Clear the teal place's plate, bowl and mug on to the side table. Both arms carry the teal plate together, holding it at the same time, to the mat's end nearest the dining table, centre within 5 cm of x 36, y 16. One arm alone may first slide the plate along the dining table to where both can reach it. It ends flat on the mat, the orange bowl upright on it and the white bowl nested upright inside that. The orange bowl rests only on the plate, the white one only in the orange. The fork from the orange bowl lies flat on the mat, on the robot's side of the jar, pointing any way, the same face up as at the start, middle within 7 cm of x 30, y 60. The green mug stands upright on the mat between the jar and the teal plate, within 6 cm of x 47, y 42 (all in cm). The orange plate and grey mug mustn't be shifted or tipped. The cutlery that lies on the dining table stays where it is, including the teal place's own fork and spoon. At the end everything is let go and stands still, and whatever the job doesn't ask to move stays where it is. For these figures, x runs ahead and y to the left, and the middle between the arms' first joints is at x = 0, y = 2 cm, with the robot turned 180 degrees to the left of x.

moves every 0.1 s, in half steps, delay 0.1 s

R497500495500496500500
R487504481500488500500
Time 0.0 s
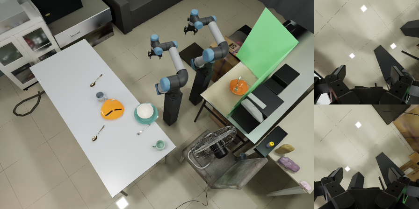C563 R590941692498600501600502497085 L496945611502600496600498495085

R473508459500474500500
R458514434500460500500
R451520411500444500500
R447524390500432498500
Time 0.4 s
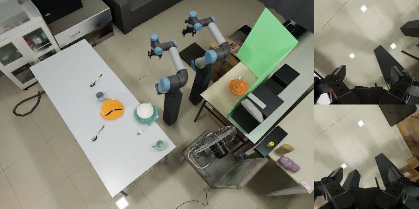C563 R585942684498600501599502515085 L496945611502600496600498495085

R448528371500422498500
R456532352500414498500
R467536339500406500500
R483538329500400500500
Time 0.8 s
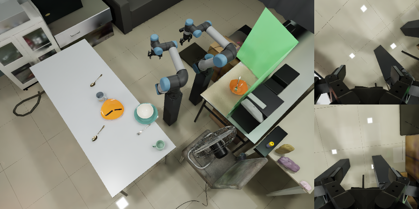C563 R577946664498600500584501554085 L496945611502600496600498495085

R501540324500394500500
R519544324500392498500
R539546329501388498500
R557546337501388498500
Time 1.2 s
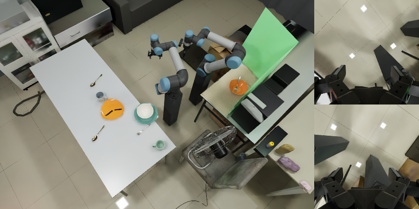C563 R576953629499600500525501597085 L496945611502600496600498495085

R575546349500388500500
R587546362500392500500
R595546381500396500500
R600546398502402500500
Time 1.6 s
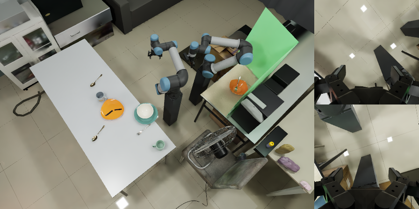C563 R589961602499600499457500590085 L496945611502600496600498495085

R600544417501408498500
R598540432501414498500
R590536448500424498500
R579532463500436500500
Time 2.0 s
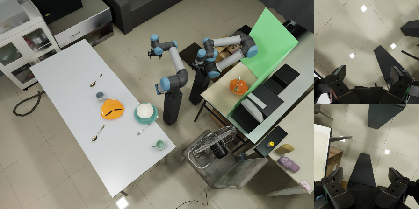C563 R607968587500600500415500552085 L496945611502600496600498495085

R566528475500448500500
R549520483502462500500
R533514492502476500500
R516508498500490500500
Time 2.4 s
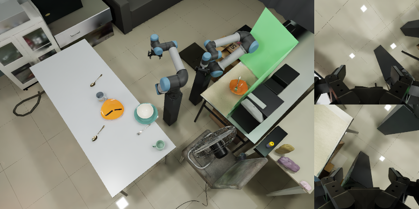C563 R618972582499600500403499523085 L496945611502600496600498495085

R506506500
R502506501
R502506501
R502506501
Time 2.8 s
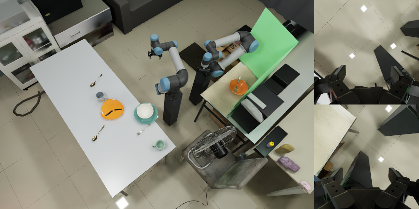C563 R619972582499600499402499521085 L496945611502600496600498495085

R502504501
hold
R503502497501496498500
R507500488500488498500
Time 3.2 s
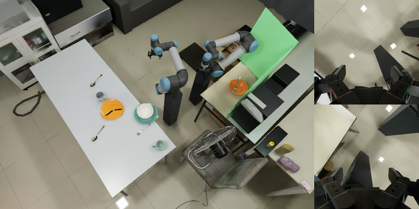C563 R619973582499600499402500520085 L496945611502600496600498495085

R514500476499474496500
R524496463497460497500
R533496452497444495500
R545496443497434495500
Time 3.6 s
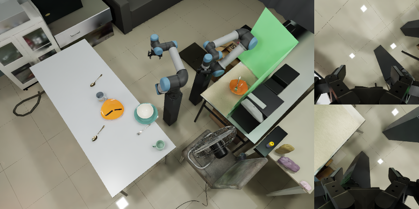C563 R621973579502600499400502507085 L496945611502600496600498495085

R560500435496422493500
R575502429496414493500
R590504425496406491500
R605506428496400491500
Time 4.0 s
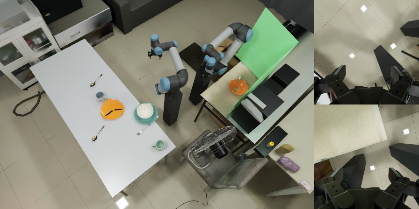C563 R632973568506600499408506461085 L496945611502600496600498495085

R623512431495396489500
R640516442495394487500
R655520454497392486500
R666524470497390486500
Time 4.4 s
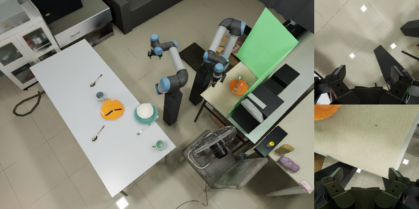C563 R656976555514599503458509410085 L496945611502600496600498495085

R672528487497392486500
R677532504496394484500
R675534523498398486500
R669536539498402486500
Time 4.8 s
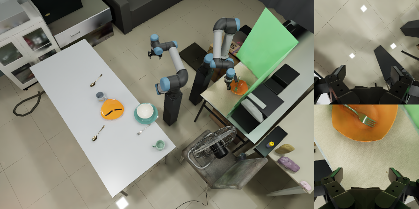C563 R688981554518598513525508404085 L496945611502600496600498495085

R658536553500410485500
R644536562500418485500
R626534567501428487500
R608532565501438489500
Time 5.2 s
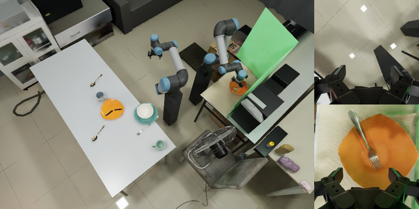C563 R715988563516596523573504432085 L496945611502600496600498495085

R585526557502450491500
R561520546500462494500
R538510527499478496500
R518504512500490498500
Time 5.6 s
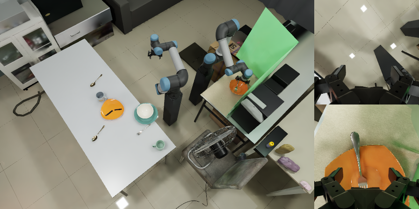C563 R730993574513595528590500457085 L496945611502600496600498495085

R506500500
hold
hold
hold
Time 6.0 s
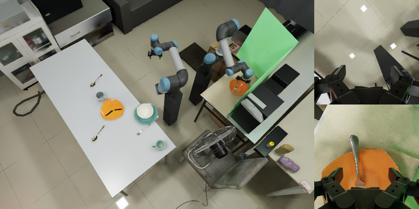C563 R731993574513595528591500459085 L496945611502600496600498495085

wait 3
R489504499500496500460
R478508495500492500460
R469510493500488500460
R467510494500488500461
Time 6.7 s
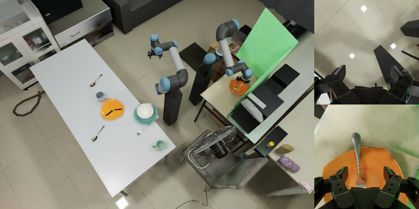C563 R729994574512595529592500462059 L496945611502600496600498495085

R470510495500488500477
R482518501500494502488
R494526508
R501532512
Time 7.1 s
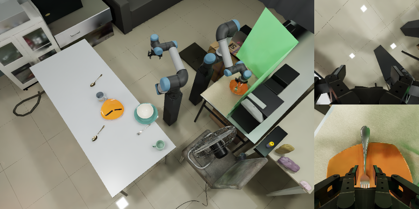C563 R725996573510595529595500468028 L496945611502600496600498495085

R501532512
R501532510
R501532512
R501534512
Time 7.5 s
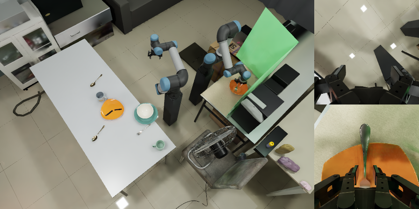C563 R726999575510595529595500468028 L496945611502600496600498495085

R501530512
R500522508
R500514508
R500508506500500500472
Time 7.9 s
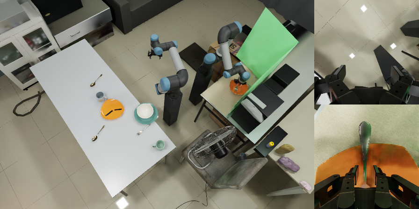C563 R726999576510595529595500468028 L496945611502600496600498495085

R499506504500500500472
R499502502500500500475
R499502502500500500490
R499502502500500500493
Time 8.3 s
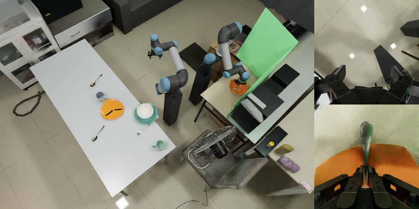C563 R726999576510595529595500468007 L496945611502600496600498495085

R499502502500500500493
R499500502500500500493
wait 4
R498488500
R498476500
R500466500
R501466498
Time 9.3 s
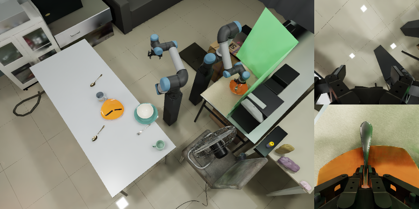C563 R726999577510595529595500468007 L496945611502600496600498495085

R501464496
R501464496
R501464496
R503472495
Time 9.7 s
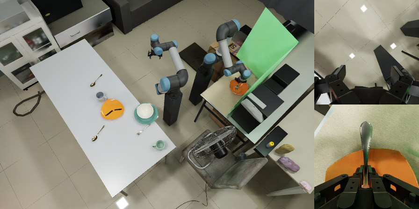C563 R726999577510595530595500468007 L496945611502600496600498495085

R503470495
R503468495
R501462496
R501464496
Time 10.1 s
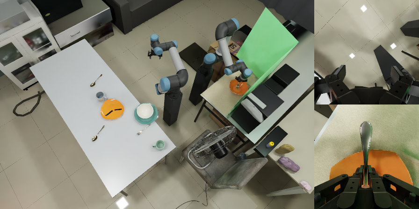C563 R726994577510595530595500468007 L496945611502600496600498495085

R501462496
R503462495
R501462496
R501472496
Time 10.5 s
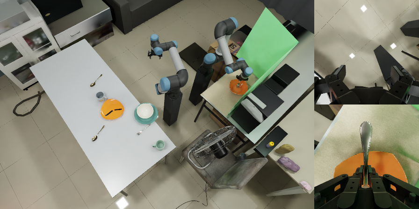C563 R726989577510595530595500468007 L496945611502600496600498495085

R501484496
R503492495
R501494496
R501496496
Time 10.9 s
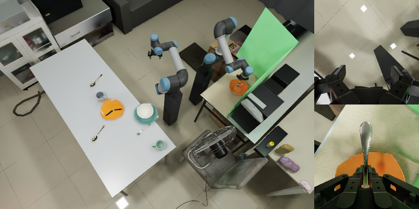C563 R726986577510595530595500468007 L496945611502600496600498495085

R501496496
R501496496
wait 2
R508504506498492499493
R525514527489472499493
R550530557481442497493
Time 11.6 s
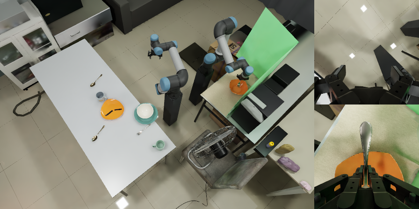C563 R727986577510595528596499471007 L496945611502600496600498495085

R568542590472416495493
R577548615467398492493
R577548633465392490493
R569542639465394490493
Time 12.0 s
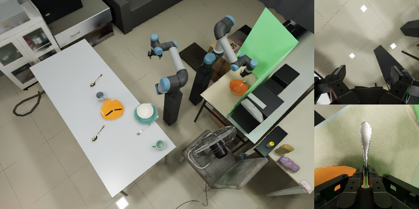C563 R737991590503599516599495514007 L496945611502600496600498495085

R555534637469404491493
R537524614475422492493
R520516578484450496493
R507510535493478498493
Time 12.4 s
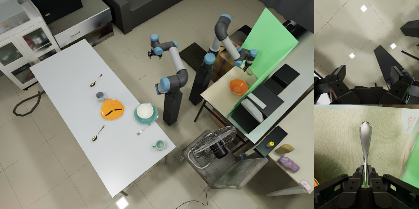C563 R749997615506600496569499572007 L496945611502600496600498495085

R501506510498494500493
R499506502
R497504503
R499504502
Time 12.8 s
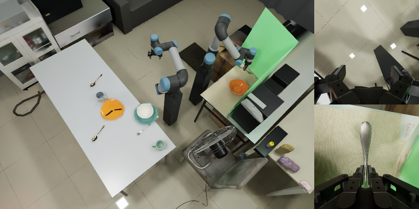C563 R749998618507600495565500576007 L496945611502600496600498495085

R499504502
hold
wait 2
R499512502
R498524500
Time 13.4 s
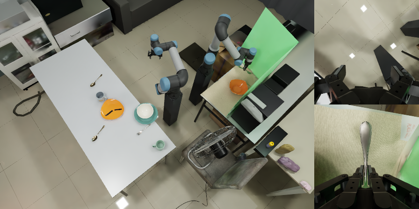C563 R749998618506600495565500576007 L496945611502600496600498495085

R500534500
R500534500
R500534500
R498532500
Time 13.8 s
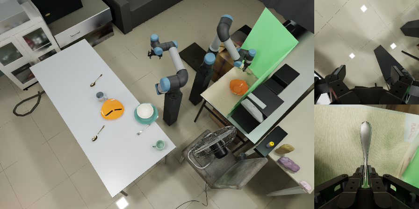C563 R749999618506600495564500576007 L496945611502600496600498495085

R500534500
R500534500
R500530500
R500524500
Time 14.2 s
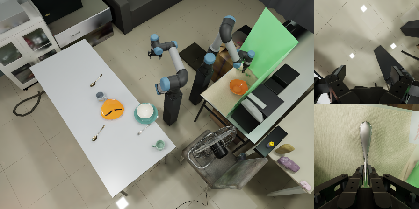C563 R749999618506600495564500576007 L496945611502600496600498495085

R500518500
R500516500
R500508500
hold
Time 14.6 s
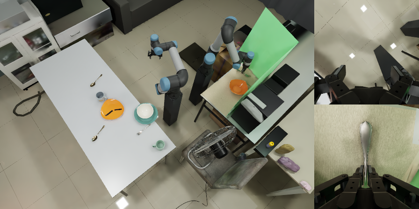C563 R749999618506600495564500576007 L496945611502600496600498495085

R500500500500500500520
R500500500500500500520
R500500500500500500520
R500500500500500500508
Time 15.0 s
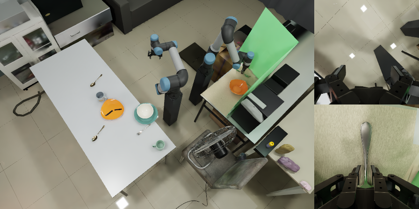C563 R749999618506600495564500576019 L496945611502600496600498495085

hold
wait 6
R498488500
R498476500
R498466500
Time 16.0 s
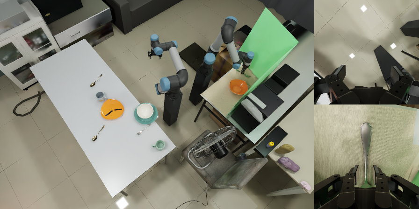C563 R749999619506600495564500576027 L496945611502600496600498495085

R500466500
R500464500
R500464502
R500462502
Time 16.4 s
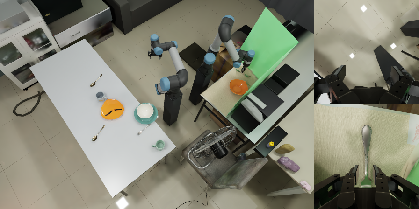C563 R748999619506600495564500576027 L496945611502600496600498495085

R500472502
R502470500
R502470500
R503462497
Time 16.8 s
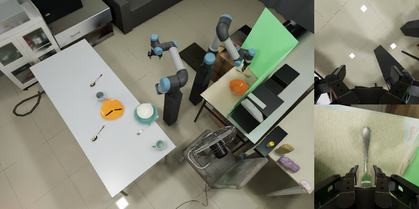C563 R748999619506600495564500577027 L496945611502600496600498495085

R503464497
R503462497
R502462500
R502462500
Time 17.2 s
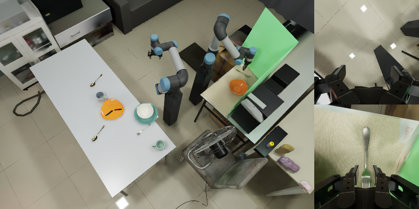C563 R748997619506600495564500577027 L496945611502600496600498495085

R501466498
R503478497
R501488498
R502496500
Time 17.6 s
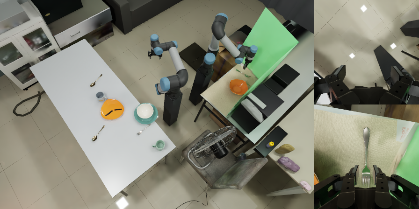C563 R748991619506600495564500577027 L496945611502600496600498495085

R501496498
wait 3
R499500494
R493502481504502501500
R484506463509504504500
R475512442514506505500
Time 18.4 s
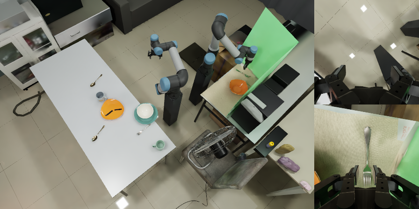C563 R748991617506600496565499576027 L496945611502600496600498495085

R465514428517508504500
R456516416521510503500
R446514409527512501500
R438514404530514496500
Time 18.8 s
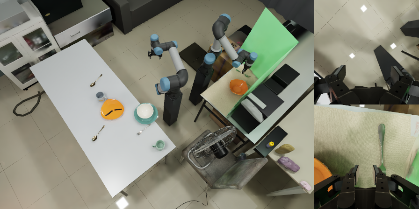C563 R742993606504600505568494573027 L496945611502600496600498495085

R430512404531518492500
R426508405531520486500
R422504406530522480500
R421498409528522474500
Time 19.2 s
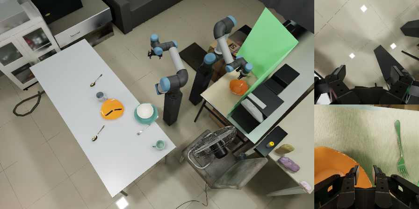C563 R731995588509597524575478563027 L496945611502600496600498495085

R420494413524524471500
R421490417519526468500
R421488423514528465500
R424486429510528465500
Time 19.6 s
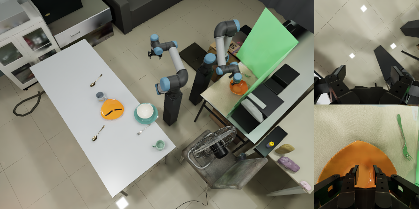C563 R714994570533587536577453544027 L496945611502600496600498495085

R427484434506528467500
R433484441501526471500
R440484449497524474500
R450486459496520478500
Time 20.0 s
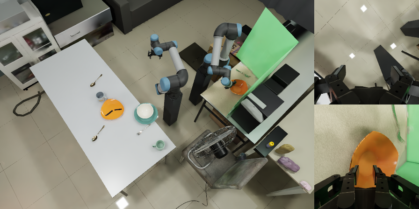C563 R703991559553578532572438531027 L496945611502600496600498495085

R462490471498516484500
R477496483499510490500
R490498494499504496500
hold
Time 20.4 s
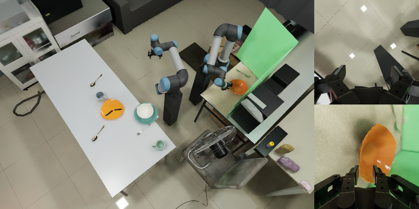C563 R695989553565572524568431524027 L496945611502600496600498495085

hold
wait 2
L496500499
L484502494498498500500
L464504489498496499500
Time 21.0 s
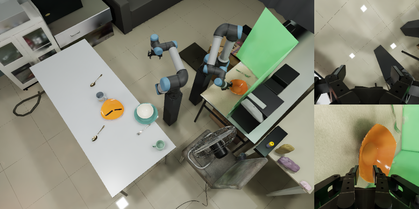C563 R695989553565572524568431524027 L496945611502600496600498495085

L443506479495494497500
L424510470495494495500
L411514457493492496500
L396516442494490493500
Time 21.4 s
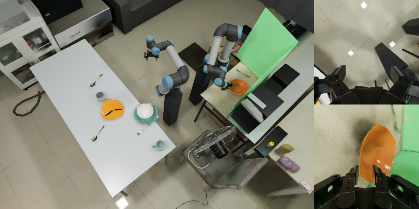C563 R695989553565572524568431524027 L485947607504600493600496499085

L386520426494488491500
L379524407495488489500
L377532389495488489500
L378536368497486486500
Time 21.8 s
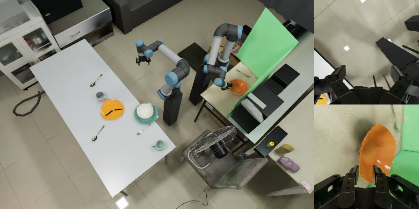C563 R695989553565572524568431524027 L465951592511599489599490506085

L383542348498486484500
L394546327500484484500
L411550312502486483500
L428554300506484484500
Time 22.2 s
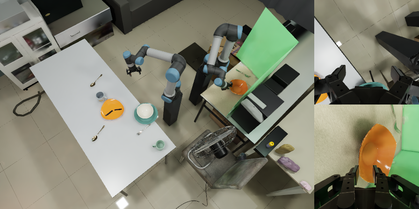C563 R695989553565572524568431524027 L447958569520597489597481514085

L447556293508486483500
L467558292511484485500
L487558295511486487500
L506558304512486489500
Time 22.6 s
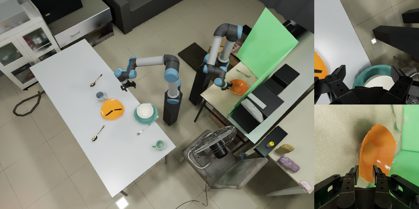C563 R695989553565572524568431524027 L436970527532595497592469523085

L519554318512488491500
L529550338513488493500
L533544362511490495500
L533538388509492496500
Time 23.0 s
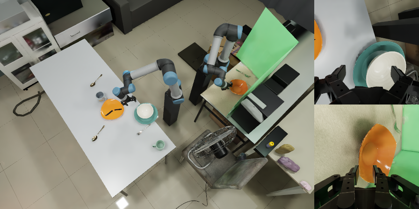C563 R695989553565572524568431524027 L440980495538592507588462528085

L529528418508494498500
L518516450506496499500
L507506478
L498502492
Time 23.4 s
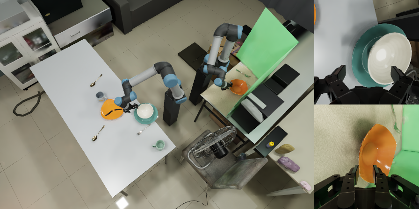C563 R695989553565572524568431524027 L445985481539591513587459529085

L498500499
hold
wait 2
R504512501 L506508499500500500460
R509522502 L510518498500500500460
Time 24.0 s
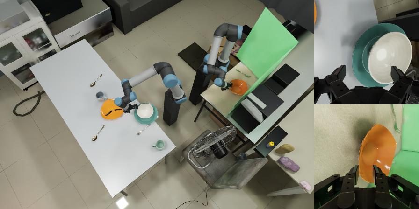C563 R695989553565572524568431524027 L445985481539591513587459529084

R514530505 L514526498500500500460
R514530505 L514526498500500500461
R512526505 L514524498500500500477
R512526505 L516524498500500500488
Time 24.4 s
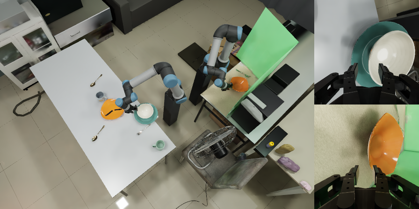C563 R697994553565572523568431524027 L446988481539591513587459529040

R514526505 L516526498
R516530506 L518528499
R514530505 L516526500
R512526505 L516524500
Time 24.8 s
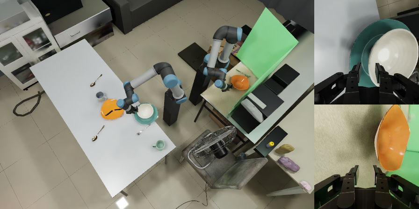C563 R699999554565572523568431524027 L449992481538592513587460529028

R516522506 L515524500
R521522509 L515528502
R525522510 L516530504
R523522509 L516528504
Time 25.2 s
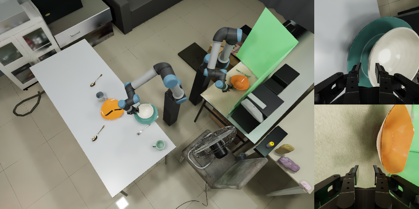C563 R702999555565572523568431524027 L451997481538592513587460529028

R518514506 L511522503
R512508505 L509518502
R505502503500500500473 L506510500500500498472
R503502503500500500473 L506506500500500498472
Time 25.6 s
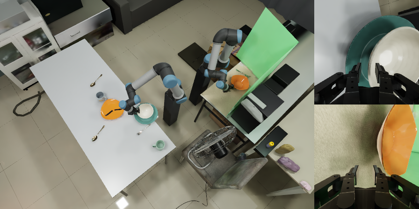C563 R705999556565572523568431524026 L452999481538592513587460529027

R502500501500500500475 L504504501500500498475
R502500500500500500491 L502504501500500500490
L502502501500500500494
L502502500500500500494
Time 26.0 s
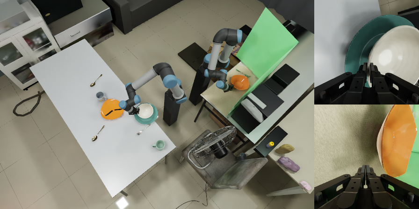C563 R705999556565572523568431524001 L453999481539591513587459529006

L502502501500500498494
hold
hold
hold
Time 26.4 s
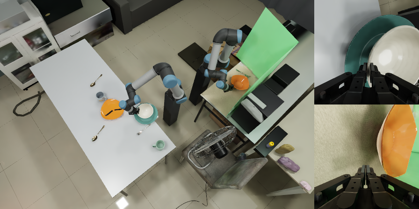C563 R705999556565572523568431524001 L453999481539591512587459529006

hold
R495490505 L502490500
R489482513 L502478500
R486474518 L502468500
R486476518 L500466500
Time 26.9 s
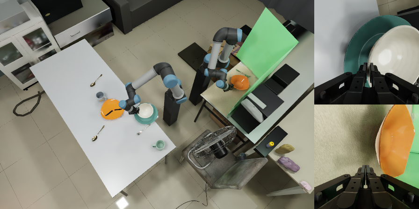C563 R704999557565572523568431524001 L453999481539591513586459529006

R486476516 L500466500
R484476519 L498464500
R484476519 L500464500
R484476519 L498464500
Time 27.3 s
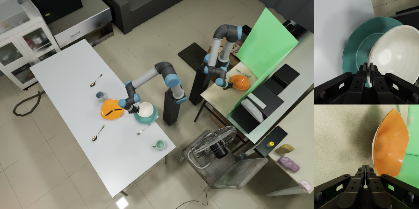C563 R702999560565572523568431525001 L453992481539591513586459529006

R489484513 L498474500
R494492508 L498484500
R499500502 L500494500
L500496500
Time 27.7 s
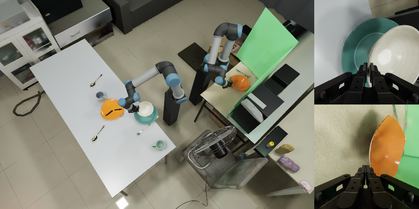C563 R700997562565572523568431525001 L453989481539591513586459529006

hold
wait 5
R505502511500500500527
R512504522500500500527
R518506529500500500525
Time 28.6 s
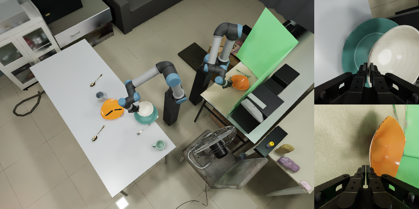C563 R700997563565572523568431524010 L453988481539591512587459529006

R520506528500500500512
R517508527
R520514520
R522518513
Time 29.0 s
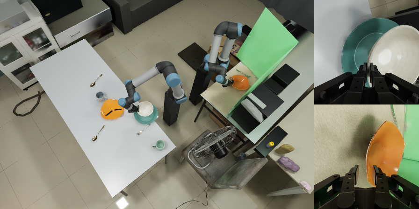C563 R703998568565572523568431524028 L453988481539591512587459529006

R525522508
R520518507
R520520507
R520520507
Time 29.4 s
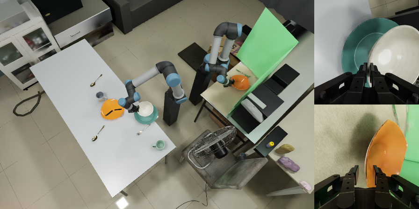C563 R707999570565572523568431524028 L453988481539591512587459529006

R521522509
R518518508
R514512507
R511506503
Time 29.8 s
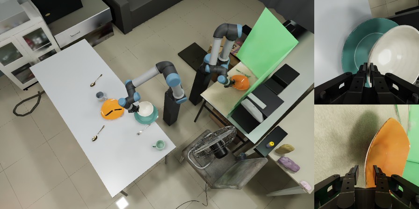C563 R710999571565572523568431524028 L453988481539591512587459529006

R507502502500500500472
R504502501500500500472
R502502501500500500475
R502500501501500498490
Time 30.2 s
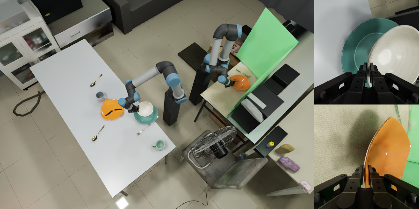C563 R711999571565572523568431524007 L453988481539591512587459529006

R502500501501500498495
R502500501500500500495
R502500500500500500495
hold
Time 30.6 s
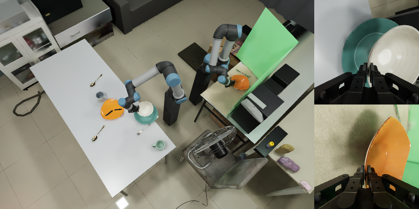C563 R711999572565572523568431524005 L453988481539591512587459529006

hold
hold
hold
R498488500
R496476501
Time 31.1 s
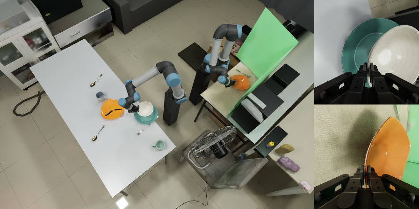C563 R711999572566572524567430524005 L453988481539591512587459529006

R495466503
R495466503
R495468503
R496468501
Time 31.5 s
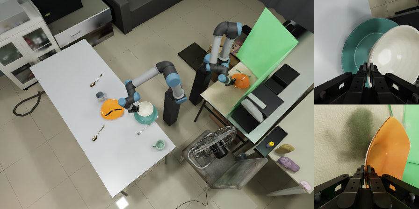C563 R711999573566571524567430524005 L453988481539591512587459529006

R496474501
R498486499
R498496499
hold
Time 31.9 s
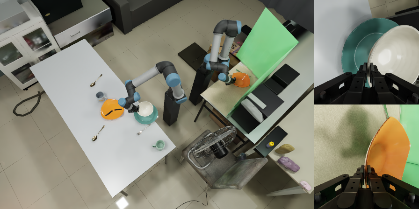C563 R710997573566572524567430524005 L453988481539591512586459529006

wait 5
L497496488500498500494
L489486457500490500494
L484474411500480500494
L484464364500470500494
L495458328500462502494
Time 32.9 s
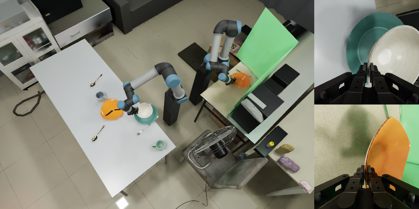C563 R710997573566572524567430524005 L452986475538591514585459534006

L513454301500458502494
L537454288500454500494
L560458289500456500494
L576466305500458500494
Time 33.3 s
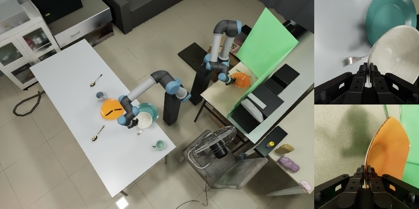C563 R710997573566572524567430524005 L455976436532591525572459556006

L584472334500464500494
L575482374500470500494
L552488421500482500494
L524498463500492502494
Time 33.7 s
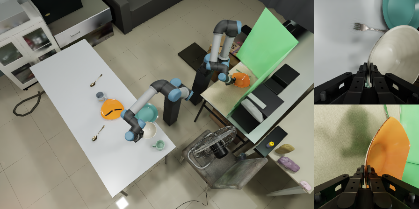C563 R710997573566572524567430524005 L468972410527591531559459570006

L507500488
L501502496
L501502496
L501502496
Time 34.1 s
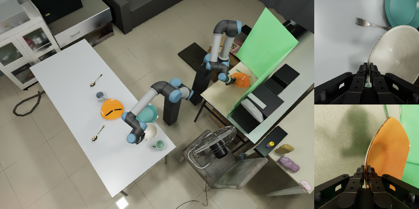C563 R710997573566572524567430524005 L470971406525591532557459571006

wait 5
R497498495
R481492476499506502495
R460480448499516504495
R433468422500526508495
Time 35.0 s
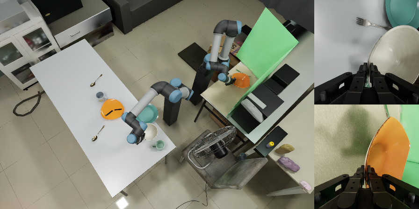C563 R708996570566572522569431523005 L471971406525591532557459571006

R407456404501532510495
R378446393499540513495
R351436392499546513495
R323424399502552514495
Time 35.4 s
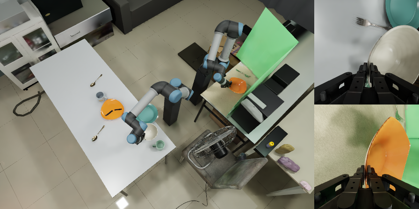C563 R690987553564577508576436507005 L471971406525591532557459571006

R300412413504556516495
R281402436504562516495
R270396464504564517495
R268390495506566517495
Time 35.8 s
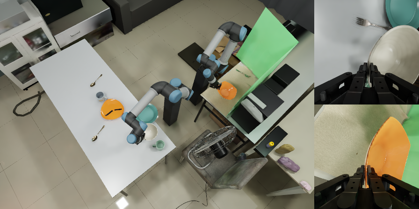C563 R659974539557582490580442482005 L471971406525591532557459571006

R271384525508568516495
R283380555510568514495
R300380582510568514495
R324384603512566514495
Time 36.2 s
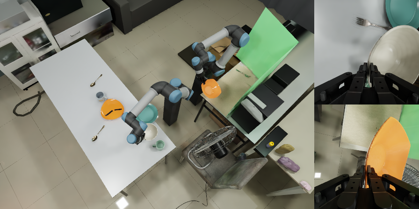C563 R613950544538588472567453443005 L471971406525591532557459571006

R352388616511564512495
R380396621511560510495
R406404619511554510495
R429414611510548508495
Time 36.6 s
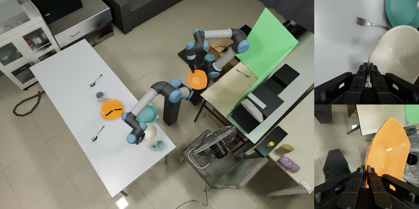C563 R588932562521592467546461420005 L471971406525591532557459571006

R451426597510542506495
R467440581507536504495
R480458559505526503495
R489474536502516501495
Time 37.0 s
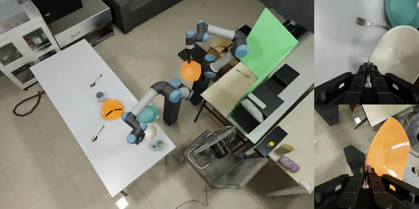C563 R578918580507595469523468408005 L471971406525591532557459571006

R496490516502506500495
R499498504
hold
hold
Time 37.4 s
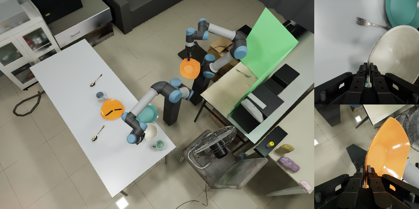C563 R577915585505595470517469406005 L471971406525591532557459571006

hold
R491500496
R467502492499502502495
R432504484497506503495
R395508475493510504495
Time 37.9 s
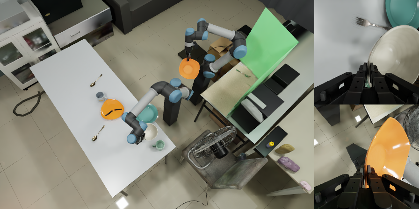C563 R573915584504595469516469406005 L471971406525591532557459571006

R365514464491512504495
R339524450489512507495
R320538434487514505495
R308554419485514506495
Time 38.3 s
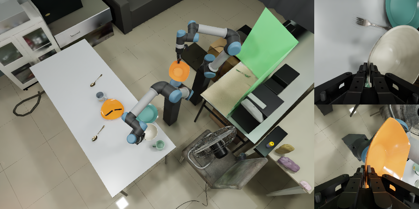C563 R552917579499594465511465407005 L471971406525591532557459571006

R302572404481516505495
R304588389480514503495
R314606376478514502495
R331622365477512500495
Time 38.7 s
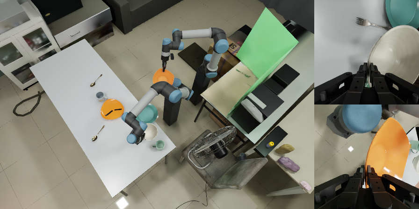C563 R512931560492588454503454411005 L471971406525591532557459571006

R352636358477512500495
R377644356479510497495
R400648358478508495495
R425646366480506493495
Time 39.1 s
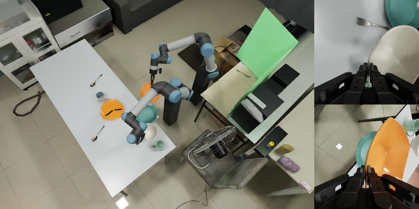C563 R486956535489581443496442419005 L471971406525591532557459571006

R446640378480506495495
R467626395484504494495
R482606414486504495495
R491580434490502494495
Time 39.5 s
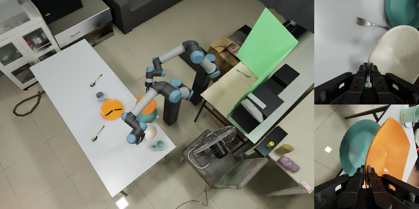C563 R476980514489574434491433426005 L471971406525591532557459571006

R498550459493500498495
R501524479
R502508493
R501502496
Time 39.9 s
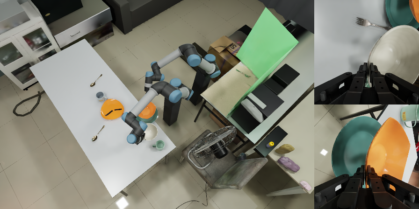C563 R475988508490572431490430429005 L471971406525591532557459571006

R501502498
R501502498
R501504498
hold
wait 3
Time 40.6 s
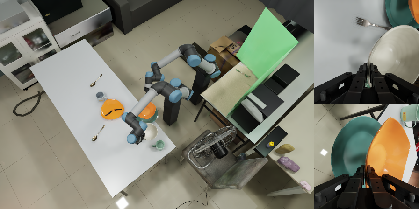C563 R475989507490572431490430429005 L471971406525591532557459571006

R500512500
R500524500500500498495
R502532500
R502534501499500496495
R500534502
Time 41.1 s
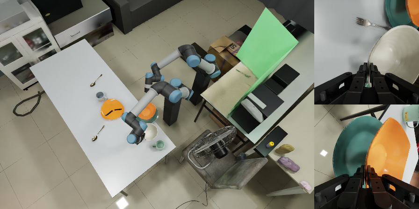C563 R476992507491572431489430429005 L471971406525591532557459571006

R500536502499502496495
R500536502
R501534504499500496495
R501530504
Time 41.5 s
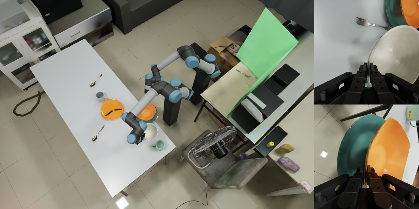C563 R476998507492571430488430430005 L471971406525591532557459571006

R499526504
R499520502
R499516504
R499508504
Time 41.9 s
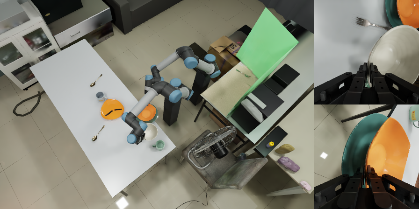C563 R476999507493571430488430430005 L471971406525591532557459571006

R499506504
R499502502500502500514
R499502502500502500513
R499502502500502500513
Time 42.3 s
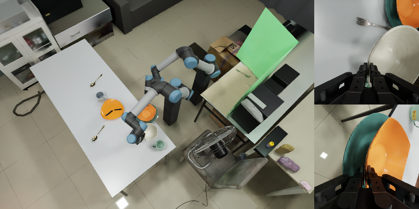C563 R476999507493571430488430430011 L471971406525591532557459571006

R501502504
hold
hold
hold
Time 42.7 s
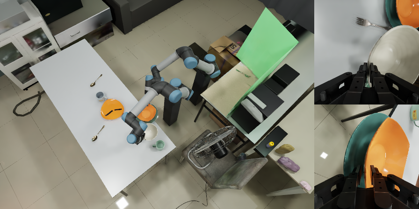C563 R476999507492571430487430430018 L471971406525591532557459571006

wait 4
R500490508
R500482516
R502476522
R502474522
R504474522
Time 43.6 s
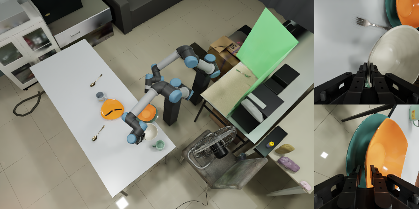C563 R476999510492571430487430430018 L471971406525591532557459571006

R503476520
R503474512
R501470504
R500474500
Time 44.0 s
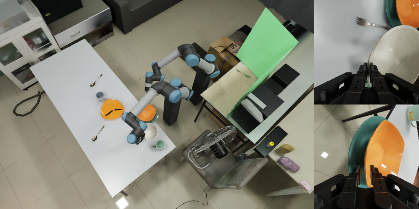C563 R476997513492571430487430430018 L471971406525591532557459571006

R500484500
R500492500
R500494498
R500496498
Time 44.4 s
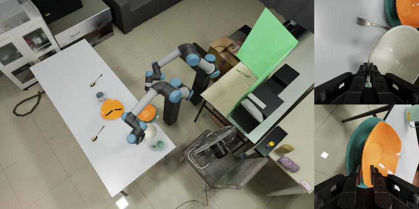C563 R476994513492571430487430430018 L471971406525591532557459571006

R500496498
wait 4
R519502516495502489500
R553504544485508467500
R566502555481512457500
R542500537487508472500
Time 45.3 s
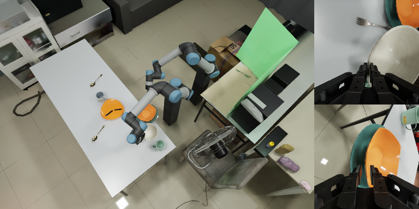C563 R482994518498568427477428434018 L471971406525591532557459571006

R513500511496502493500
hold
hold
hold
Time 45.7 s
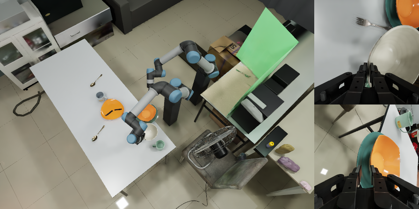C563 R485994520502565424471428437018 L471971406525591532557459571006

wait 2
L494500510
L477502539500504500494
L456506579500508500494
L440508623500512500494
L438512654500514500494
L446516677500514500494
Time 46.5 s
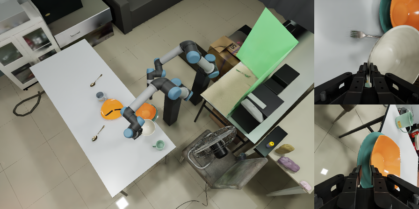C563 R485994520502565424470428437018 L463973421527591531560459568006

L459522686500516500494
L475524686498516500494
L493526673498516500494
L506526651500512500494
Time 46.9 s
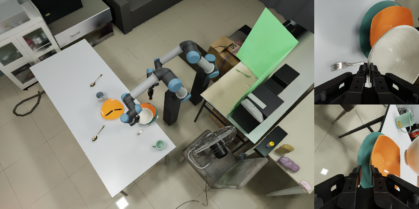C563 R485994520502565424470428437018 L456978454530591528567459562006

L511522617500510500494
L511514574500506502494
L505504534
L501498510
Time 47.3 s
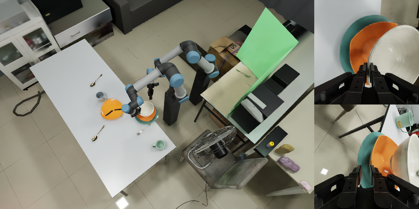C563 R485994520502565424470428437018 L458982473532591526570459558006

L499498502
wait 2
L500510502
L502522501500502498494
L502532501
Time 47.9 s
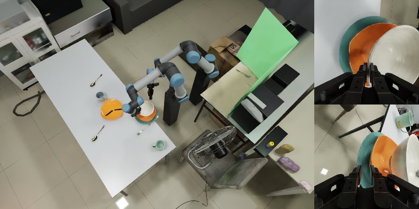C563 R485994520502565424470428437018 L458982473531591526570459558006

L504534501
L504532501
L504534501
L504534499500500498494
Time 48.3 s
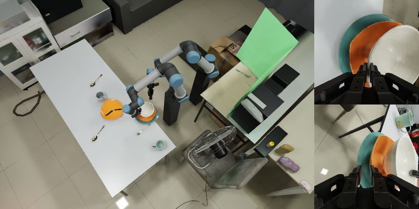C563 R485994520502565424470428437018 L459987474532591525571459558006

L504536499
L504536499
L504534501501500498494
L504530501
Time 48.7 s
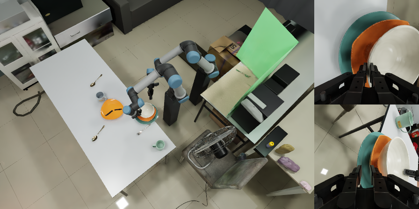C563 R485994520502565424470428437018 L459993473532591525570459558006

L502526500
L502522500
L502518500
L502512500
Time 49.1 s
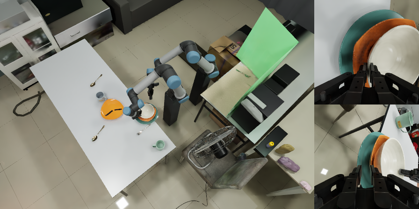C563 R485994520502565424470428437018 L459997474533591526570458558006

L502506500
L502504500500500498514
L502502500500500498509
L502502500500500500509
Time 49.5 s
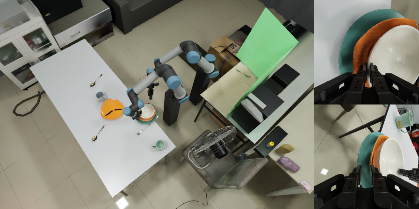C563 R485994520502565424470428437018 L459998474533591525570458558011

hold
hold
hold
hold
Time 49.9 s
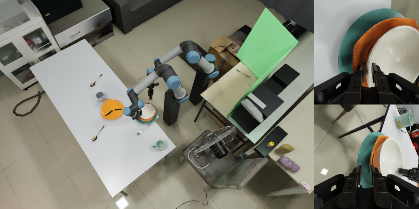C563 R485994520502565424470428437018 L460998474533591526570458558015

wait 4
L495490497
L492478494
L487470491
L487468489
L490478492
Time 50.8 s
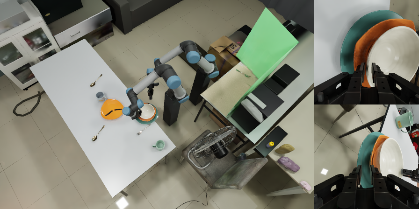C563 R485994520502565424470428437018 L458995473533591526570458558015

L497476495500500500507
L500472498500500500507
L500462498500500500506
L498464499
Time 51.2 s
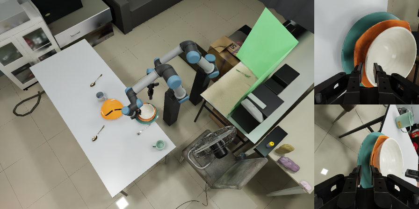C563 R485994520502565424470428437018 L458991472534591526570457558022

L498474499
L498486499
L500494500
L500496500
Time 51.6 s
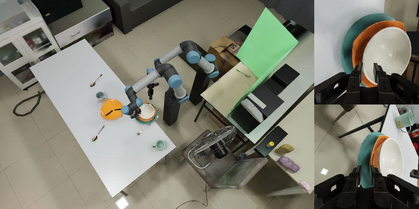C563 R485994520502565424470428437018 L458987472534590526570457558022

hold
hold
L495500497499500496500
L489506490497504482500
L479514481495508466500
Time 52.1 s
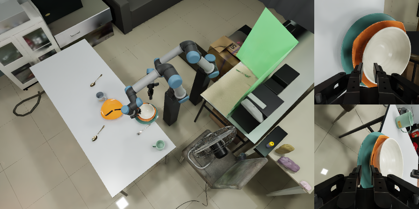C563 R485994520502565424470428437018 L457987472535590525569457558022

L468522473494514452500
L461524469494518444500
L457524470493522442500
L458520474492522446500
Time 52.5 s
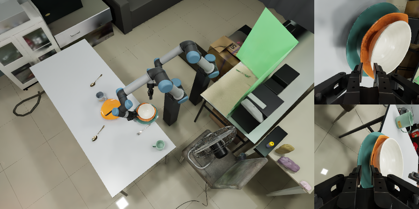C563 R485994520502565424470428437018 L452990467562576518558439554022

L464518480493520456500
L474512488495514470500
L486508495497506486500
L496504499
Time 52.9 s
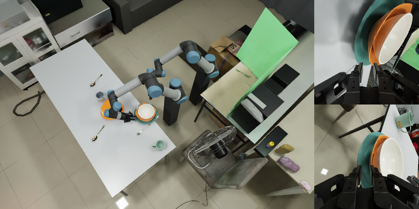C563 R485994520502565424470428437018 L446992463580559508548428551022

L498504500
hold
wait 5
R499510496496500501505 L502512501503500497500
R499520494492500502505 L502524501507500494500
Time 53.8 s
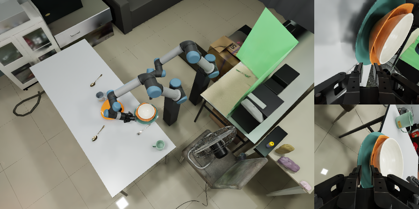C563 R485994520502565424470428437018 L446993463581558507547428551022

R499528490491500504500 L504532501509500494500
R500526492491502504500 L504532499509500494500
R499520494493502504500 L506524499505500495500
R499520494492500502500 L506524500505500495500
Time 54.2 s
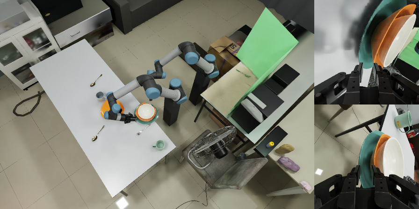C563 R485998519500562421472424441023 L446997463583555510544424548022

R499522494493500504500 L506526500507500494500
R500526492491500504500 L506532500509500494500
R499526494491500504500 L506532500509500494500
R499520494492500502500 L506524499505500495500
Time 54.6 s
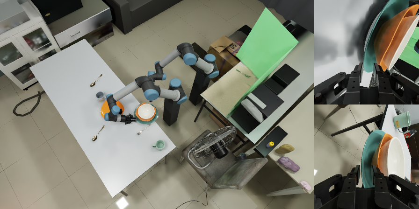C563 R485999517499558418474421445023 L447999464585551511542421545022

R498516490 L513518501
R498512484 L518512499
R499512482 L523510502
R499510482 L521508501
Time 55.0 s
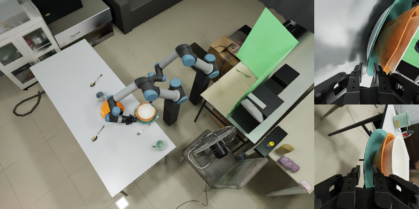C563 R485999515498555417474419447023 L449999464586549512540419543022

R498508484 L521506501
R498508484 L518506499
R498506486 L516504500
R498506486 L515504500
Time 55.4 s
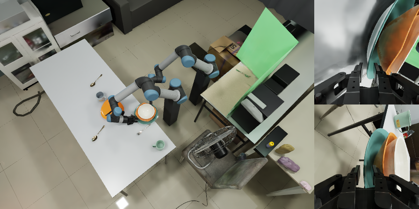C563 R485999512498555416474419447023 L452999465586549512540419543022

R497504488 L515500500
R497502488 L512498499
R499498490 L512496499
R500498492500500502477 L510496499500500500479
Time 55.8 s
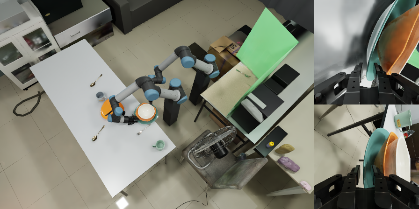C563 R485999511498555416474419447023 L454999465586549512540419543022

R499498496500500502477 L508496500500500500479
R498498499500500500480 L504496499500500500481
R500498500500500500494 L501496498500500500494
R500500500500500500493 L500500500500500500494
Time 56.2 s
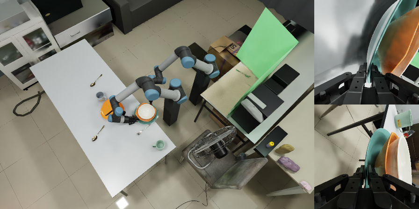C563 R485999510498555417474419447007 L455999465587549512539419543006

R500500500500500500493 L500500500500500500494
L502496500
R496500499 L504496501
R501498504 L501492498
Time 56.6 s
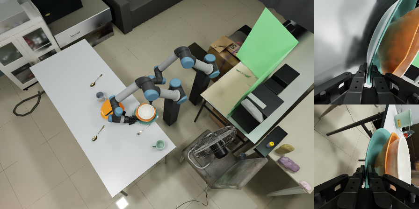C563 R485999510498555416475419448007 L455999465587547512538418542006

R496500499 L504492499
L504492499
R500500502 L501490498498498507494
R495498497 L504490499498500507494
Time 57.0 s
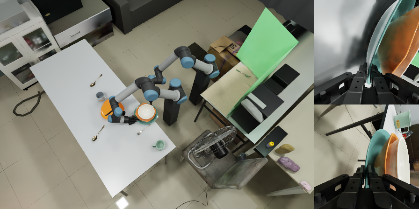C563 R485999510498554416475418448006 L455999465588546513537417542006

L506490499496498509494
R502500501505502497494 L503488497496498509494
R500500498507502496494 L506488499497498511494
R501498498507502496494 L506490499496498509494
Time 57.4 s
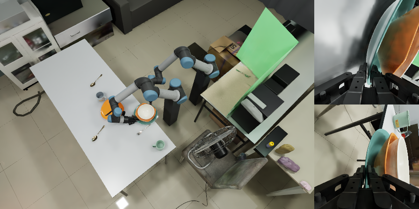C563 R484999510498552415476417450006 L454999465589544512536416541006

R504502499509502496494 L503486495495496514494
R501502498509502496495 L508488498495496514494
R506502499511502495494 L506488499496496516494
R506502499511502495494 L505488497494496516494
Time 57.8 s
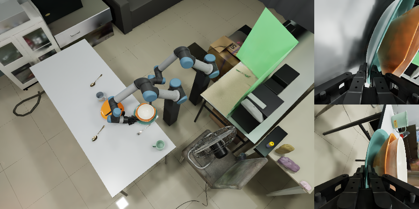C563 R484999510497551414477416451006 L454999465590542511534415540006

R505502495513502495495 L508488498494496518494
R508500498513502495494 L507488496495494520494
R507500494515502494495 L510492499495494520495
R508502492517502494495 L512494499493494522495
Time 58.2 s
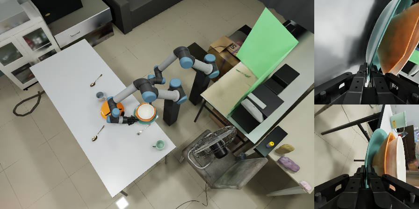C563 R483999511497549413477415453005 L453999464592539511532414540005

R515502492517502494495 L507492496494492524495
R518502491519500493495 L508496498493492529495
R515500486521502493496 L510498499493492529495
R522498488523500492496 L508496500495490528495
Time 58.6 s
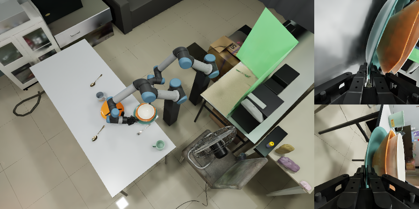C563 R482999512496546411478413456005 L453999464593536509530413539005

R526502487527500491496 L509496502495490530495
R525504485529502491495 L507498504496492524495
R526502487531502490496 L509500502494490533495
R525502485534502487495 L502500501493490531496
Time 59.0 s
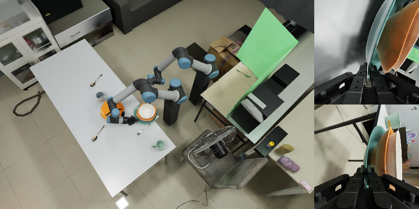C563 R481999512496541409480411460005 L454999463593534509528412539005

R525502485538504486495 L504504499491488539494
R527500491531502490495 L504500499494490533495
R533500483542504485495 L510506499493488539495
R536498480544504485495 L514506497493486539495
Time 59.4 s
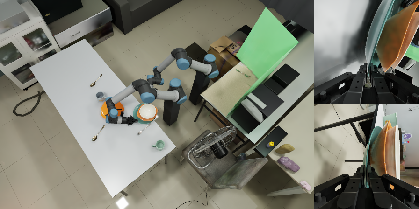C563 R480999512496538408481409463005 L452999463594533508527412539005

R535502485546504484495 L506508490494486541496
R538500480551504483494 L513508493495484545495
R529506482549504483495 L509510494494486543495
R536500478561506478494 L512514489492482551494
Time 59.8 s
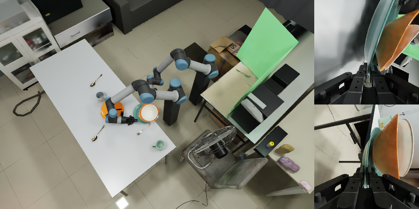C563 R480999513497530405484406471006 L452999463596527506522410538006

R533500477566508477494 L509524487492482556494
R536496470577512472493 L510528483491480562494
R531492467583514470493 L511532479489478571493
R524494465587514468493 L512524481491482560493
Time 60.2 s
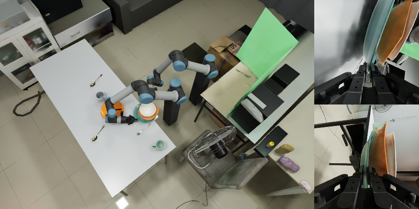C563 R482999515499517402491402483008 L451999465598521506518409537007

R520492458600520462493 L514530476489480571493
R512488451602520462493 L521538478488478573493
R517494461597518467492 L516530481491480562494
R510498450606522461494 L522534480492478566494
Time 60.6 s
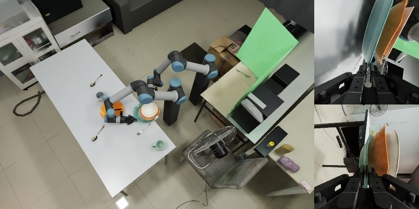C563 R484999517501512401493401488005 L450999464598521504518409537006

R504494443609524460495 L530538486493478568495
R505498445611524457495 L521534486493478562496
R516502457606522461500 L527526491495478555494
R507500447612526455500 L539530498495474561495
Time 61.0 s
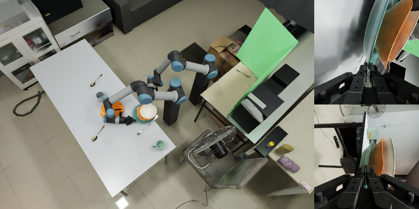C563 R485999518502509400496401491001 L448999462597523502521410538005

R521496462598518463500 L526520497496480549500
R530514465590516463499 L534514512500484533496
R535502475576510474499 L521502509500488525496
R521502495525502494499 L504498507503498497494
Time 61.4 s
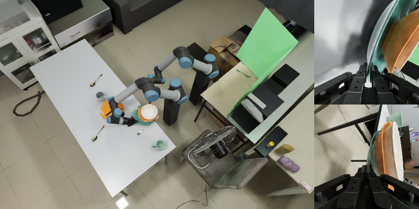C563 R483999512497545411477413456001 L452999460586550511541420544006

R533500485544504487499 L512496514503496503494
L501500504500498500494
hold
hold
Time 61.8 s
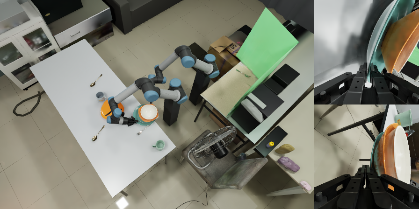C563 R485999512497555417474419447001 L452999461587548512539419543006

hold
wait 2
R510496508506492500499
R519494516511486501499
R526492520513482503499
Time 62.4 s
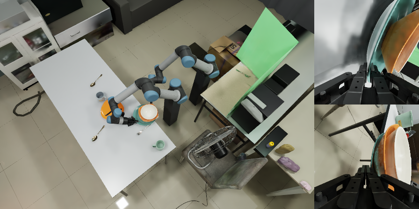C563 R487999512500557418475420445001 L452999461587548512539419543006

R524494523513484503499
R515494517509490502499
R515492502509492502499
R518490489507492502499
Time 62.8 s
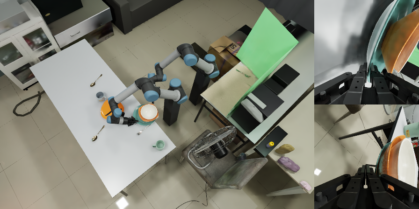C563 R491999515506563422482424437001 L453999461587548512539419543006

R525488485509488502499
R523488486509488502499
R523486484509490502499
R522486482509490502499
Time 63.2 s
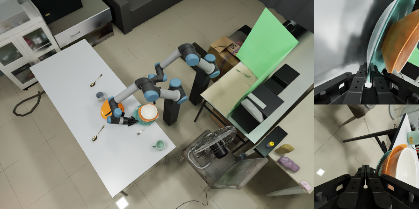C563 R495999513511567426487427432001 L453999461587548512539419543006

R515488488507492502499
R513490484507492502499
R512490481505492503499
R516488473507492502499
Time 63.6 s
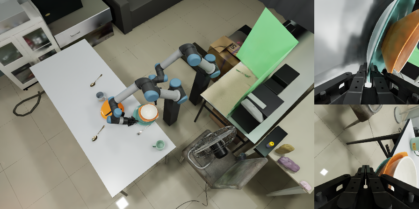C563 R499999510514570430491431429001 L453999461587548512539419543006

R516488475507492502499
R516486473507492502499
R514486474507490502499
R514486474507490502499
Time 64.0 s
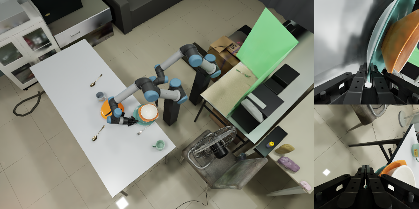C563 R502999505517573434496434425001 L453999461587548512539419543006

R513488478507492502499
R512490476507492502499
R510492475509492502499
R511494470509490502499
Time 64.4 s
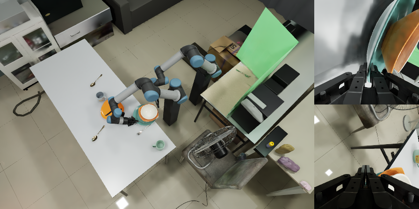C563 R505999500520576438501437422001 L453999461587548512539419543006

R511498470509490502499
R513498470509488502499
R512500472509490502499
R511500477506490500499
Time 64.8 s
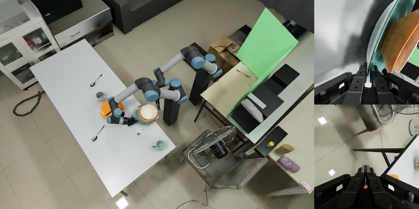C563 R508999495523580444507441419001 L453999461587548512539419543006

R500502475504496499499
R491502473
R484504471
R488504478
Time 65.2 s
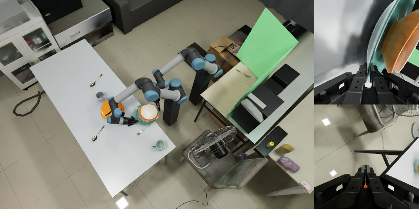C563 R508999490525581447509443418001 L453999461587548512539419543006

R481504488
R474504496
R477502498
R477502500
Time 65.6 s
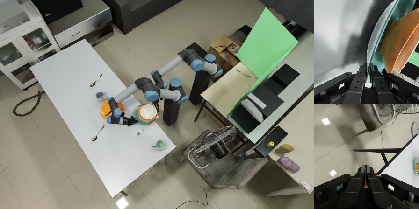C563 R504999487525581447509443418001 L453999461587548512539419543006

R475502500
R473504501
R475504500
R476504502
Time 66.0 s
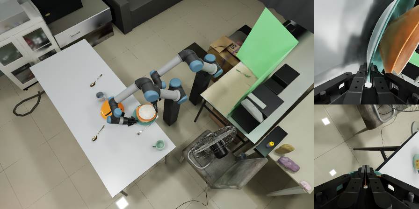C563 R501999487525581447509443418001 L453999461587548512539419543006

R476502502
R490498511
R505492519
R513486528
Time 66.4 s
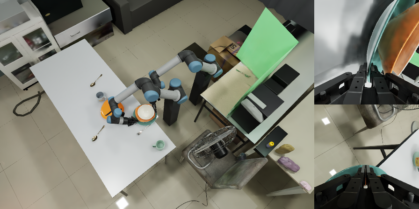C563 R499999487525581447509443418001 L453999461587548512539419543006

R513482528
R513480526
R507486519
R501492510
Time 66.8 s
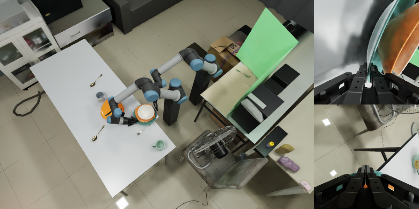C563 R502999491525581447509443418001 L453999461587548512539419543006

R495496505
R495496505
R497496505
R497496503
R497498503
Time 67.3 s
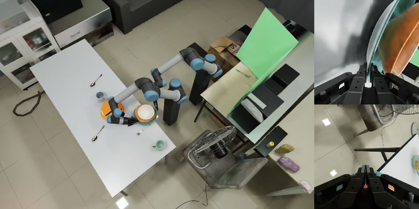C563 R502998492525581447509443418001 L453999461587548512539419543006

hold
hold
hold
hold
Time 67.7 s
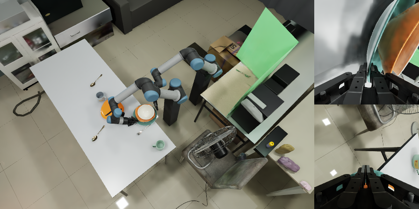C563 R502998492525581447509443418001 L453999461587548512539419543006

hold
L500504500500500502494
L500506500
L500506500
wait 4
R490500511498506500499
R467498539491522496499
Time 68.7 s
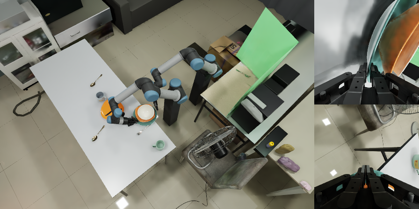C563 R502998492525581447509443418001 L453999461586549512540419543006

R440496579482542492499
R424490614475554490499
R429486627472556488499
R445482617473550490499
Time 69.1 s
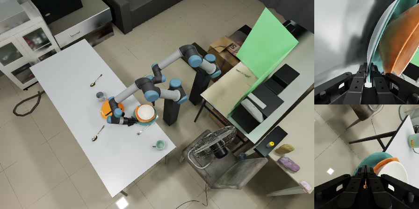C563 R492997507513573433486435426001 L453999461586549512540419543006

R469486580480534493499
R487492538491516496499
R498498509
hold
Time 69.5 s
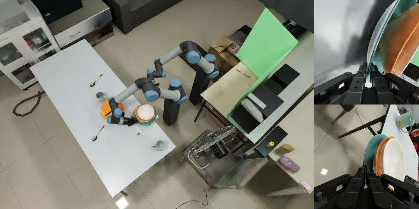C563 R486995520501565424470428438001 L453999461586549512540419543006

hold
hold
R497510495496500501521
R493520489493500504521
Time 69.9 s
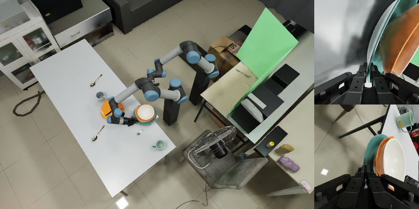C563 R486995520502565424470428438002 L453999461586549512540419543006

R492530485491500504519
R493534487491500504507
R496532491494500501500
R497530486494500501500
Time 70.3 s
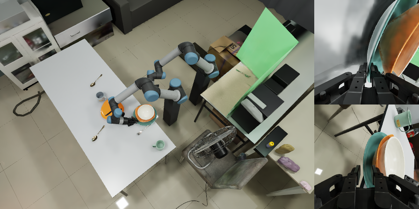C563 R484999518499561421472424442022 L453999461586549512540419543006

R495528481494500501500
R494528477492500502500
R494526477492498502500
R495524481494498501500
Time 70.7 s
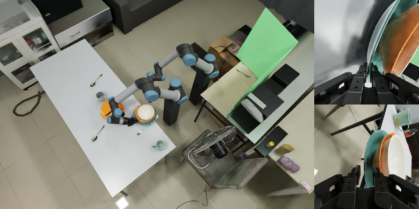C563 R483999516498558419473421444022 L453999461586549512540419543006

R495522481494500501500
R498516486
R500514485
R502514485
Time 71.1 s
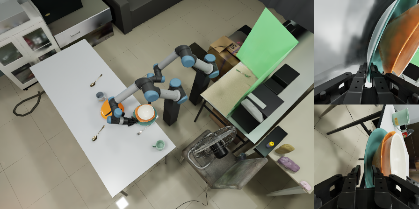C563 R482999513498555417474419447022 L453999461586549512540419543006

R502516483
R502516485
R500516485
R501516487
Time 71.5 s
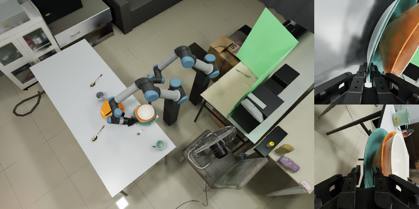C563 R482999510498555417474419447022 L453999461586549512540419543006

R501514487
R501512489
R501512489
R501512489
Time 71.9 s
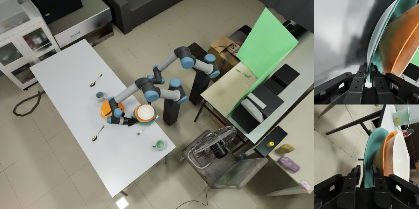C563 R482999509498555417474419447022 L453999461586549512540419543006

R502512491
R502512491
R502512493
R502512491
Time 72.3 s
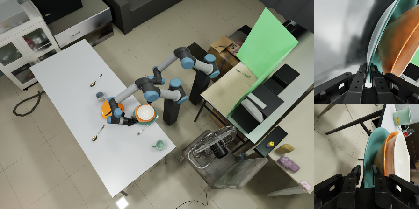C563 R482999508498555417474419447022 L453999461586549512540419543006

R500512492
R500510492
R502510493
R502510493
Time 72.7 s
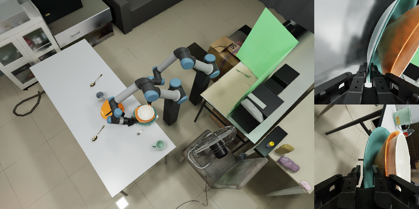C563 R482999507498555417474419447022 L453999461586549512540419543006

R502512493
R502512493
R502512491
R502512491
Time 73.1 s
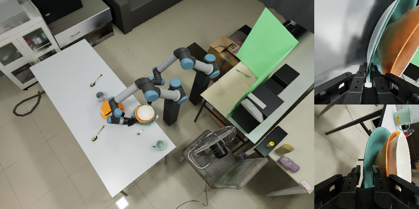C563 R482999506498555417474419447022 L453999461586549512540419543006

R502510493
R503508497
R501508498
R501508498
R501508498
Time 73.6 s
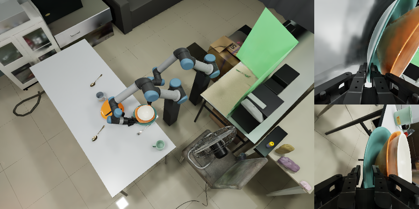C563 R482999505498555417474419447022 L453999461586549512540419543006

R501506498
hold
hold
hold
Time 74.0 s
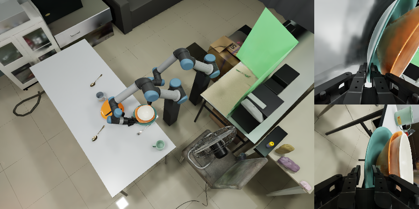C563 R482999505498555417474419447022 L453999461586549512540419543006

hold
R500500500500500500478
R500500500500500500478
R500500500500500500481
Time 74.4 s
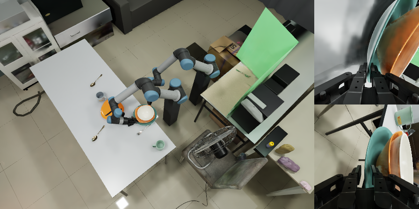C563 R482999505498555417474419447013 L453999461586549512540419543006

R500500502500500500494
R500500502500500500493
R500500502500500500493
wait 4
R500488500 L500490500
R500476500 L500480500
R500466500 L498472500
R500466500 L498472500
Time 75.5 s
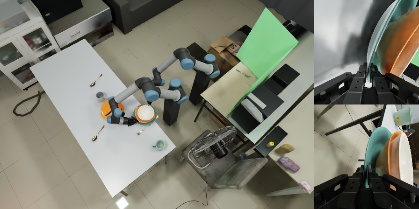C563 R482999505498555417474419447007 L453999461586549512540419543006

R500476500 L498480500
R500484500 L498488500
R500490500 L496492499
R498490500 L496492499
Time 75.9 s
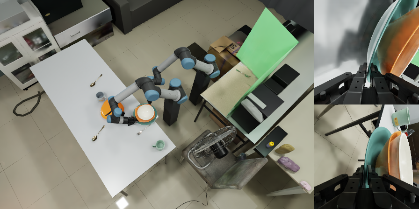C563 R482999505498555417474419447007 L453999461587549512539419543006

R498490499 L496494499
R498490499 L498496499
R500490500 L498496499
R500494500
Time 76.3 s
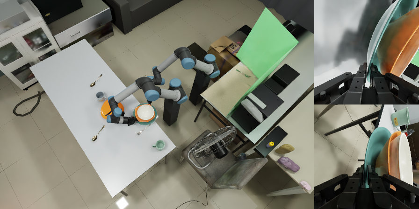C563 R482999505498555417474419447007 L453999461586549512540419543006

R500496500
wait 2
R501488506 L500490506
R505478511 L499480513
R508470515500502500494 L501472518500502500494
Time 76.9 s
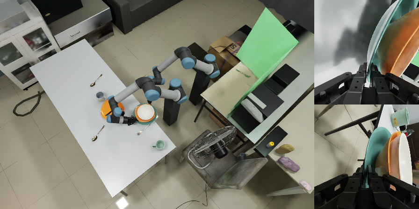C563 R482999506498555417474419447007 L453999462586549512540419543006

R508470515 L501472518
R508472515500504500494 L503472518500504500494
R508472516 L503472518
R510472516500504500494 L503472520500504502494
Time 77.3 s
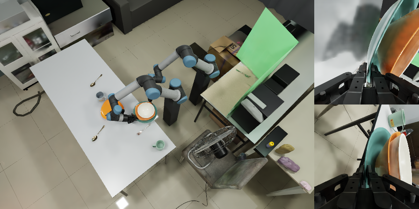C563 R483999508497555417474419447006 L453999465587549512540419542007

R508476515 L503474518
R509480518500504500494 L503478520500504500494
R509482520 L502482524500504500494
R512482524500506500494 L503484528500506500494
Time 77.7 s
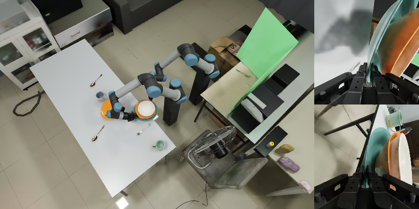C563 R485995511495555417473419448006 L454995468587549510541419541007

R512484524 L503482528
R512484524500506500494 L505482528498504500494
R511484526 L505482528498504500494
R512482524500504498494 L505484528498506500494
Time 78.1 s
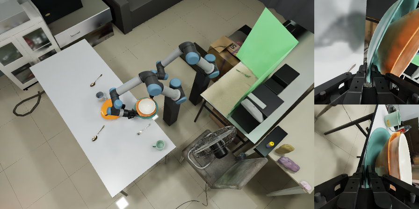C563 R487992515492555417472419449006 L455992473587549507542419540007

R509486520 L504486524
R509488520500506500494 L504488524500504500494
R510490524 L504490526500504500494
R513488526500506500494 L506490532
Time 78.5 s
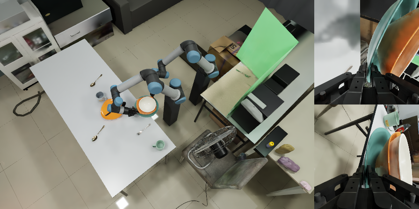C563 R489990519490555417470419450006 L455990478587549505543419539007

R513488528 L506488532500506500494
R513488526500506498494 L505488530
R513488526 L505488530500506500494
R513488526500506500494 L505490530
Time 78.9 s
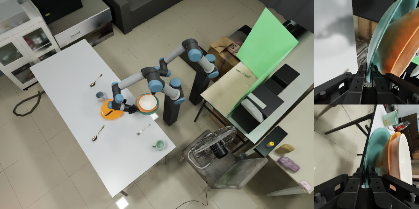C563 R491988523488555417469419451006 L456987483587549503544419537006

R510490522 L504492526498504500494
R510490522500506500494 L504492526498504500494
R510492524 L505490528498506500494
R513490528500506500494 L506490532
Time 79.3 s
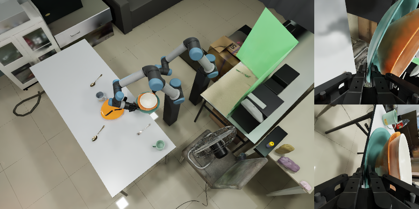C563 R493986527486555418467419451006 L457986488587549500545419537007

R511490528 L506490532500504500494
R511490526500506500494 L505492530500504500494
R511490526 L505490530500506500494
R513490526500506500494 L505490530
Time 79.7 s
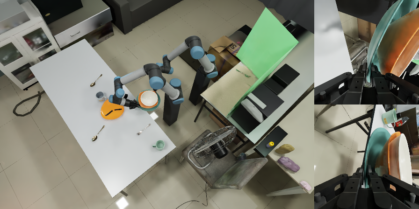C563 R495984532484555418466419452006 L458984494587549498546419535007

R510490522 L504492526500504500494
R510490522 L504492526500504500494
R510490524500504500494 L504490526500506500494
R513490526 L505488530
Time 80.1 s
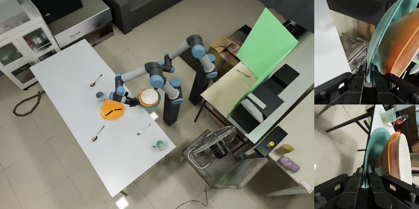C563 R497982536482555419465419453006 L459982499587549496547419534007

R513490526500506500494 L505490530498504500494
R511490526 L505490530499504502494
R513488526500506498494 L505490530499506502494
R513488526 L505488530
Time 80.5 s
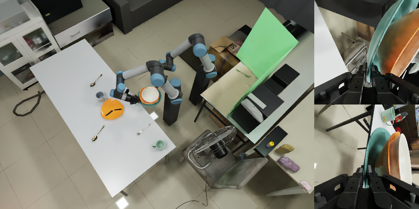C563 R499980540479555419464419454006 L460980504587549493548419533007

R512490522500504500494 L506492525500504500494
R510490522500504500494 L506490523500504500494
R510490522 L504490526
R510488524500506500494 L505488528500506500494
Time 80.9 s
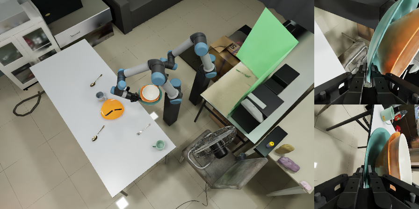C563 R500979544478555420463419455006 L461979509587549491549419532007

R510488524 L505488530
R512488524500506500494 L507488529500506500494
R511488526 L507488529
R513488526500504498494 L507488529498504499494
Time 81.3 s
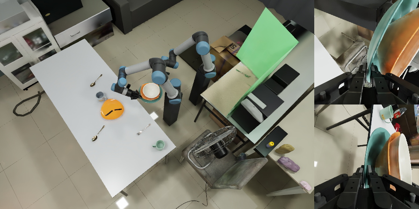C563 R502976548475555420461419456006 L462976515586549489550419530007

R510490522 L506490523498504499494
R511488520500504500494 L506490523
R511488520500506500494 L506490525500504500494
R512486524500506500494 L505486530500504500494
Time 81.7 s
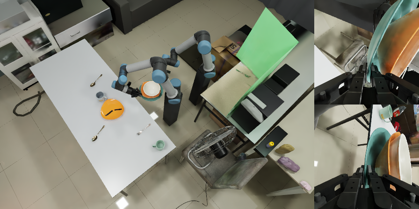C563 R504974552473555421460419457006 L463974519586549487550419529007

R510488524 L505486530500506500494
R510488524500504500494 L507486527
R512488524 L507488527500506500494
R512488524500506500494 L507488529
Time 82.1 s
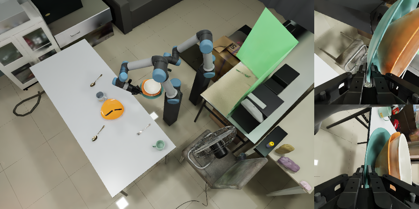C563 R506971556471555422459419458006 L464971525586549484551419528007

R509490520 L506490523
R511490520500506500494 L506490523498504500494
R511488520 L506488525
R512486524500506498494 L507486529500506500494
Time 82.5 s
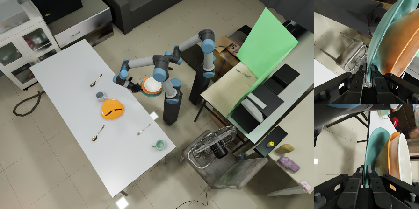C563 R508969560469555423458419459006 L465969529585549482552419526007

R512486524 L507486527
R512488524500506500494 L507488527500506500494
R512488522 L507488527
R512488522500506500494 L507488527498506500494
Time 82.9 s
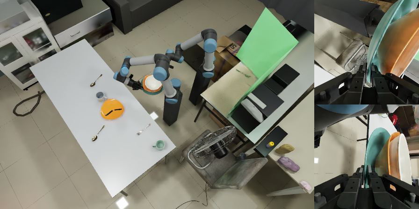C563 R510967564467555423457419460006 L466967534585549480553419525007

R511488520 L506488523
R511490520500504498494 L506488523500506500494
R511490520500504500494 L506488523
R512488522500506500494 L507488527500506500494
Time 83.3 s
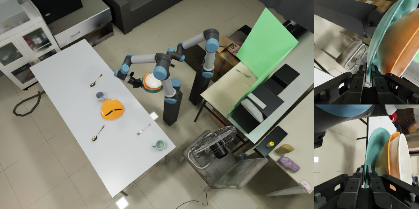C563 R512964568465555424456419461006 L467964539584549477554419523007

R514488521500506500494 L507488527498506500494
R514488521500506498494 L507488527498506500494
R514488521 L507486527500506500494
R512488522500506500494 L507486527
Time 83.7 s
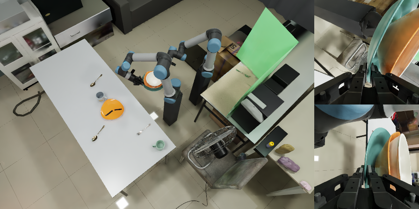C563 R513962571463555425455419463006 L468962544583549475554419522007

R511490518 L506488523500506500494
R511490518500506500494 L506490523
R513488517500506498494 L506488525498506500494
R513488519500508498494 L507486529500506500494
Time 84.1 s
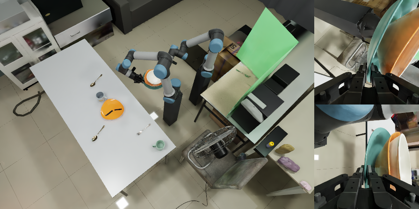C563 R516960575460555427454419464006 L469960549583549472555419520007

R513488519500506500494 L507486529500508500494
R513488519500506500494 L507486529500506500494
R513488519500506500494 L507486529498506500494
R513488519500506500494 L507486529500506500494
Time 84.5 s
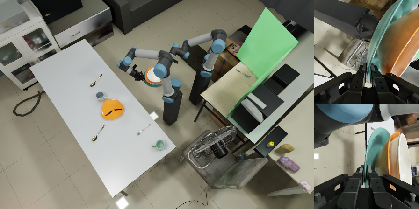C563 R518957578457555428452419466006 L471957554581549469556419518007

R511490518500506500494 L506488523
R512490515500506500494 L506488523500506500494
R512490515500508500494 L506488525498506500494
R515488517500508500494 L507486529498508500494
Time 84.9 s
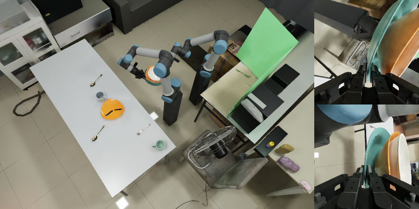C563 R520955581455555430451419468006 L472955559580549466556419516007

R515488517500508500494 L509486529500508500494
R515488517500508500494 L509486529500508500494
R515488517500508500494 L509486529500508500494
R515488517500508498494 L507486529500508500494
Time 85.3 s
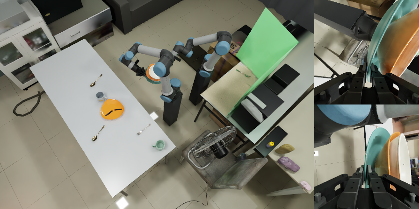C563 R523953584451555432450419470006 L474953564578549462557419513007

R512490515500506498494 L506488525500506500494
R514492513500508500494 L508488523500506500494
R515492511500508500494 L508488525500508500494
R518490512500510500494 L511488528500510500494
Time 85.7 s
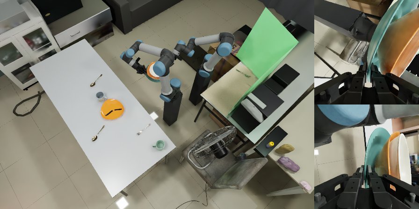C563 R525951586448555434448419473006 L476951569577549459557419511007

R516490513500510498494 L509488529500510502494
R518490512500510500494 L511486528500510502494
R518490512500510500494 L511486528500510500494
R518490512500510500494 L511486528498508500494
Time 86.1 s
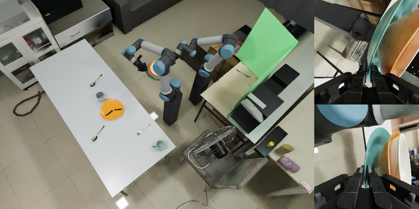C563 R528949588445555438447419476006 L478949574574549454558419507007

R517490510500510498494 L511488528498510500494
R517490510500510498494 L511488528500510500494
R518492508500512500494 L513488528500512500494
R518492508500512500494 L513488526500510500494
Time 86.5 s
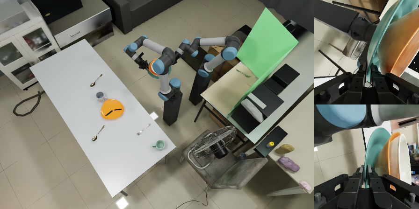C563 R531947590441555441445419479006 L480947579571549449558419503007

R518492508500512500494 L513488526500512500494
R517490508500510498494 L513490526500510500494
R518492506500512500494 L515490525500512500494
R519492503500512500494 L515490525500512502494
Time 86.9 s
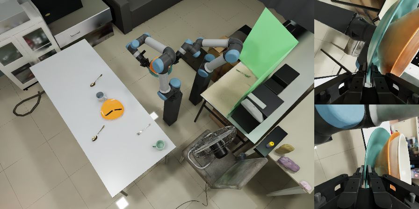C563 R534945591437555445444419483006 L482945583568549445558419500007

R519492503500514500494 L517488525500512500493
R519492503500512498494 L515488525500512500494
R519492503500512498494 L515488525500512500494
R513494503500508500494 L511492518500510500494
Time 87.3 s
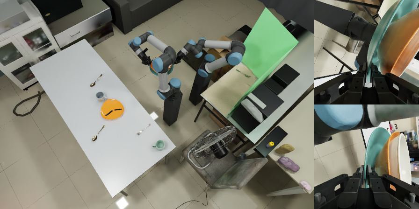C563 R538943591433555450443419487006 L485943587564549440558419496007

R515496500500510500494 L511494518500510502494
R516496498500512500494 L513494519500512500494
R520494499500514500494 L519490524500514500494
R520492499500514500494 L518490522498514500494
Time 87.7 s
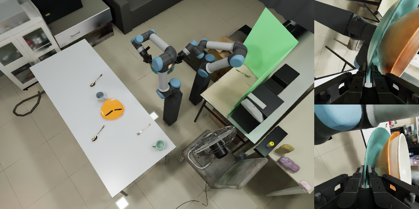C563 R541942592430555455442419491006 L488942592559549436558419491007

R518494499500512500494 L518490522499512502494
R520494497500512500494 L518492520500514500494
R519494495498512500494 L520492520500514500494
R521492495498514500494 L522492521500514500494
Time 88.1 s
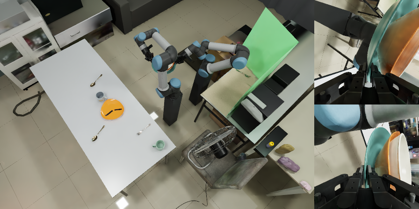C563 R544941592427555460442419495006 L491941595554549432557419487007

R519494495500514498494 L522492521500514502494
R517494496500512500494 L520492520500512500494
R519496493500512500494 L521492517500512500494
R519494493500512500494 L523492517498512500494
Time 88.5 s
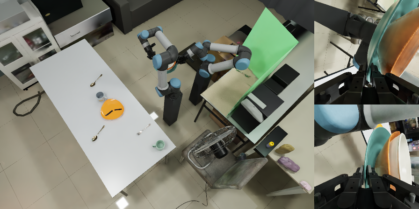C563 R548939591423555467441419501006 L496939599547549427556419481007

R521494493500514500494 L525494518500514500494
R521494493500512500494 L525494518500514500494
R521494493500512500494 L525494516500514500494
R520496491500512500494 L524494514498512500494
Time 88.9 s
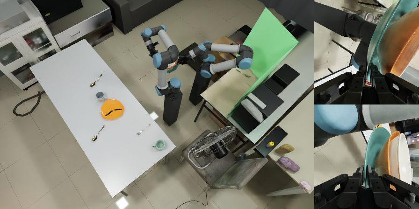C563 R551938590421555473442419505006 L500938602542549424554419477006

R520494491498512500494 L526496514498512500494
R520494491498512500494 L526496512500512500494
R520496491500510500494 L526496512500512500494
R518496491500510500494 L523496511500510500494
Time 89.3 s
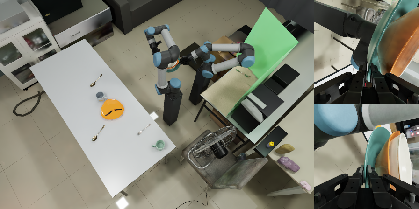C563 R555937589419555480442419511006 L505937605535549420552419473006

R516496492500508500494 L521498509498510500494
R509498494 L512500505500506500494
R509498494500504500494 L509500504500506500494
R509498494498504500494 L511500501500504500494
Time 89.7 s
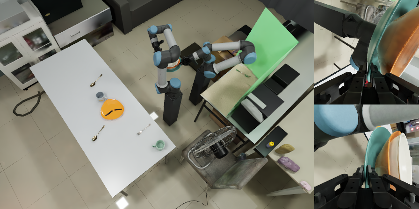C563 R558937588418555484443419513006 L509937607531549419550419470006

R512498491498506500494 L515500502498506500494
R510500491 L513502503498506500494
R510500491500504500494 L513502503
R509498494 L511502501500504502494
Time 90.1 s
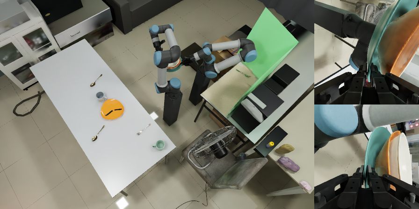C563 R559937587417555487444419515006 L511936608529549418549419469006

R509498494500504500494 L511502501500504502494
R507498494 L509502502
R507498494 L508502500498504500494
R505498495498502500494 L506500500
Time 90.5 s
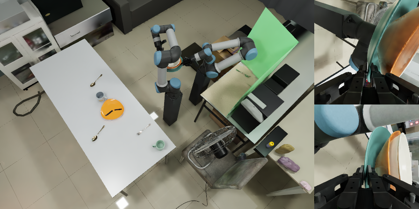C563 R561937587417555489444419516006 L513936608527550417549419467006

R505498495 L506500500
R505498495 L506500500500502500494
R505498495500502500494 L504502501
R505498495 L504502501500504500494
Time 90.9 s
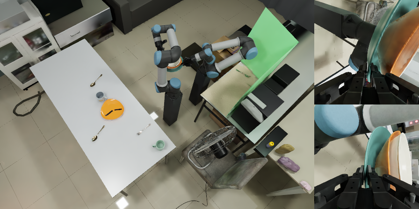C563 R562937586417555490444419518006 L514936609525549417549419467006

R503498495 L504502501
R503498495 L504502499
R505500495 L504502499
R505500495500502500494 L504502499498502500494
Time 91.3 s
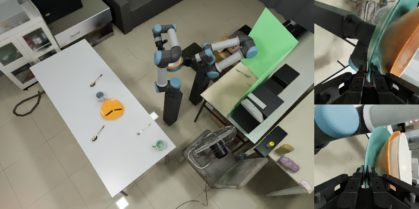C563 R563937586417555491444419518006 L515936609524550417548419466006

R505498495 L504502501
R503498495 L504502501
R503498495 L504502501498502500494
R505498495498502500494 L504502501
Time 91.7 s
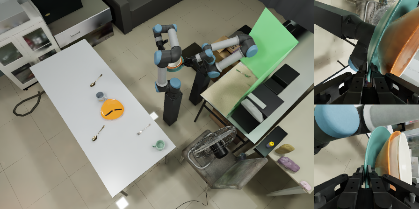C563 R563937586417555492445419518006 L516936609524549416548419466006

R503500495
R501500496
R499500496
hold
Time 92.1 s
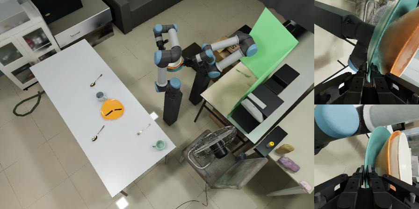C563 R564937585417555493445419519006 L517936609523549416548419466006

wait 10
R511500493500500498494 L510502499500504500494
R520500489500504498494 L523504500500508500494
R526500487500506500494 L531504500500510500494
R526502487500506500494 L531504500500508500494
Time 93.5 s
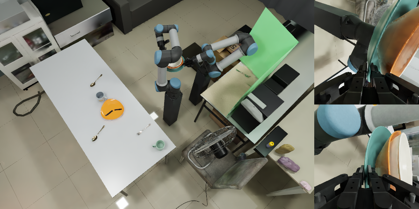C563 R565937585417555494445419520006 L519936609522549416547419465006

R526502487500506500494 L531504500500506500494
R525502485498506500494 L531504500500506500494
R523502486498506500494 L531504500498508500494
R520500489 L525502500500508500494
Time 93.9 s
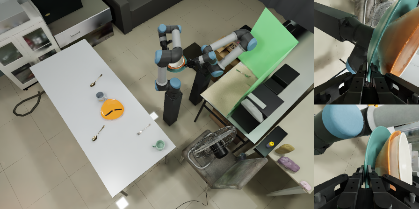C563 R571937583417555498446419523006 L525937610517549415545419462006

R522502488500504500494 L526504496
R524504488 L527506493
R529506484 L531508492498502500494
R528506487500502500494 L531508492
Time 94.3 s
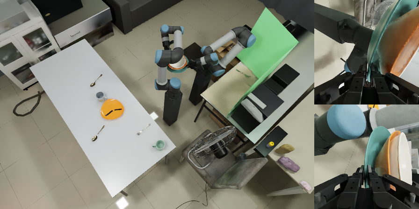C563 R575938581416555501447419524006 L530938609515549414544419461006

R530506486 L531508492500504500494
R530508486 L531508492
R530506486498502500494 L531508492
R524506488 L525506494499502502494
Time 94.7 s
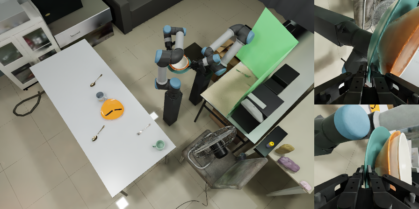C563 R580939579416555502447419525006 L536939608513549414543419460006

R524508488 L525508492
R526508487 L524510490
R530510486 L530512486
R530510486 L528510487
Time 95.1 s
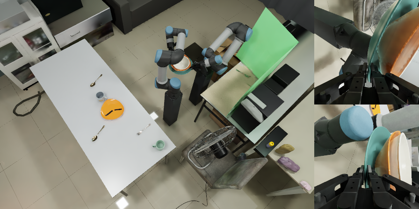C563 R585941578416555502448419526006 L541941607512549414543419460006

R530512486 L528510487
R530512486 L528510487
R530512486 L530512486
R526510489 L524508490
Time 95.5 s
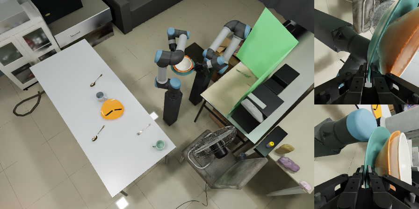C563 R590942576416555502448419526006 L546942605512549414543419460007

R524508490 L522510488500498500494
R526508489500498500494 L523510486
R530510486 L527512483
R530512486500496500494 L527512485
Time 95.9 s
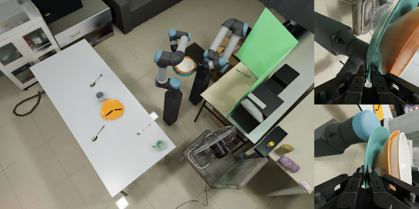C563 R594944574416555502447419525006 L550944603513549414543419460006

R528512487 L525512485498498500494
R530512486 L525512485
R530510488 L527512485
R526508489500498498494 L523510486500498500494
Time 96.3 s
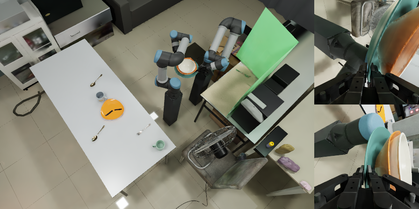C563 R600947572416555501447419524006 L556946600514549414544419461006

R524508488 L521510486
R526510487498496500494 L521510484
R528510487 L525514485500498500494
R530510486 L527514485
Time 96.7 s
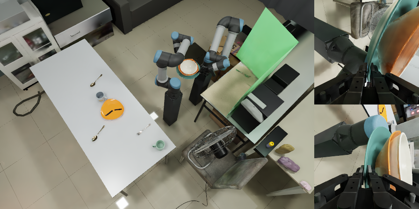C563 R604948571417555500446419524006 L559948599515549414544419461006

R530512486 L527514485
R530512486500498500494 L527512483498498500494
R530510486 L525512483
R524508490500496500494 L521510486
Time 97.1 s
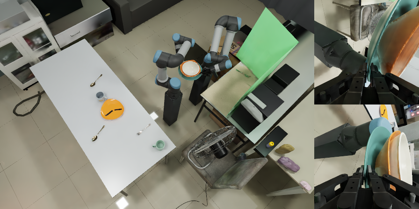C563 R610951569416555499446419523006 L565950596516549415544419462006

R524508488 L521512486500498500494
R524510488 L521512486
R530510486 L527514485
R530510486 L527514485
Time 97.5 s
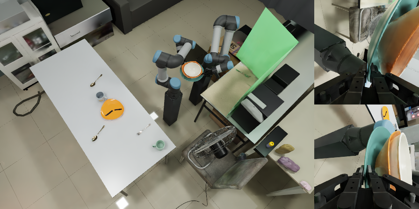C563 R614953567416555498446419522006 L569952594518550415545419462006

R530510486 L527514485
R528512487498498500494 L525514485499498502494
R530512486 L525514485
R524508488 L521512486
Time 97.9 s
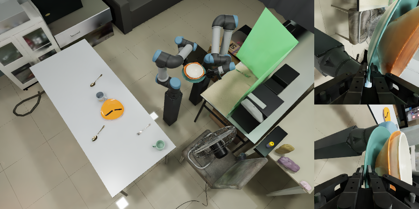C563 R620955565416555497446419522006 L574955592518550415545419462006

R524508488 L522512488
R526510489 L524512488
R530512486 L528514487
R530510486 L527514485
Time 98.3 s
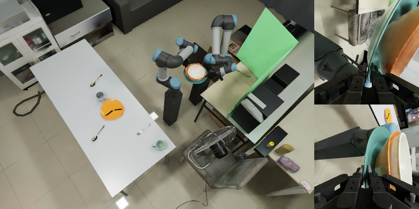C563 R624958563416555497446419522006 L579957590518550415546419463006

R528510487 L525514485
R530512486 L528514487
R530512486 L528514487
R524510488 L524512488
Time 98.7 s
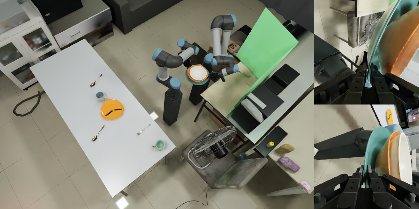C563 R629960562416555497446419522006 L584959588518550415546419462006

R524508488 L522512488
R526510487 L524514488
R530512488 L528516487
R530512488 L528516487
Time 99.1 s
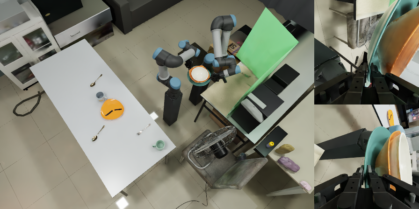C563 R633962560416555497446419522006 L588961586518550415546419462006

R530512488 L528514487
R530512486 L528514487
R530514486 L528516487
R524512490 L522514488
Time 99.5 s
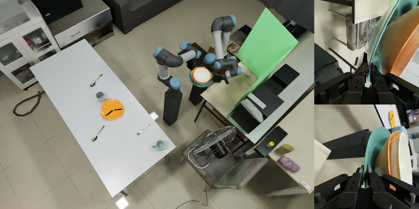C563 R639965558416555497446419522006 L593964584518550415545419462006

R524510490500498498494 L522514488498498500494
R526510489 L524514488
R530512488 L528516487
R530512488 L528514487
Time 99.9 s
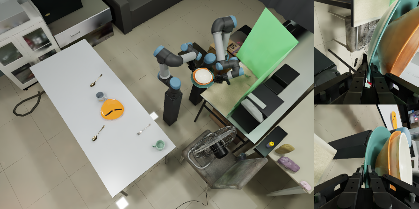C563 R643967557417555496445419521006 L598966583519550415546419463006

R531512490498498500494 L528514487498498500494
R531514490 L527516485
R531514490 L527516485498496500494
R524512490500498500494 L522512488
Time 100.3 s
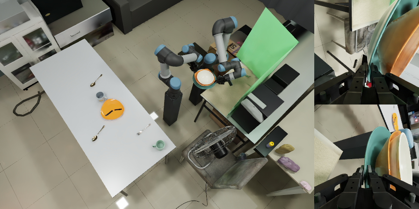C563 R649969555417555495445419521006 L603969581520550415546419463006

R527510491 L521512486
R527512491500496500494 L523512486498496500494
R532512490 L527514483
R531514490500494500494 L527514483499494502494
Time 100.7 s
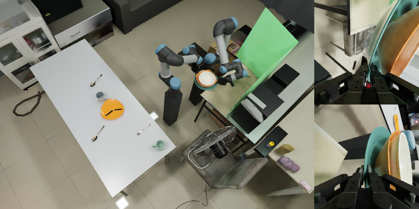C563 R653971554417555494445419520006 L606971579521549416546419464006

R531512492 L527514483
R531514492500494500494 L525516483498496500494
R531512492 L527514483498496500494
R527512491 L521512486
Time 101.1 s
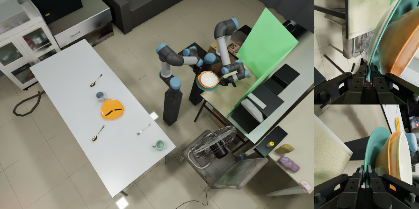C563 R659974553417555491444419518006 L612973576523549416547419465006

R527510493498496500494 L521512484498494500494
R528512495500494500494 L520512482498494500494
R532512494500492500494 L524514480498492500494
R531514492500492500494 L524514480500494502494
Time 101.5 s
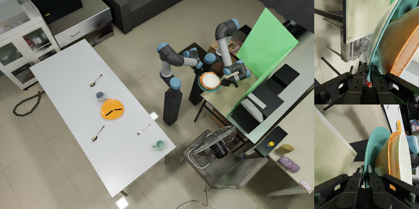C563 R663975552417555489444419517006 L615975574526549417548419467006

R532514494498492500494 L524514480498492500494
R531512492498492500494 L524514480498492500494
R525510494 L521510484498494500494
R525510494500494500494 L520512482498494500494
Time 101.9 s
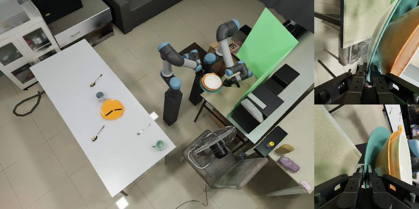C563 R669978551418555485443419514006 L620978571530549418550419470006

R528512495500492500494 L522512482498492500494
R532512494500490500494 L523514478498490500494
R532514494500490500494 L523512478499492502494
R526510496500492500494 L520510480498494500494
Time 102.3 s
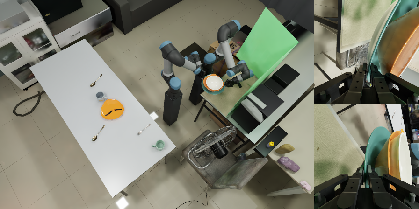C563 R674980550419555481443419511006 L624980568534549420551419472006

R526512496500492500494 L520512480498492500494
R526512496500492500494 L520512480498492500494
R530514495500490500494 L523514478498490500494
R526512496500492500494 L520512480498492500494
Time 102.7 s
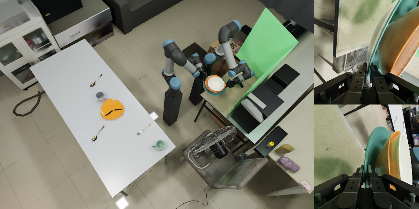C563 R679982550420555477442419508006 L628982565538549422553419475006

R526512496500492500494 L519512479498492500494
R526512496500492500494 L519512479499492502494
R528514497500490500494 L521516478500490502494
R522512498500492500494 L518514481500492502494
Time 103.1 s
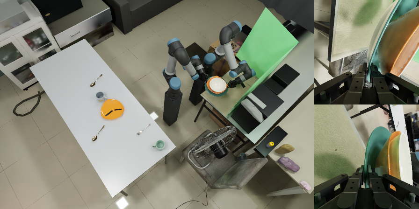C563 R683984549421555473441419505006 L632984562542549424554419477006

R522514498498490500494 L518514481498492500494
R522514496498490500494 L518514481498492500494
R524518498500490502494 L519518479498490500494
R522514498500492502494 L518516481500492502494
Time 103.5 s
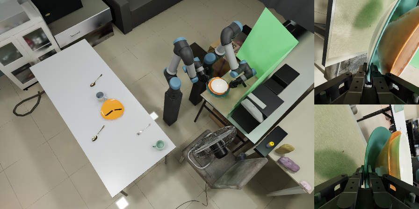C563 R688987549423555467441419502006 L636986558547549427555419481006

R520516499500492502494 L518516481499492502494
R522516498500490500494 L517518479500492502494
R522520498500490500494 L519520479498490500494
R522520498500490500494 L519520479500490500494
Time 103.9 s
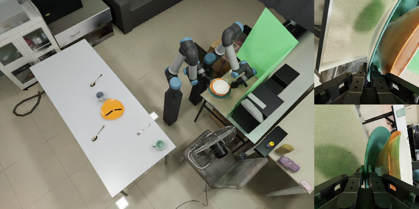C563 R691989549425555464441419499006 L639988555550549429556419484006

R516516498500492500494 L514516484499492502494
R515516500500492502494 L513518484500492502494
R515520500500492502494 L514520484499492502494
R518524499500490502494 L518526481500492500494
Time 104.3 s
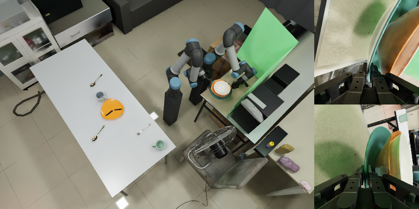C563 R695992549427555459441419495006 L643992552555549432557419487006

R518524499500490500494 L518524481500492502494
R518524499500490500494 L518524481500492502494
R516522500500492500494 L516522483499492502494
R515526500500492502494 L513526486498492500494
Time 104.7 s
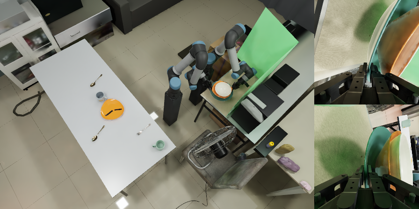C563 R699996549430555455442419492006 L646995549558549436558419490006

R513528501500494502494 L511530487500494500494
R510532499500494500494 L511534487500494500494
R510530499500494500494 L512534489
R510532499 L512532489499494502494
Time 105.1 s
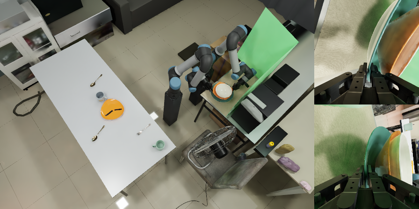C563 R701999548432555453442419489006 L648999546561549438558419493006

R511532501500494502494 L512532489
R510532499 L512532489500494502494
R508524500500494500494 L508526492
R504520499 L505522495
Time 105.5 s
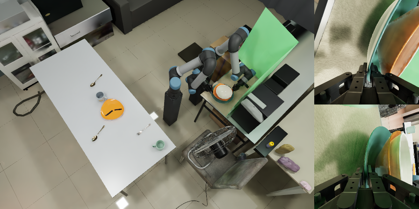C563 R703999549433555451443419487006 L650999545563549440558419495006

R502518500 L503520497
R500516500 L501518498
R500512500 L501514498
R500506500 L500508500
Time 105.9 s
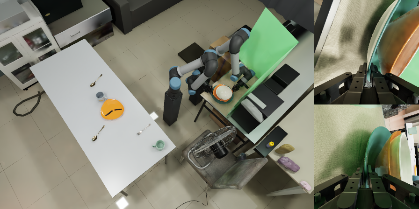C563 R703999548434556450443419487006 L650999544563549440558419495006

R500504500 L500504500
R500502500498500500518 L500502500500500500518
R500502500498500500518 L500502498500498500518
R500502500500500500518 L500502498500498500518
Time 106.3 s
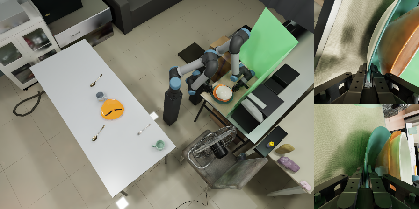C563 R703999549434555450443419487006 L650999544563549440558419495006

R500502500500500500506 L500502498500500500506
R500500500 L500500500
R500500500 L500500500
R488504503 L509498502
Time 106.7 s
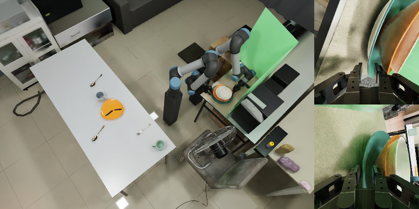C563 R706999548435555449442420487024 L649999544563549440559419495024

R492502500 L504500501
R496502501
R490502501 L507498502
R500502500 L500498500
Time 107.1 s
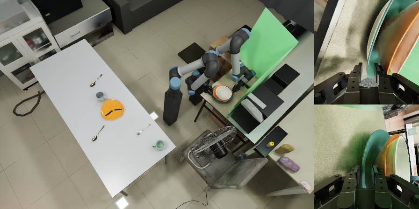C563 R705999548434555449442419487024 L649999544563549440558419495024

R494502501 L506498500
hold
hold
hold
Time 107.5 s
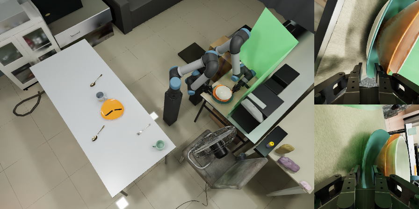C563 R705999548434555449443419487024 L649999544564549440558419495024

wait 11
R508496506 L492496508
R516490513 L485492514
R520486515 L480490518
R520486513 L481492515
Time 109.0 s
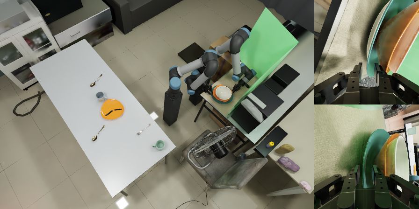C563 R706999550433555450443419487024 L648999545564549440558419495024

R520486513 L483492515
R519488512 L483492515
R517490510 L486492512
R514482507500498498506 L488484509499500502506
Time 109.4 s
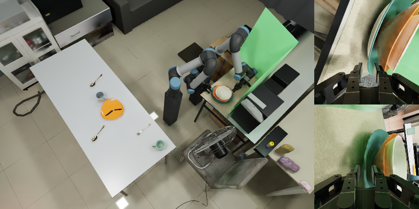C563 R709999552433555450443419487024 L645999548564549441558419495024

R512472505500498498506 L491476506499500502506
R512466505500500498505 L489468507500500500506
R510466506 L489468507
R510466506 L489468507
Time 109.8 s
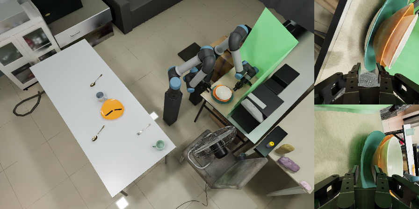C563 R711999553434555449443419487030 L644999549564549441558419496030

R507474502 L493478504
R506488500 L494490501
R504496501 L496498499
R504498501
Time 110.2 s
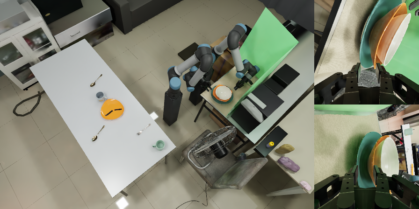C563 R712998554434555450443419487030 L643999550564549441558419495030

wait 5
R503496503502498500500
R512484514510494498500
R522468529522488496500
R533450549534480495500
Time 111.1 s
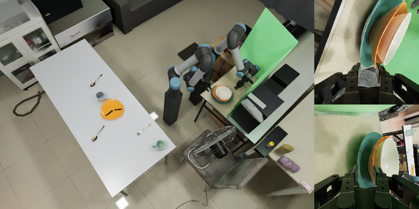C563 R713996555435558450442420483030 L643999550564549440558419495030

R538436567544472495500
R542422584549466492500
R540410601555460490500
R535402615555454488500
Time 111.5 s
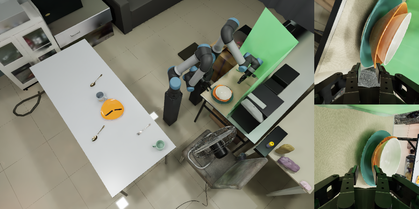C563 R720984568446573458445432452030 L643999550564549440558419495030

R526396626554448486500
R516398628550446485500
R507400626547446484500
R499412618540450486500
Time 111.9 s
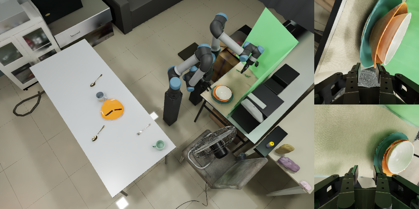C563 R725966591465589471461458418030 L643999550564549440558419495030

R493424603533456485500
R492442581524466490500
R492464550515478492500
R495484522506490499500
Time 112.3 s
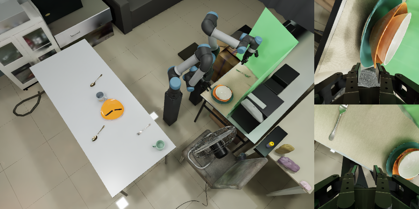C563 R724953608479596483482479404030 L643999550564549440558419495030

R497498505
hold
hold
hold
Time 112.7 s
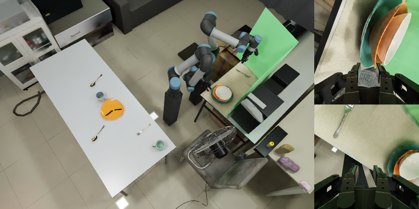C563 R724952610480597483484480403030 L643999550564549440558419495030

L502496508
L506484525500494498500
L514464554499484494500
L517444584498474492500
L515424614497466488500
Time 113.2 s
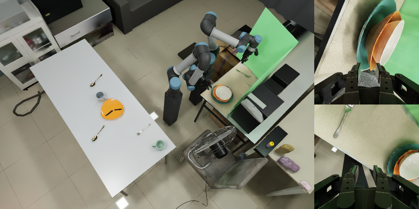C563 R724952610480597483484480403030 L644995556568548444557418499030

L504406637498460486500
L490390655500454484500
L469374669502450483500
L444362675503448481500
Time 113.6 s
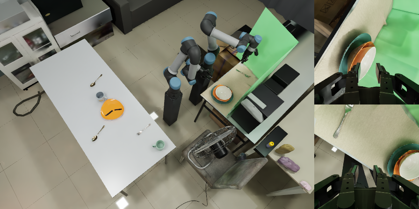C563 R724952610480597483485480403030 L643978581584541463548414514030

L416352672505446480500
L391346662506444482500
L367342641508444482500
L350344617510444483500
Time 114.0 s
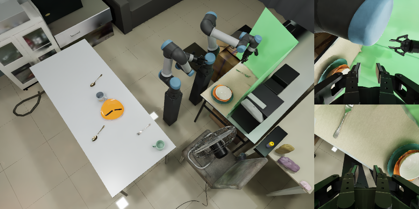C563 R723952610480597483485480403030 L627952611595531496531408525030

L343352588512446482500
L342360559511450487500
L350372534511454487500
L362386510512458491500
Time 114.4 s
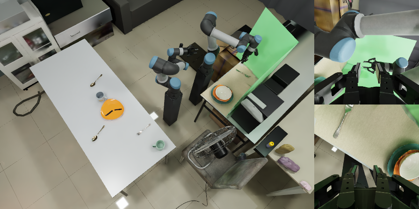C563 R723952610480597483485480403030 L599926626593521529514405526030

L381404495510464491500
L406422487509470494500
L433442486507478496500
L460464490506486499500
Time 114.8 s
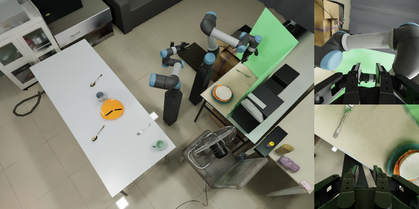C563 R723952610480597483485480403030 L578910625585515550504403523030

L483482496504494499500
L496492501
L500496502
hold
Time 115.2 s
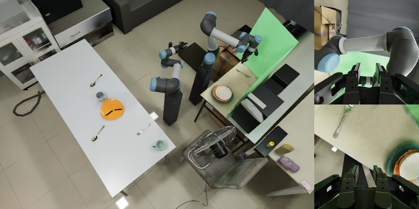C563 R723952610480597483485480403030 L574907624583513554502402521030

hold
L495500503498498500500
L480504511496492501500
L456512522492482502500
L431518530488472503500
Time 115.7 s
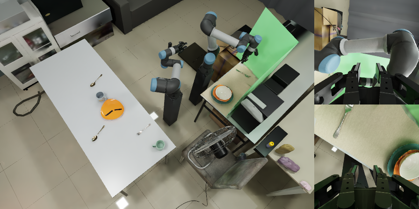C563 R723952610480597483485480403030 L572908625581514556502403522030

L405526532484462502500
L382532532482454503500
L360540525480446501500
L344548513478442502500
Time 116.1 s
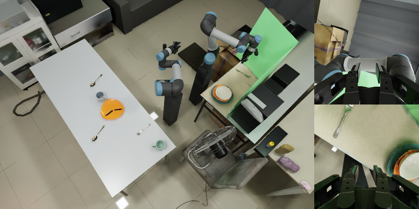C563 R723952610480597483485480403030 L555913631565522572497405532030

L329554494473438499500
L320560474470434497500
L314564450470430495500
L318566427471428493500
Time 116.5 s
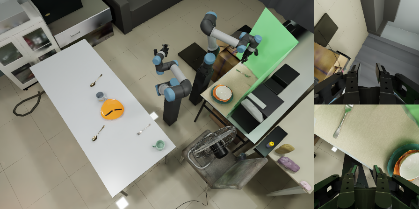C563 R723952610480597483485480403030 L524923630533536587481412543030

L324568402471428491500
L340570382472428488500
L360570364472430487500
L382568353473432484500
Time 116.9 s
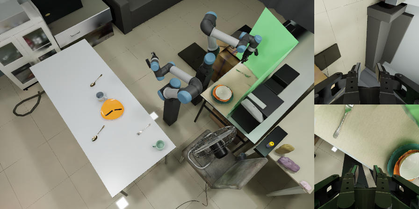C563 R723952610480597483485480403030 L493935612495551586455422544030

L405564347475436484500
L426558348479440483500
L449554356483446484500
L466550366485452483500
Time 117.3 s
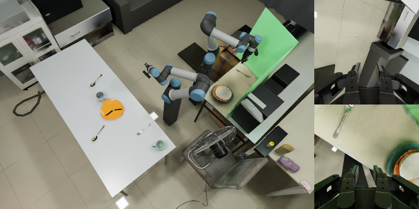C563 R723952610480597483485480403030 L476946585470565570432434532030

L481542385488460486500
L490534405489466488500
L497524431492476492500
L501514456496484493500
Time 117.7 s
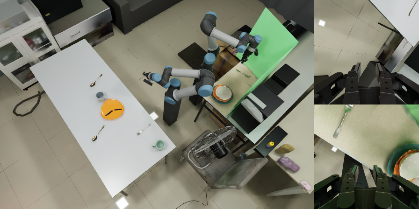C563 R723952610480597483485480403030 L472954565460573556420442518030

L501506481499494496500
L501500496
hold
hold
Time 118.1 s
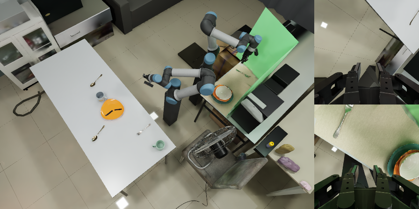C563 R723952610480597483485480403030 L472955561459574553418444515030

hold
L494498493500496500500
L480498472497488497500
L460496440494474491500
L442494401490462486500
L430496365489450482500
L429502326488440478500
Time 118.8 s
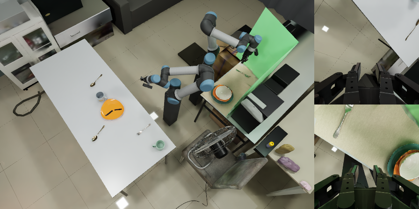C563 R723952610480597483485480403030 L465954548455579543414450503030

L438510291489432474500
L457518257490426469500
L485528229492422467500
L519538210494420467500
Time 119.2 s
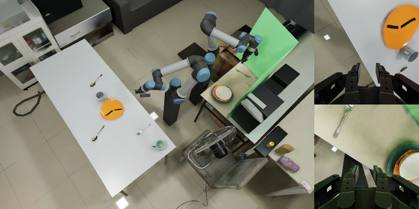C563 R723952610480597483485480403030 L455956510457588517413464468030

L558550202497420466500
L597560207499422465500
L632568225502426467500
L659572249502430468500
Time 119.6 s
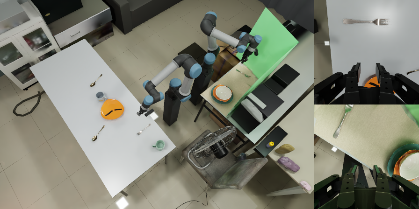C563 R723952610480597483485480403030 L463964463471596499429478433030

L672572285505438472500
L671570322506446476500
L655562363508456482500
L626548404505466486500
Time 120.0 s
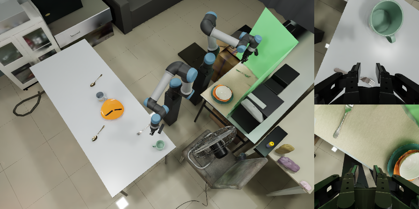C563 R723952610480597483485480403030 L496978419493600494462492408030

L581530444504480491500
L535514477501492496500
L509504494
hold
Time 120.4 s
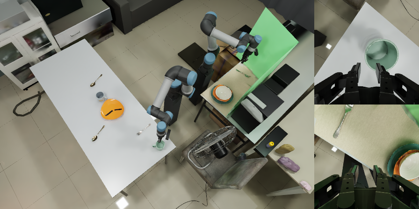C563 R723952610480597483485480403030 L510984409498600496473496404030

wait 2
L502512501
L506524500
L509534502
L511534501
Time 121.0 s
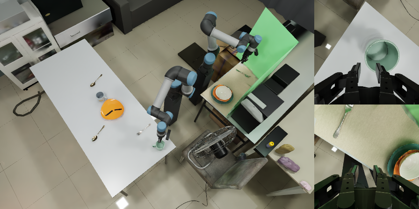C563 R723952610480597483485480403030 L510985409498600496473495404030

L511536503
L511536503
L509536504
L509528502
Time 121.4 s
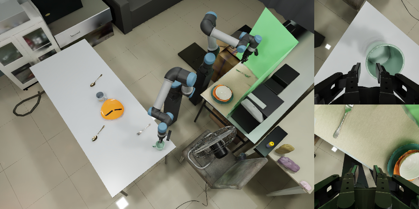C563 R723952610480597483485480403030 L512991409498600495473495404030

L505530503
L502532501
L500538502
L500536500
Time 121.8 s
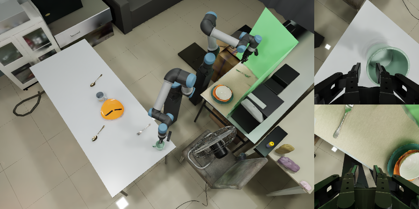C563 R723952610480597483485480403030 L512996409498600495473495404030

L502536501
L502526501
L502520501
L500514502
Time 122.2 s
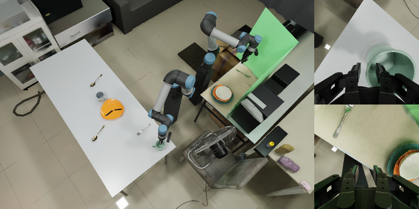C563 R723952610480597483485480403030 L512999409498600495473495404030

L501512504502500500470
L501508504502500500470
L501506504502500500472
L500504500500500500488
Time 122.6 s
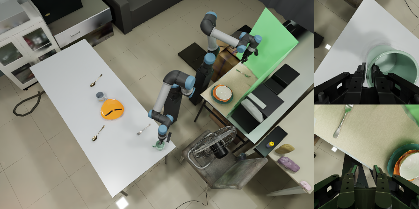C563 R723952610480597483485480403030 L512999409498600496473496404012

L500504500500500500494
L500504502500500500494
L500502502500500500494
hold
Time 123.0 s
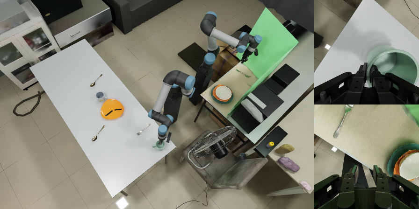C563 R723952610480597483485480403030 L512999408498600496473495404006

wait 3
L500490502
L500478502
L500468502
L500464500
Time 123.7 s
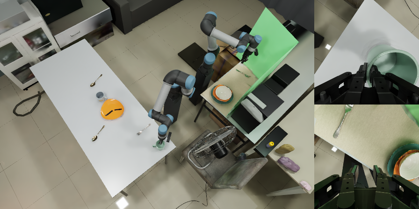C563 R723952610480597483485480403030 L513999409498600496473496404006

L500462498
L497460497
L497462495
L497474495
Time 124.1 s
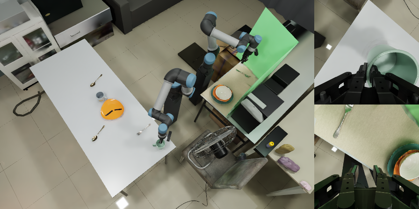C563 R723952610480597483485480403030 L513996409499600496473496404006

L499486496
L499492496
L499492496
L497492497
L497492497
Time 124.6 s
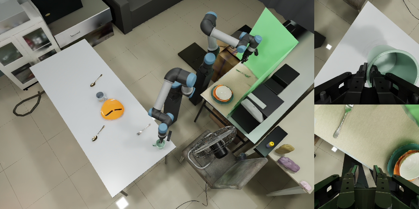C563 R723952610480597483485480403030 L513994409499600496473496404006

L500494498
L500496498
hold
hold
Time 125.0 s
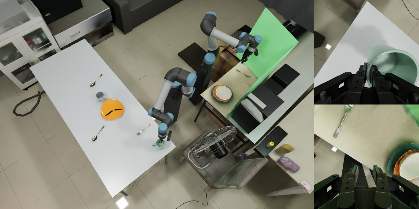C563 R723952610480597483485480403030 L513993409498600496473495404006

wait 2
L508498500500498500494
L538494503500496500494
L583486508502490500494
L628480517502486500494
L667476530502480500494
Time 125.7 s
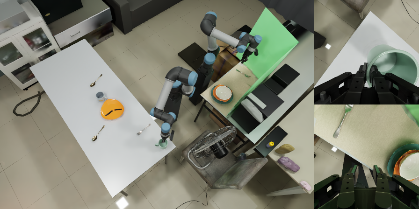C563 R723952610480597483485480403030 L518992409498600496475495403006

L696474549502478500494
L719472574502474500494
L730470600502472500494
L735472630502468500494
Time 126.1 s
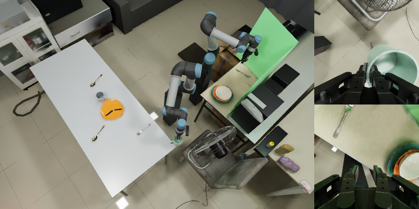C563 R723952610480597483485480403030 L552986416499600496489496401006

L730476658502466500494
L717480686502464500494
L693484707502464500494
L665490724504464501494
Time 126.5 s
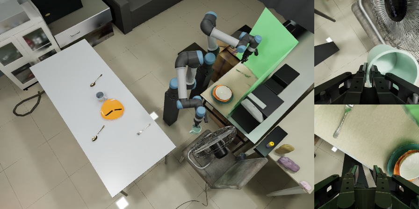C563 R723952610480597483485480403030 L598980447500600497513497401006

L635496736504464501494
L603500740502464501494
L571506736502466501494
L540510723502468501494
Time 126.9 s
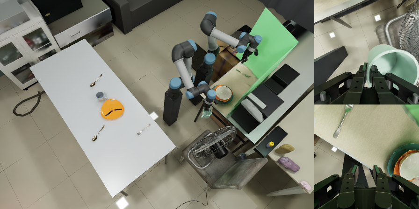C563 R723952610480597483485480403030 L622979489501600498535498406006

L516516707502470501494
L496518685500470502494
L483520661500474502494
L474518634500478502494
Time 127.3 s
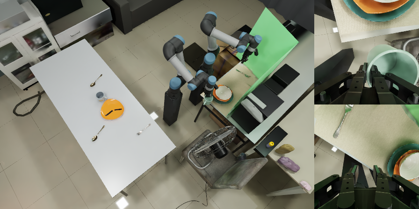C563 R723952610480597483485480403030 L626980522500600499550499414006

L473518606502484501494
L474514577502488501494
L483512546500492502494
L489508521
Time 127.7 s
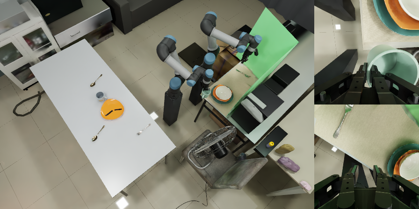C563 R723952610480597483485480403030 L622983542500600500560500420006

L496506507
L497504503
L497506503
L498504500
L498504500
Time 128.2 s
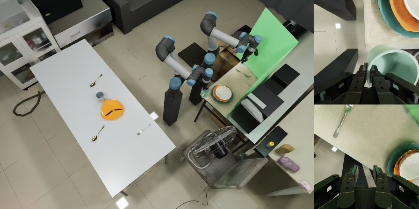C563 R723952610480597483485480403030 L621983545500600499561499421006

hold
L506498499
L523486494500496500494
L553470489500492500494
L584454483500488498494
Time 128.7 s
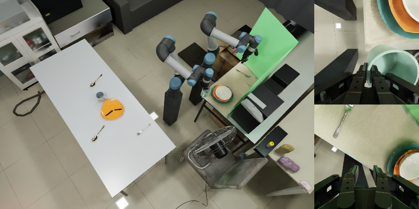C563 R723952610480597483485480403030 L623982544499600499562500422006

L615448481500486498494
L642444482500484498494
L666450489500482498494
L685458498498480499494
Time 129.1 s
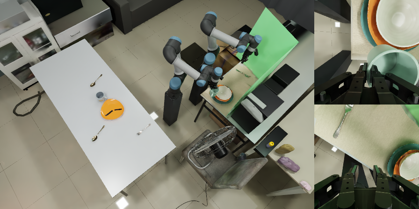C563 R723952610480597483485480403030 L644973541500600499569499428006

L701474511498478499494
L711490527498476499494
L713510541500476498494
L706528557500478498494
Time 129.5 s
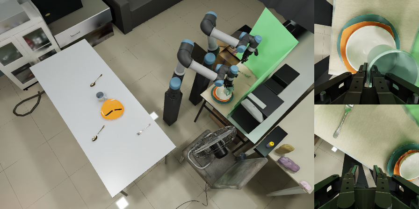C563 R723952610480597483485480403030 L680969543501600498579498438006

L697544567500478498494
L679556578500480498494
L657564580500480498494
L629564578500484498494
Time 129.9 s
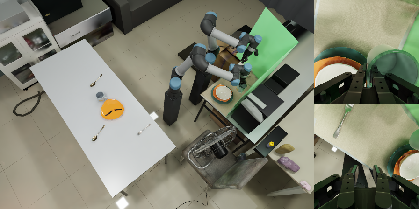C563 R723952610480597483485480403030 L712976554503600498585497448006

L603558571500486498494
L575546557498490499494
L546530536498494500494
L520514515
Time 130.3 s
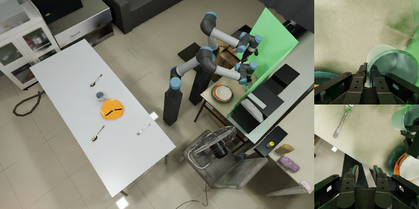C563 R723952610480597483485480403030 L732987567504600498590496456006

L507504504
hold
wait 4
L502512501
L500524500
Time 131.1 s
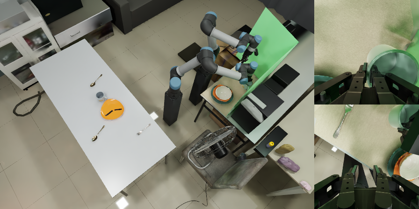C563 R723952610480597483485480403030 L734988569503600497590496457006

L500534500
L498536500
L498536500
L498536499
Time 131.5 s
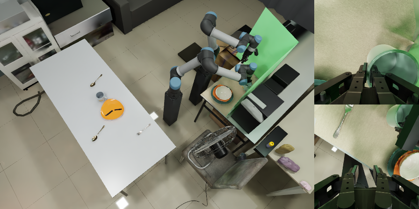C563 R723952610480597483485480403030 L735993569504600497590496457006

L498536499
L498538499
L496526499
L496522499
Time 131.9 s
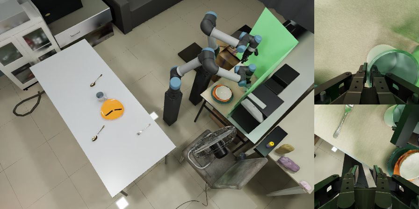C563 R723952610480597483485480403030 L735999569504600497590496457006

L496520499
L496522499
L496518499
L496512499
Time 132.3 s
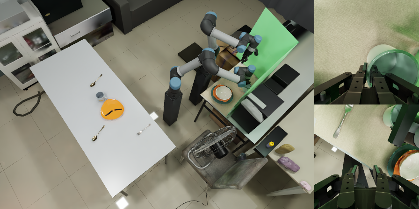C563 R723952610480597483485480403030 L735999569504600497590496457006

L498508499
L496506499500500500522
L496506499500500500522
L498504499500500500522
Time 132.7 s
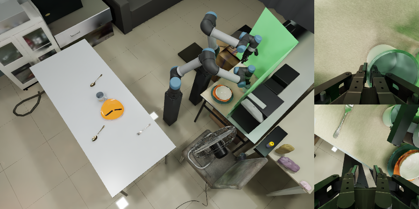C563 R723952610480597483485480403030 L735999569504600497590495457012

L498500499500500500510
hold
hold
hold
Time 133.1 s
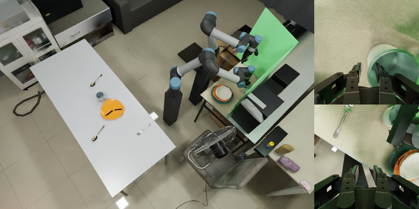C563 R723952610480597483485480403030 L734999569504600497590496457028

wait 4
L500488500
L500476500
L500466500
L500464500
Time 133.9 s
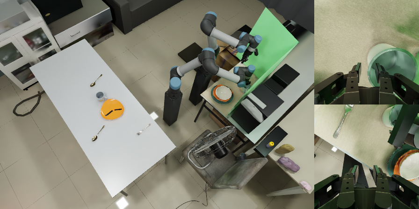C563 R723952610480597483485480403030 L734999569504600497590496457028

L500464502
L500462502
L502462501
L502464501
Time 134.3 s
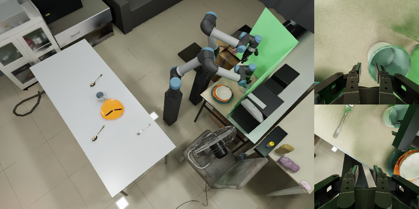C563 R723952610480597483485480403030 L733995569503600497590496457028

L502464501500500500540
L502464501500500500540
L502462501500500500540
L502462501500500500540
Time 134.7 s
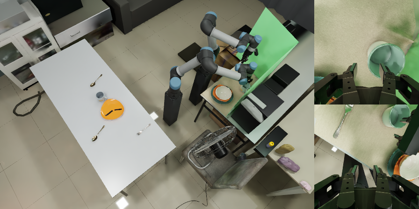C563 R723952610480597483485480403030 L733990569503600497590496457050

L502462501500500498529
L502462501501500498517
L502466501501500498505
L502478501
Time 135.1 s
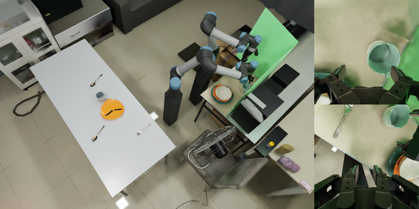C563 R723952610480597483485480403030 L734984569504600497590496457085

L502490501
L502496501
L502496501
L502496500
L502496501
hold
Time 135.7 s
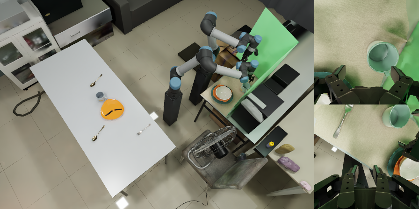C563 R723952610480597483485480403030 L734982569504600498590496457085

hold
hold
hold
hold
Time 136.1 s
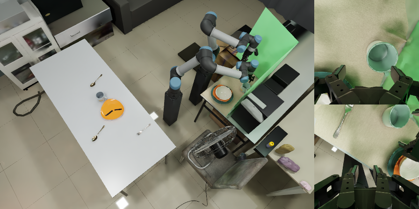C563 R723952610480597483485480403030 L734982569504600498590495457085

hold
hold
hold
hold
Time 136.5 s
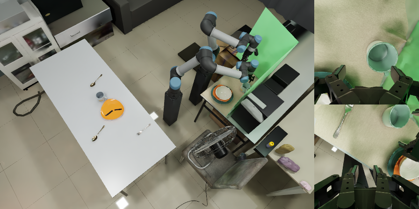C563 R723952610480597483485480403030 L734981569504600498590495457085

hold
hold
hold
hold
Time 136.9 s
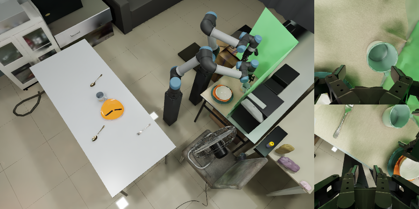C563 R723952610480597483485480403030 L734981569504600498590495457085

done
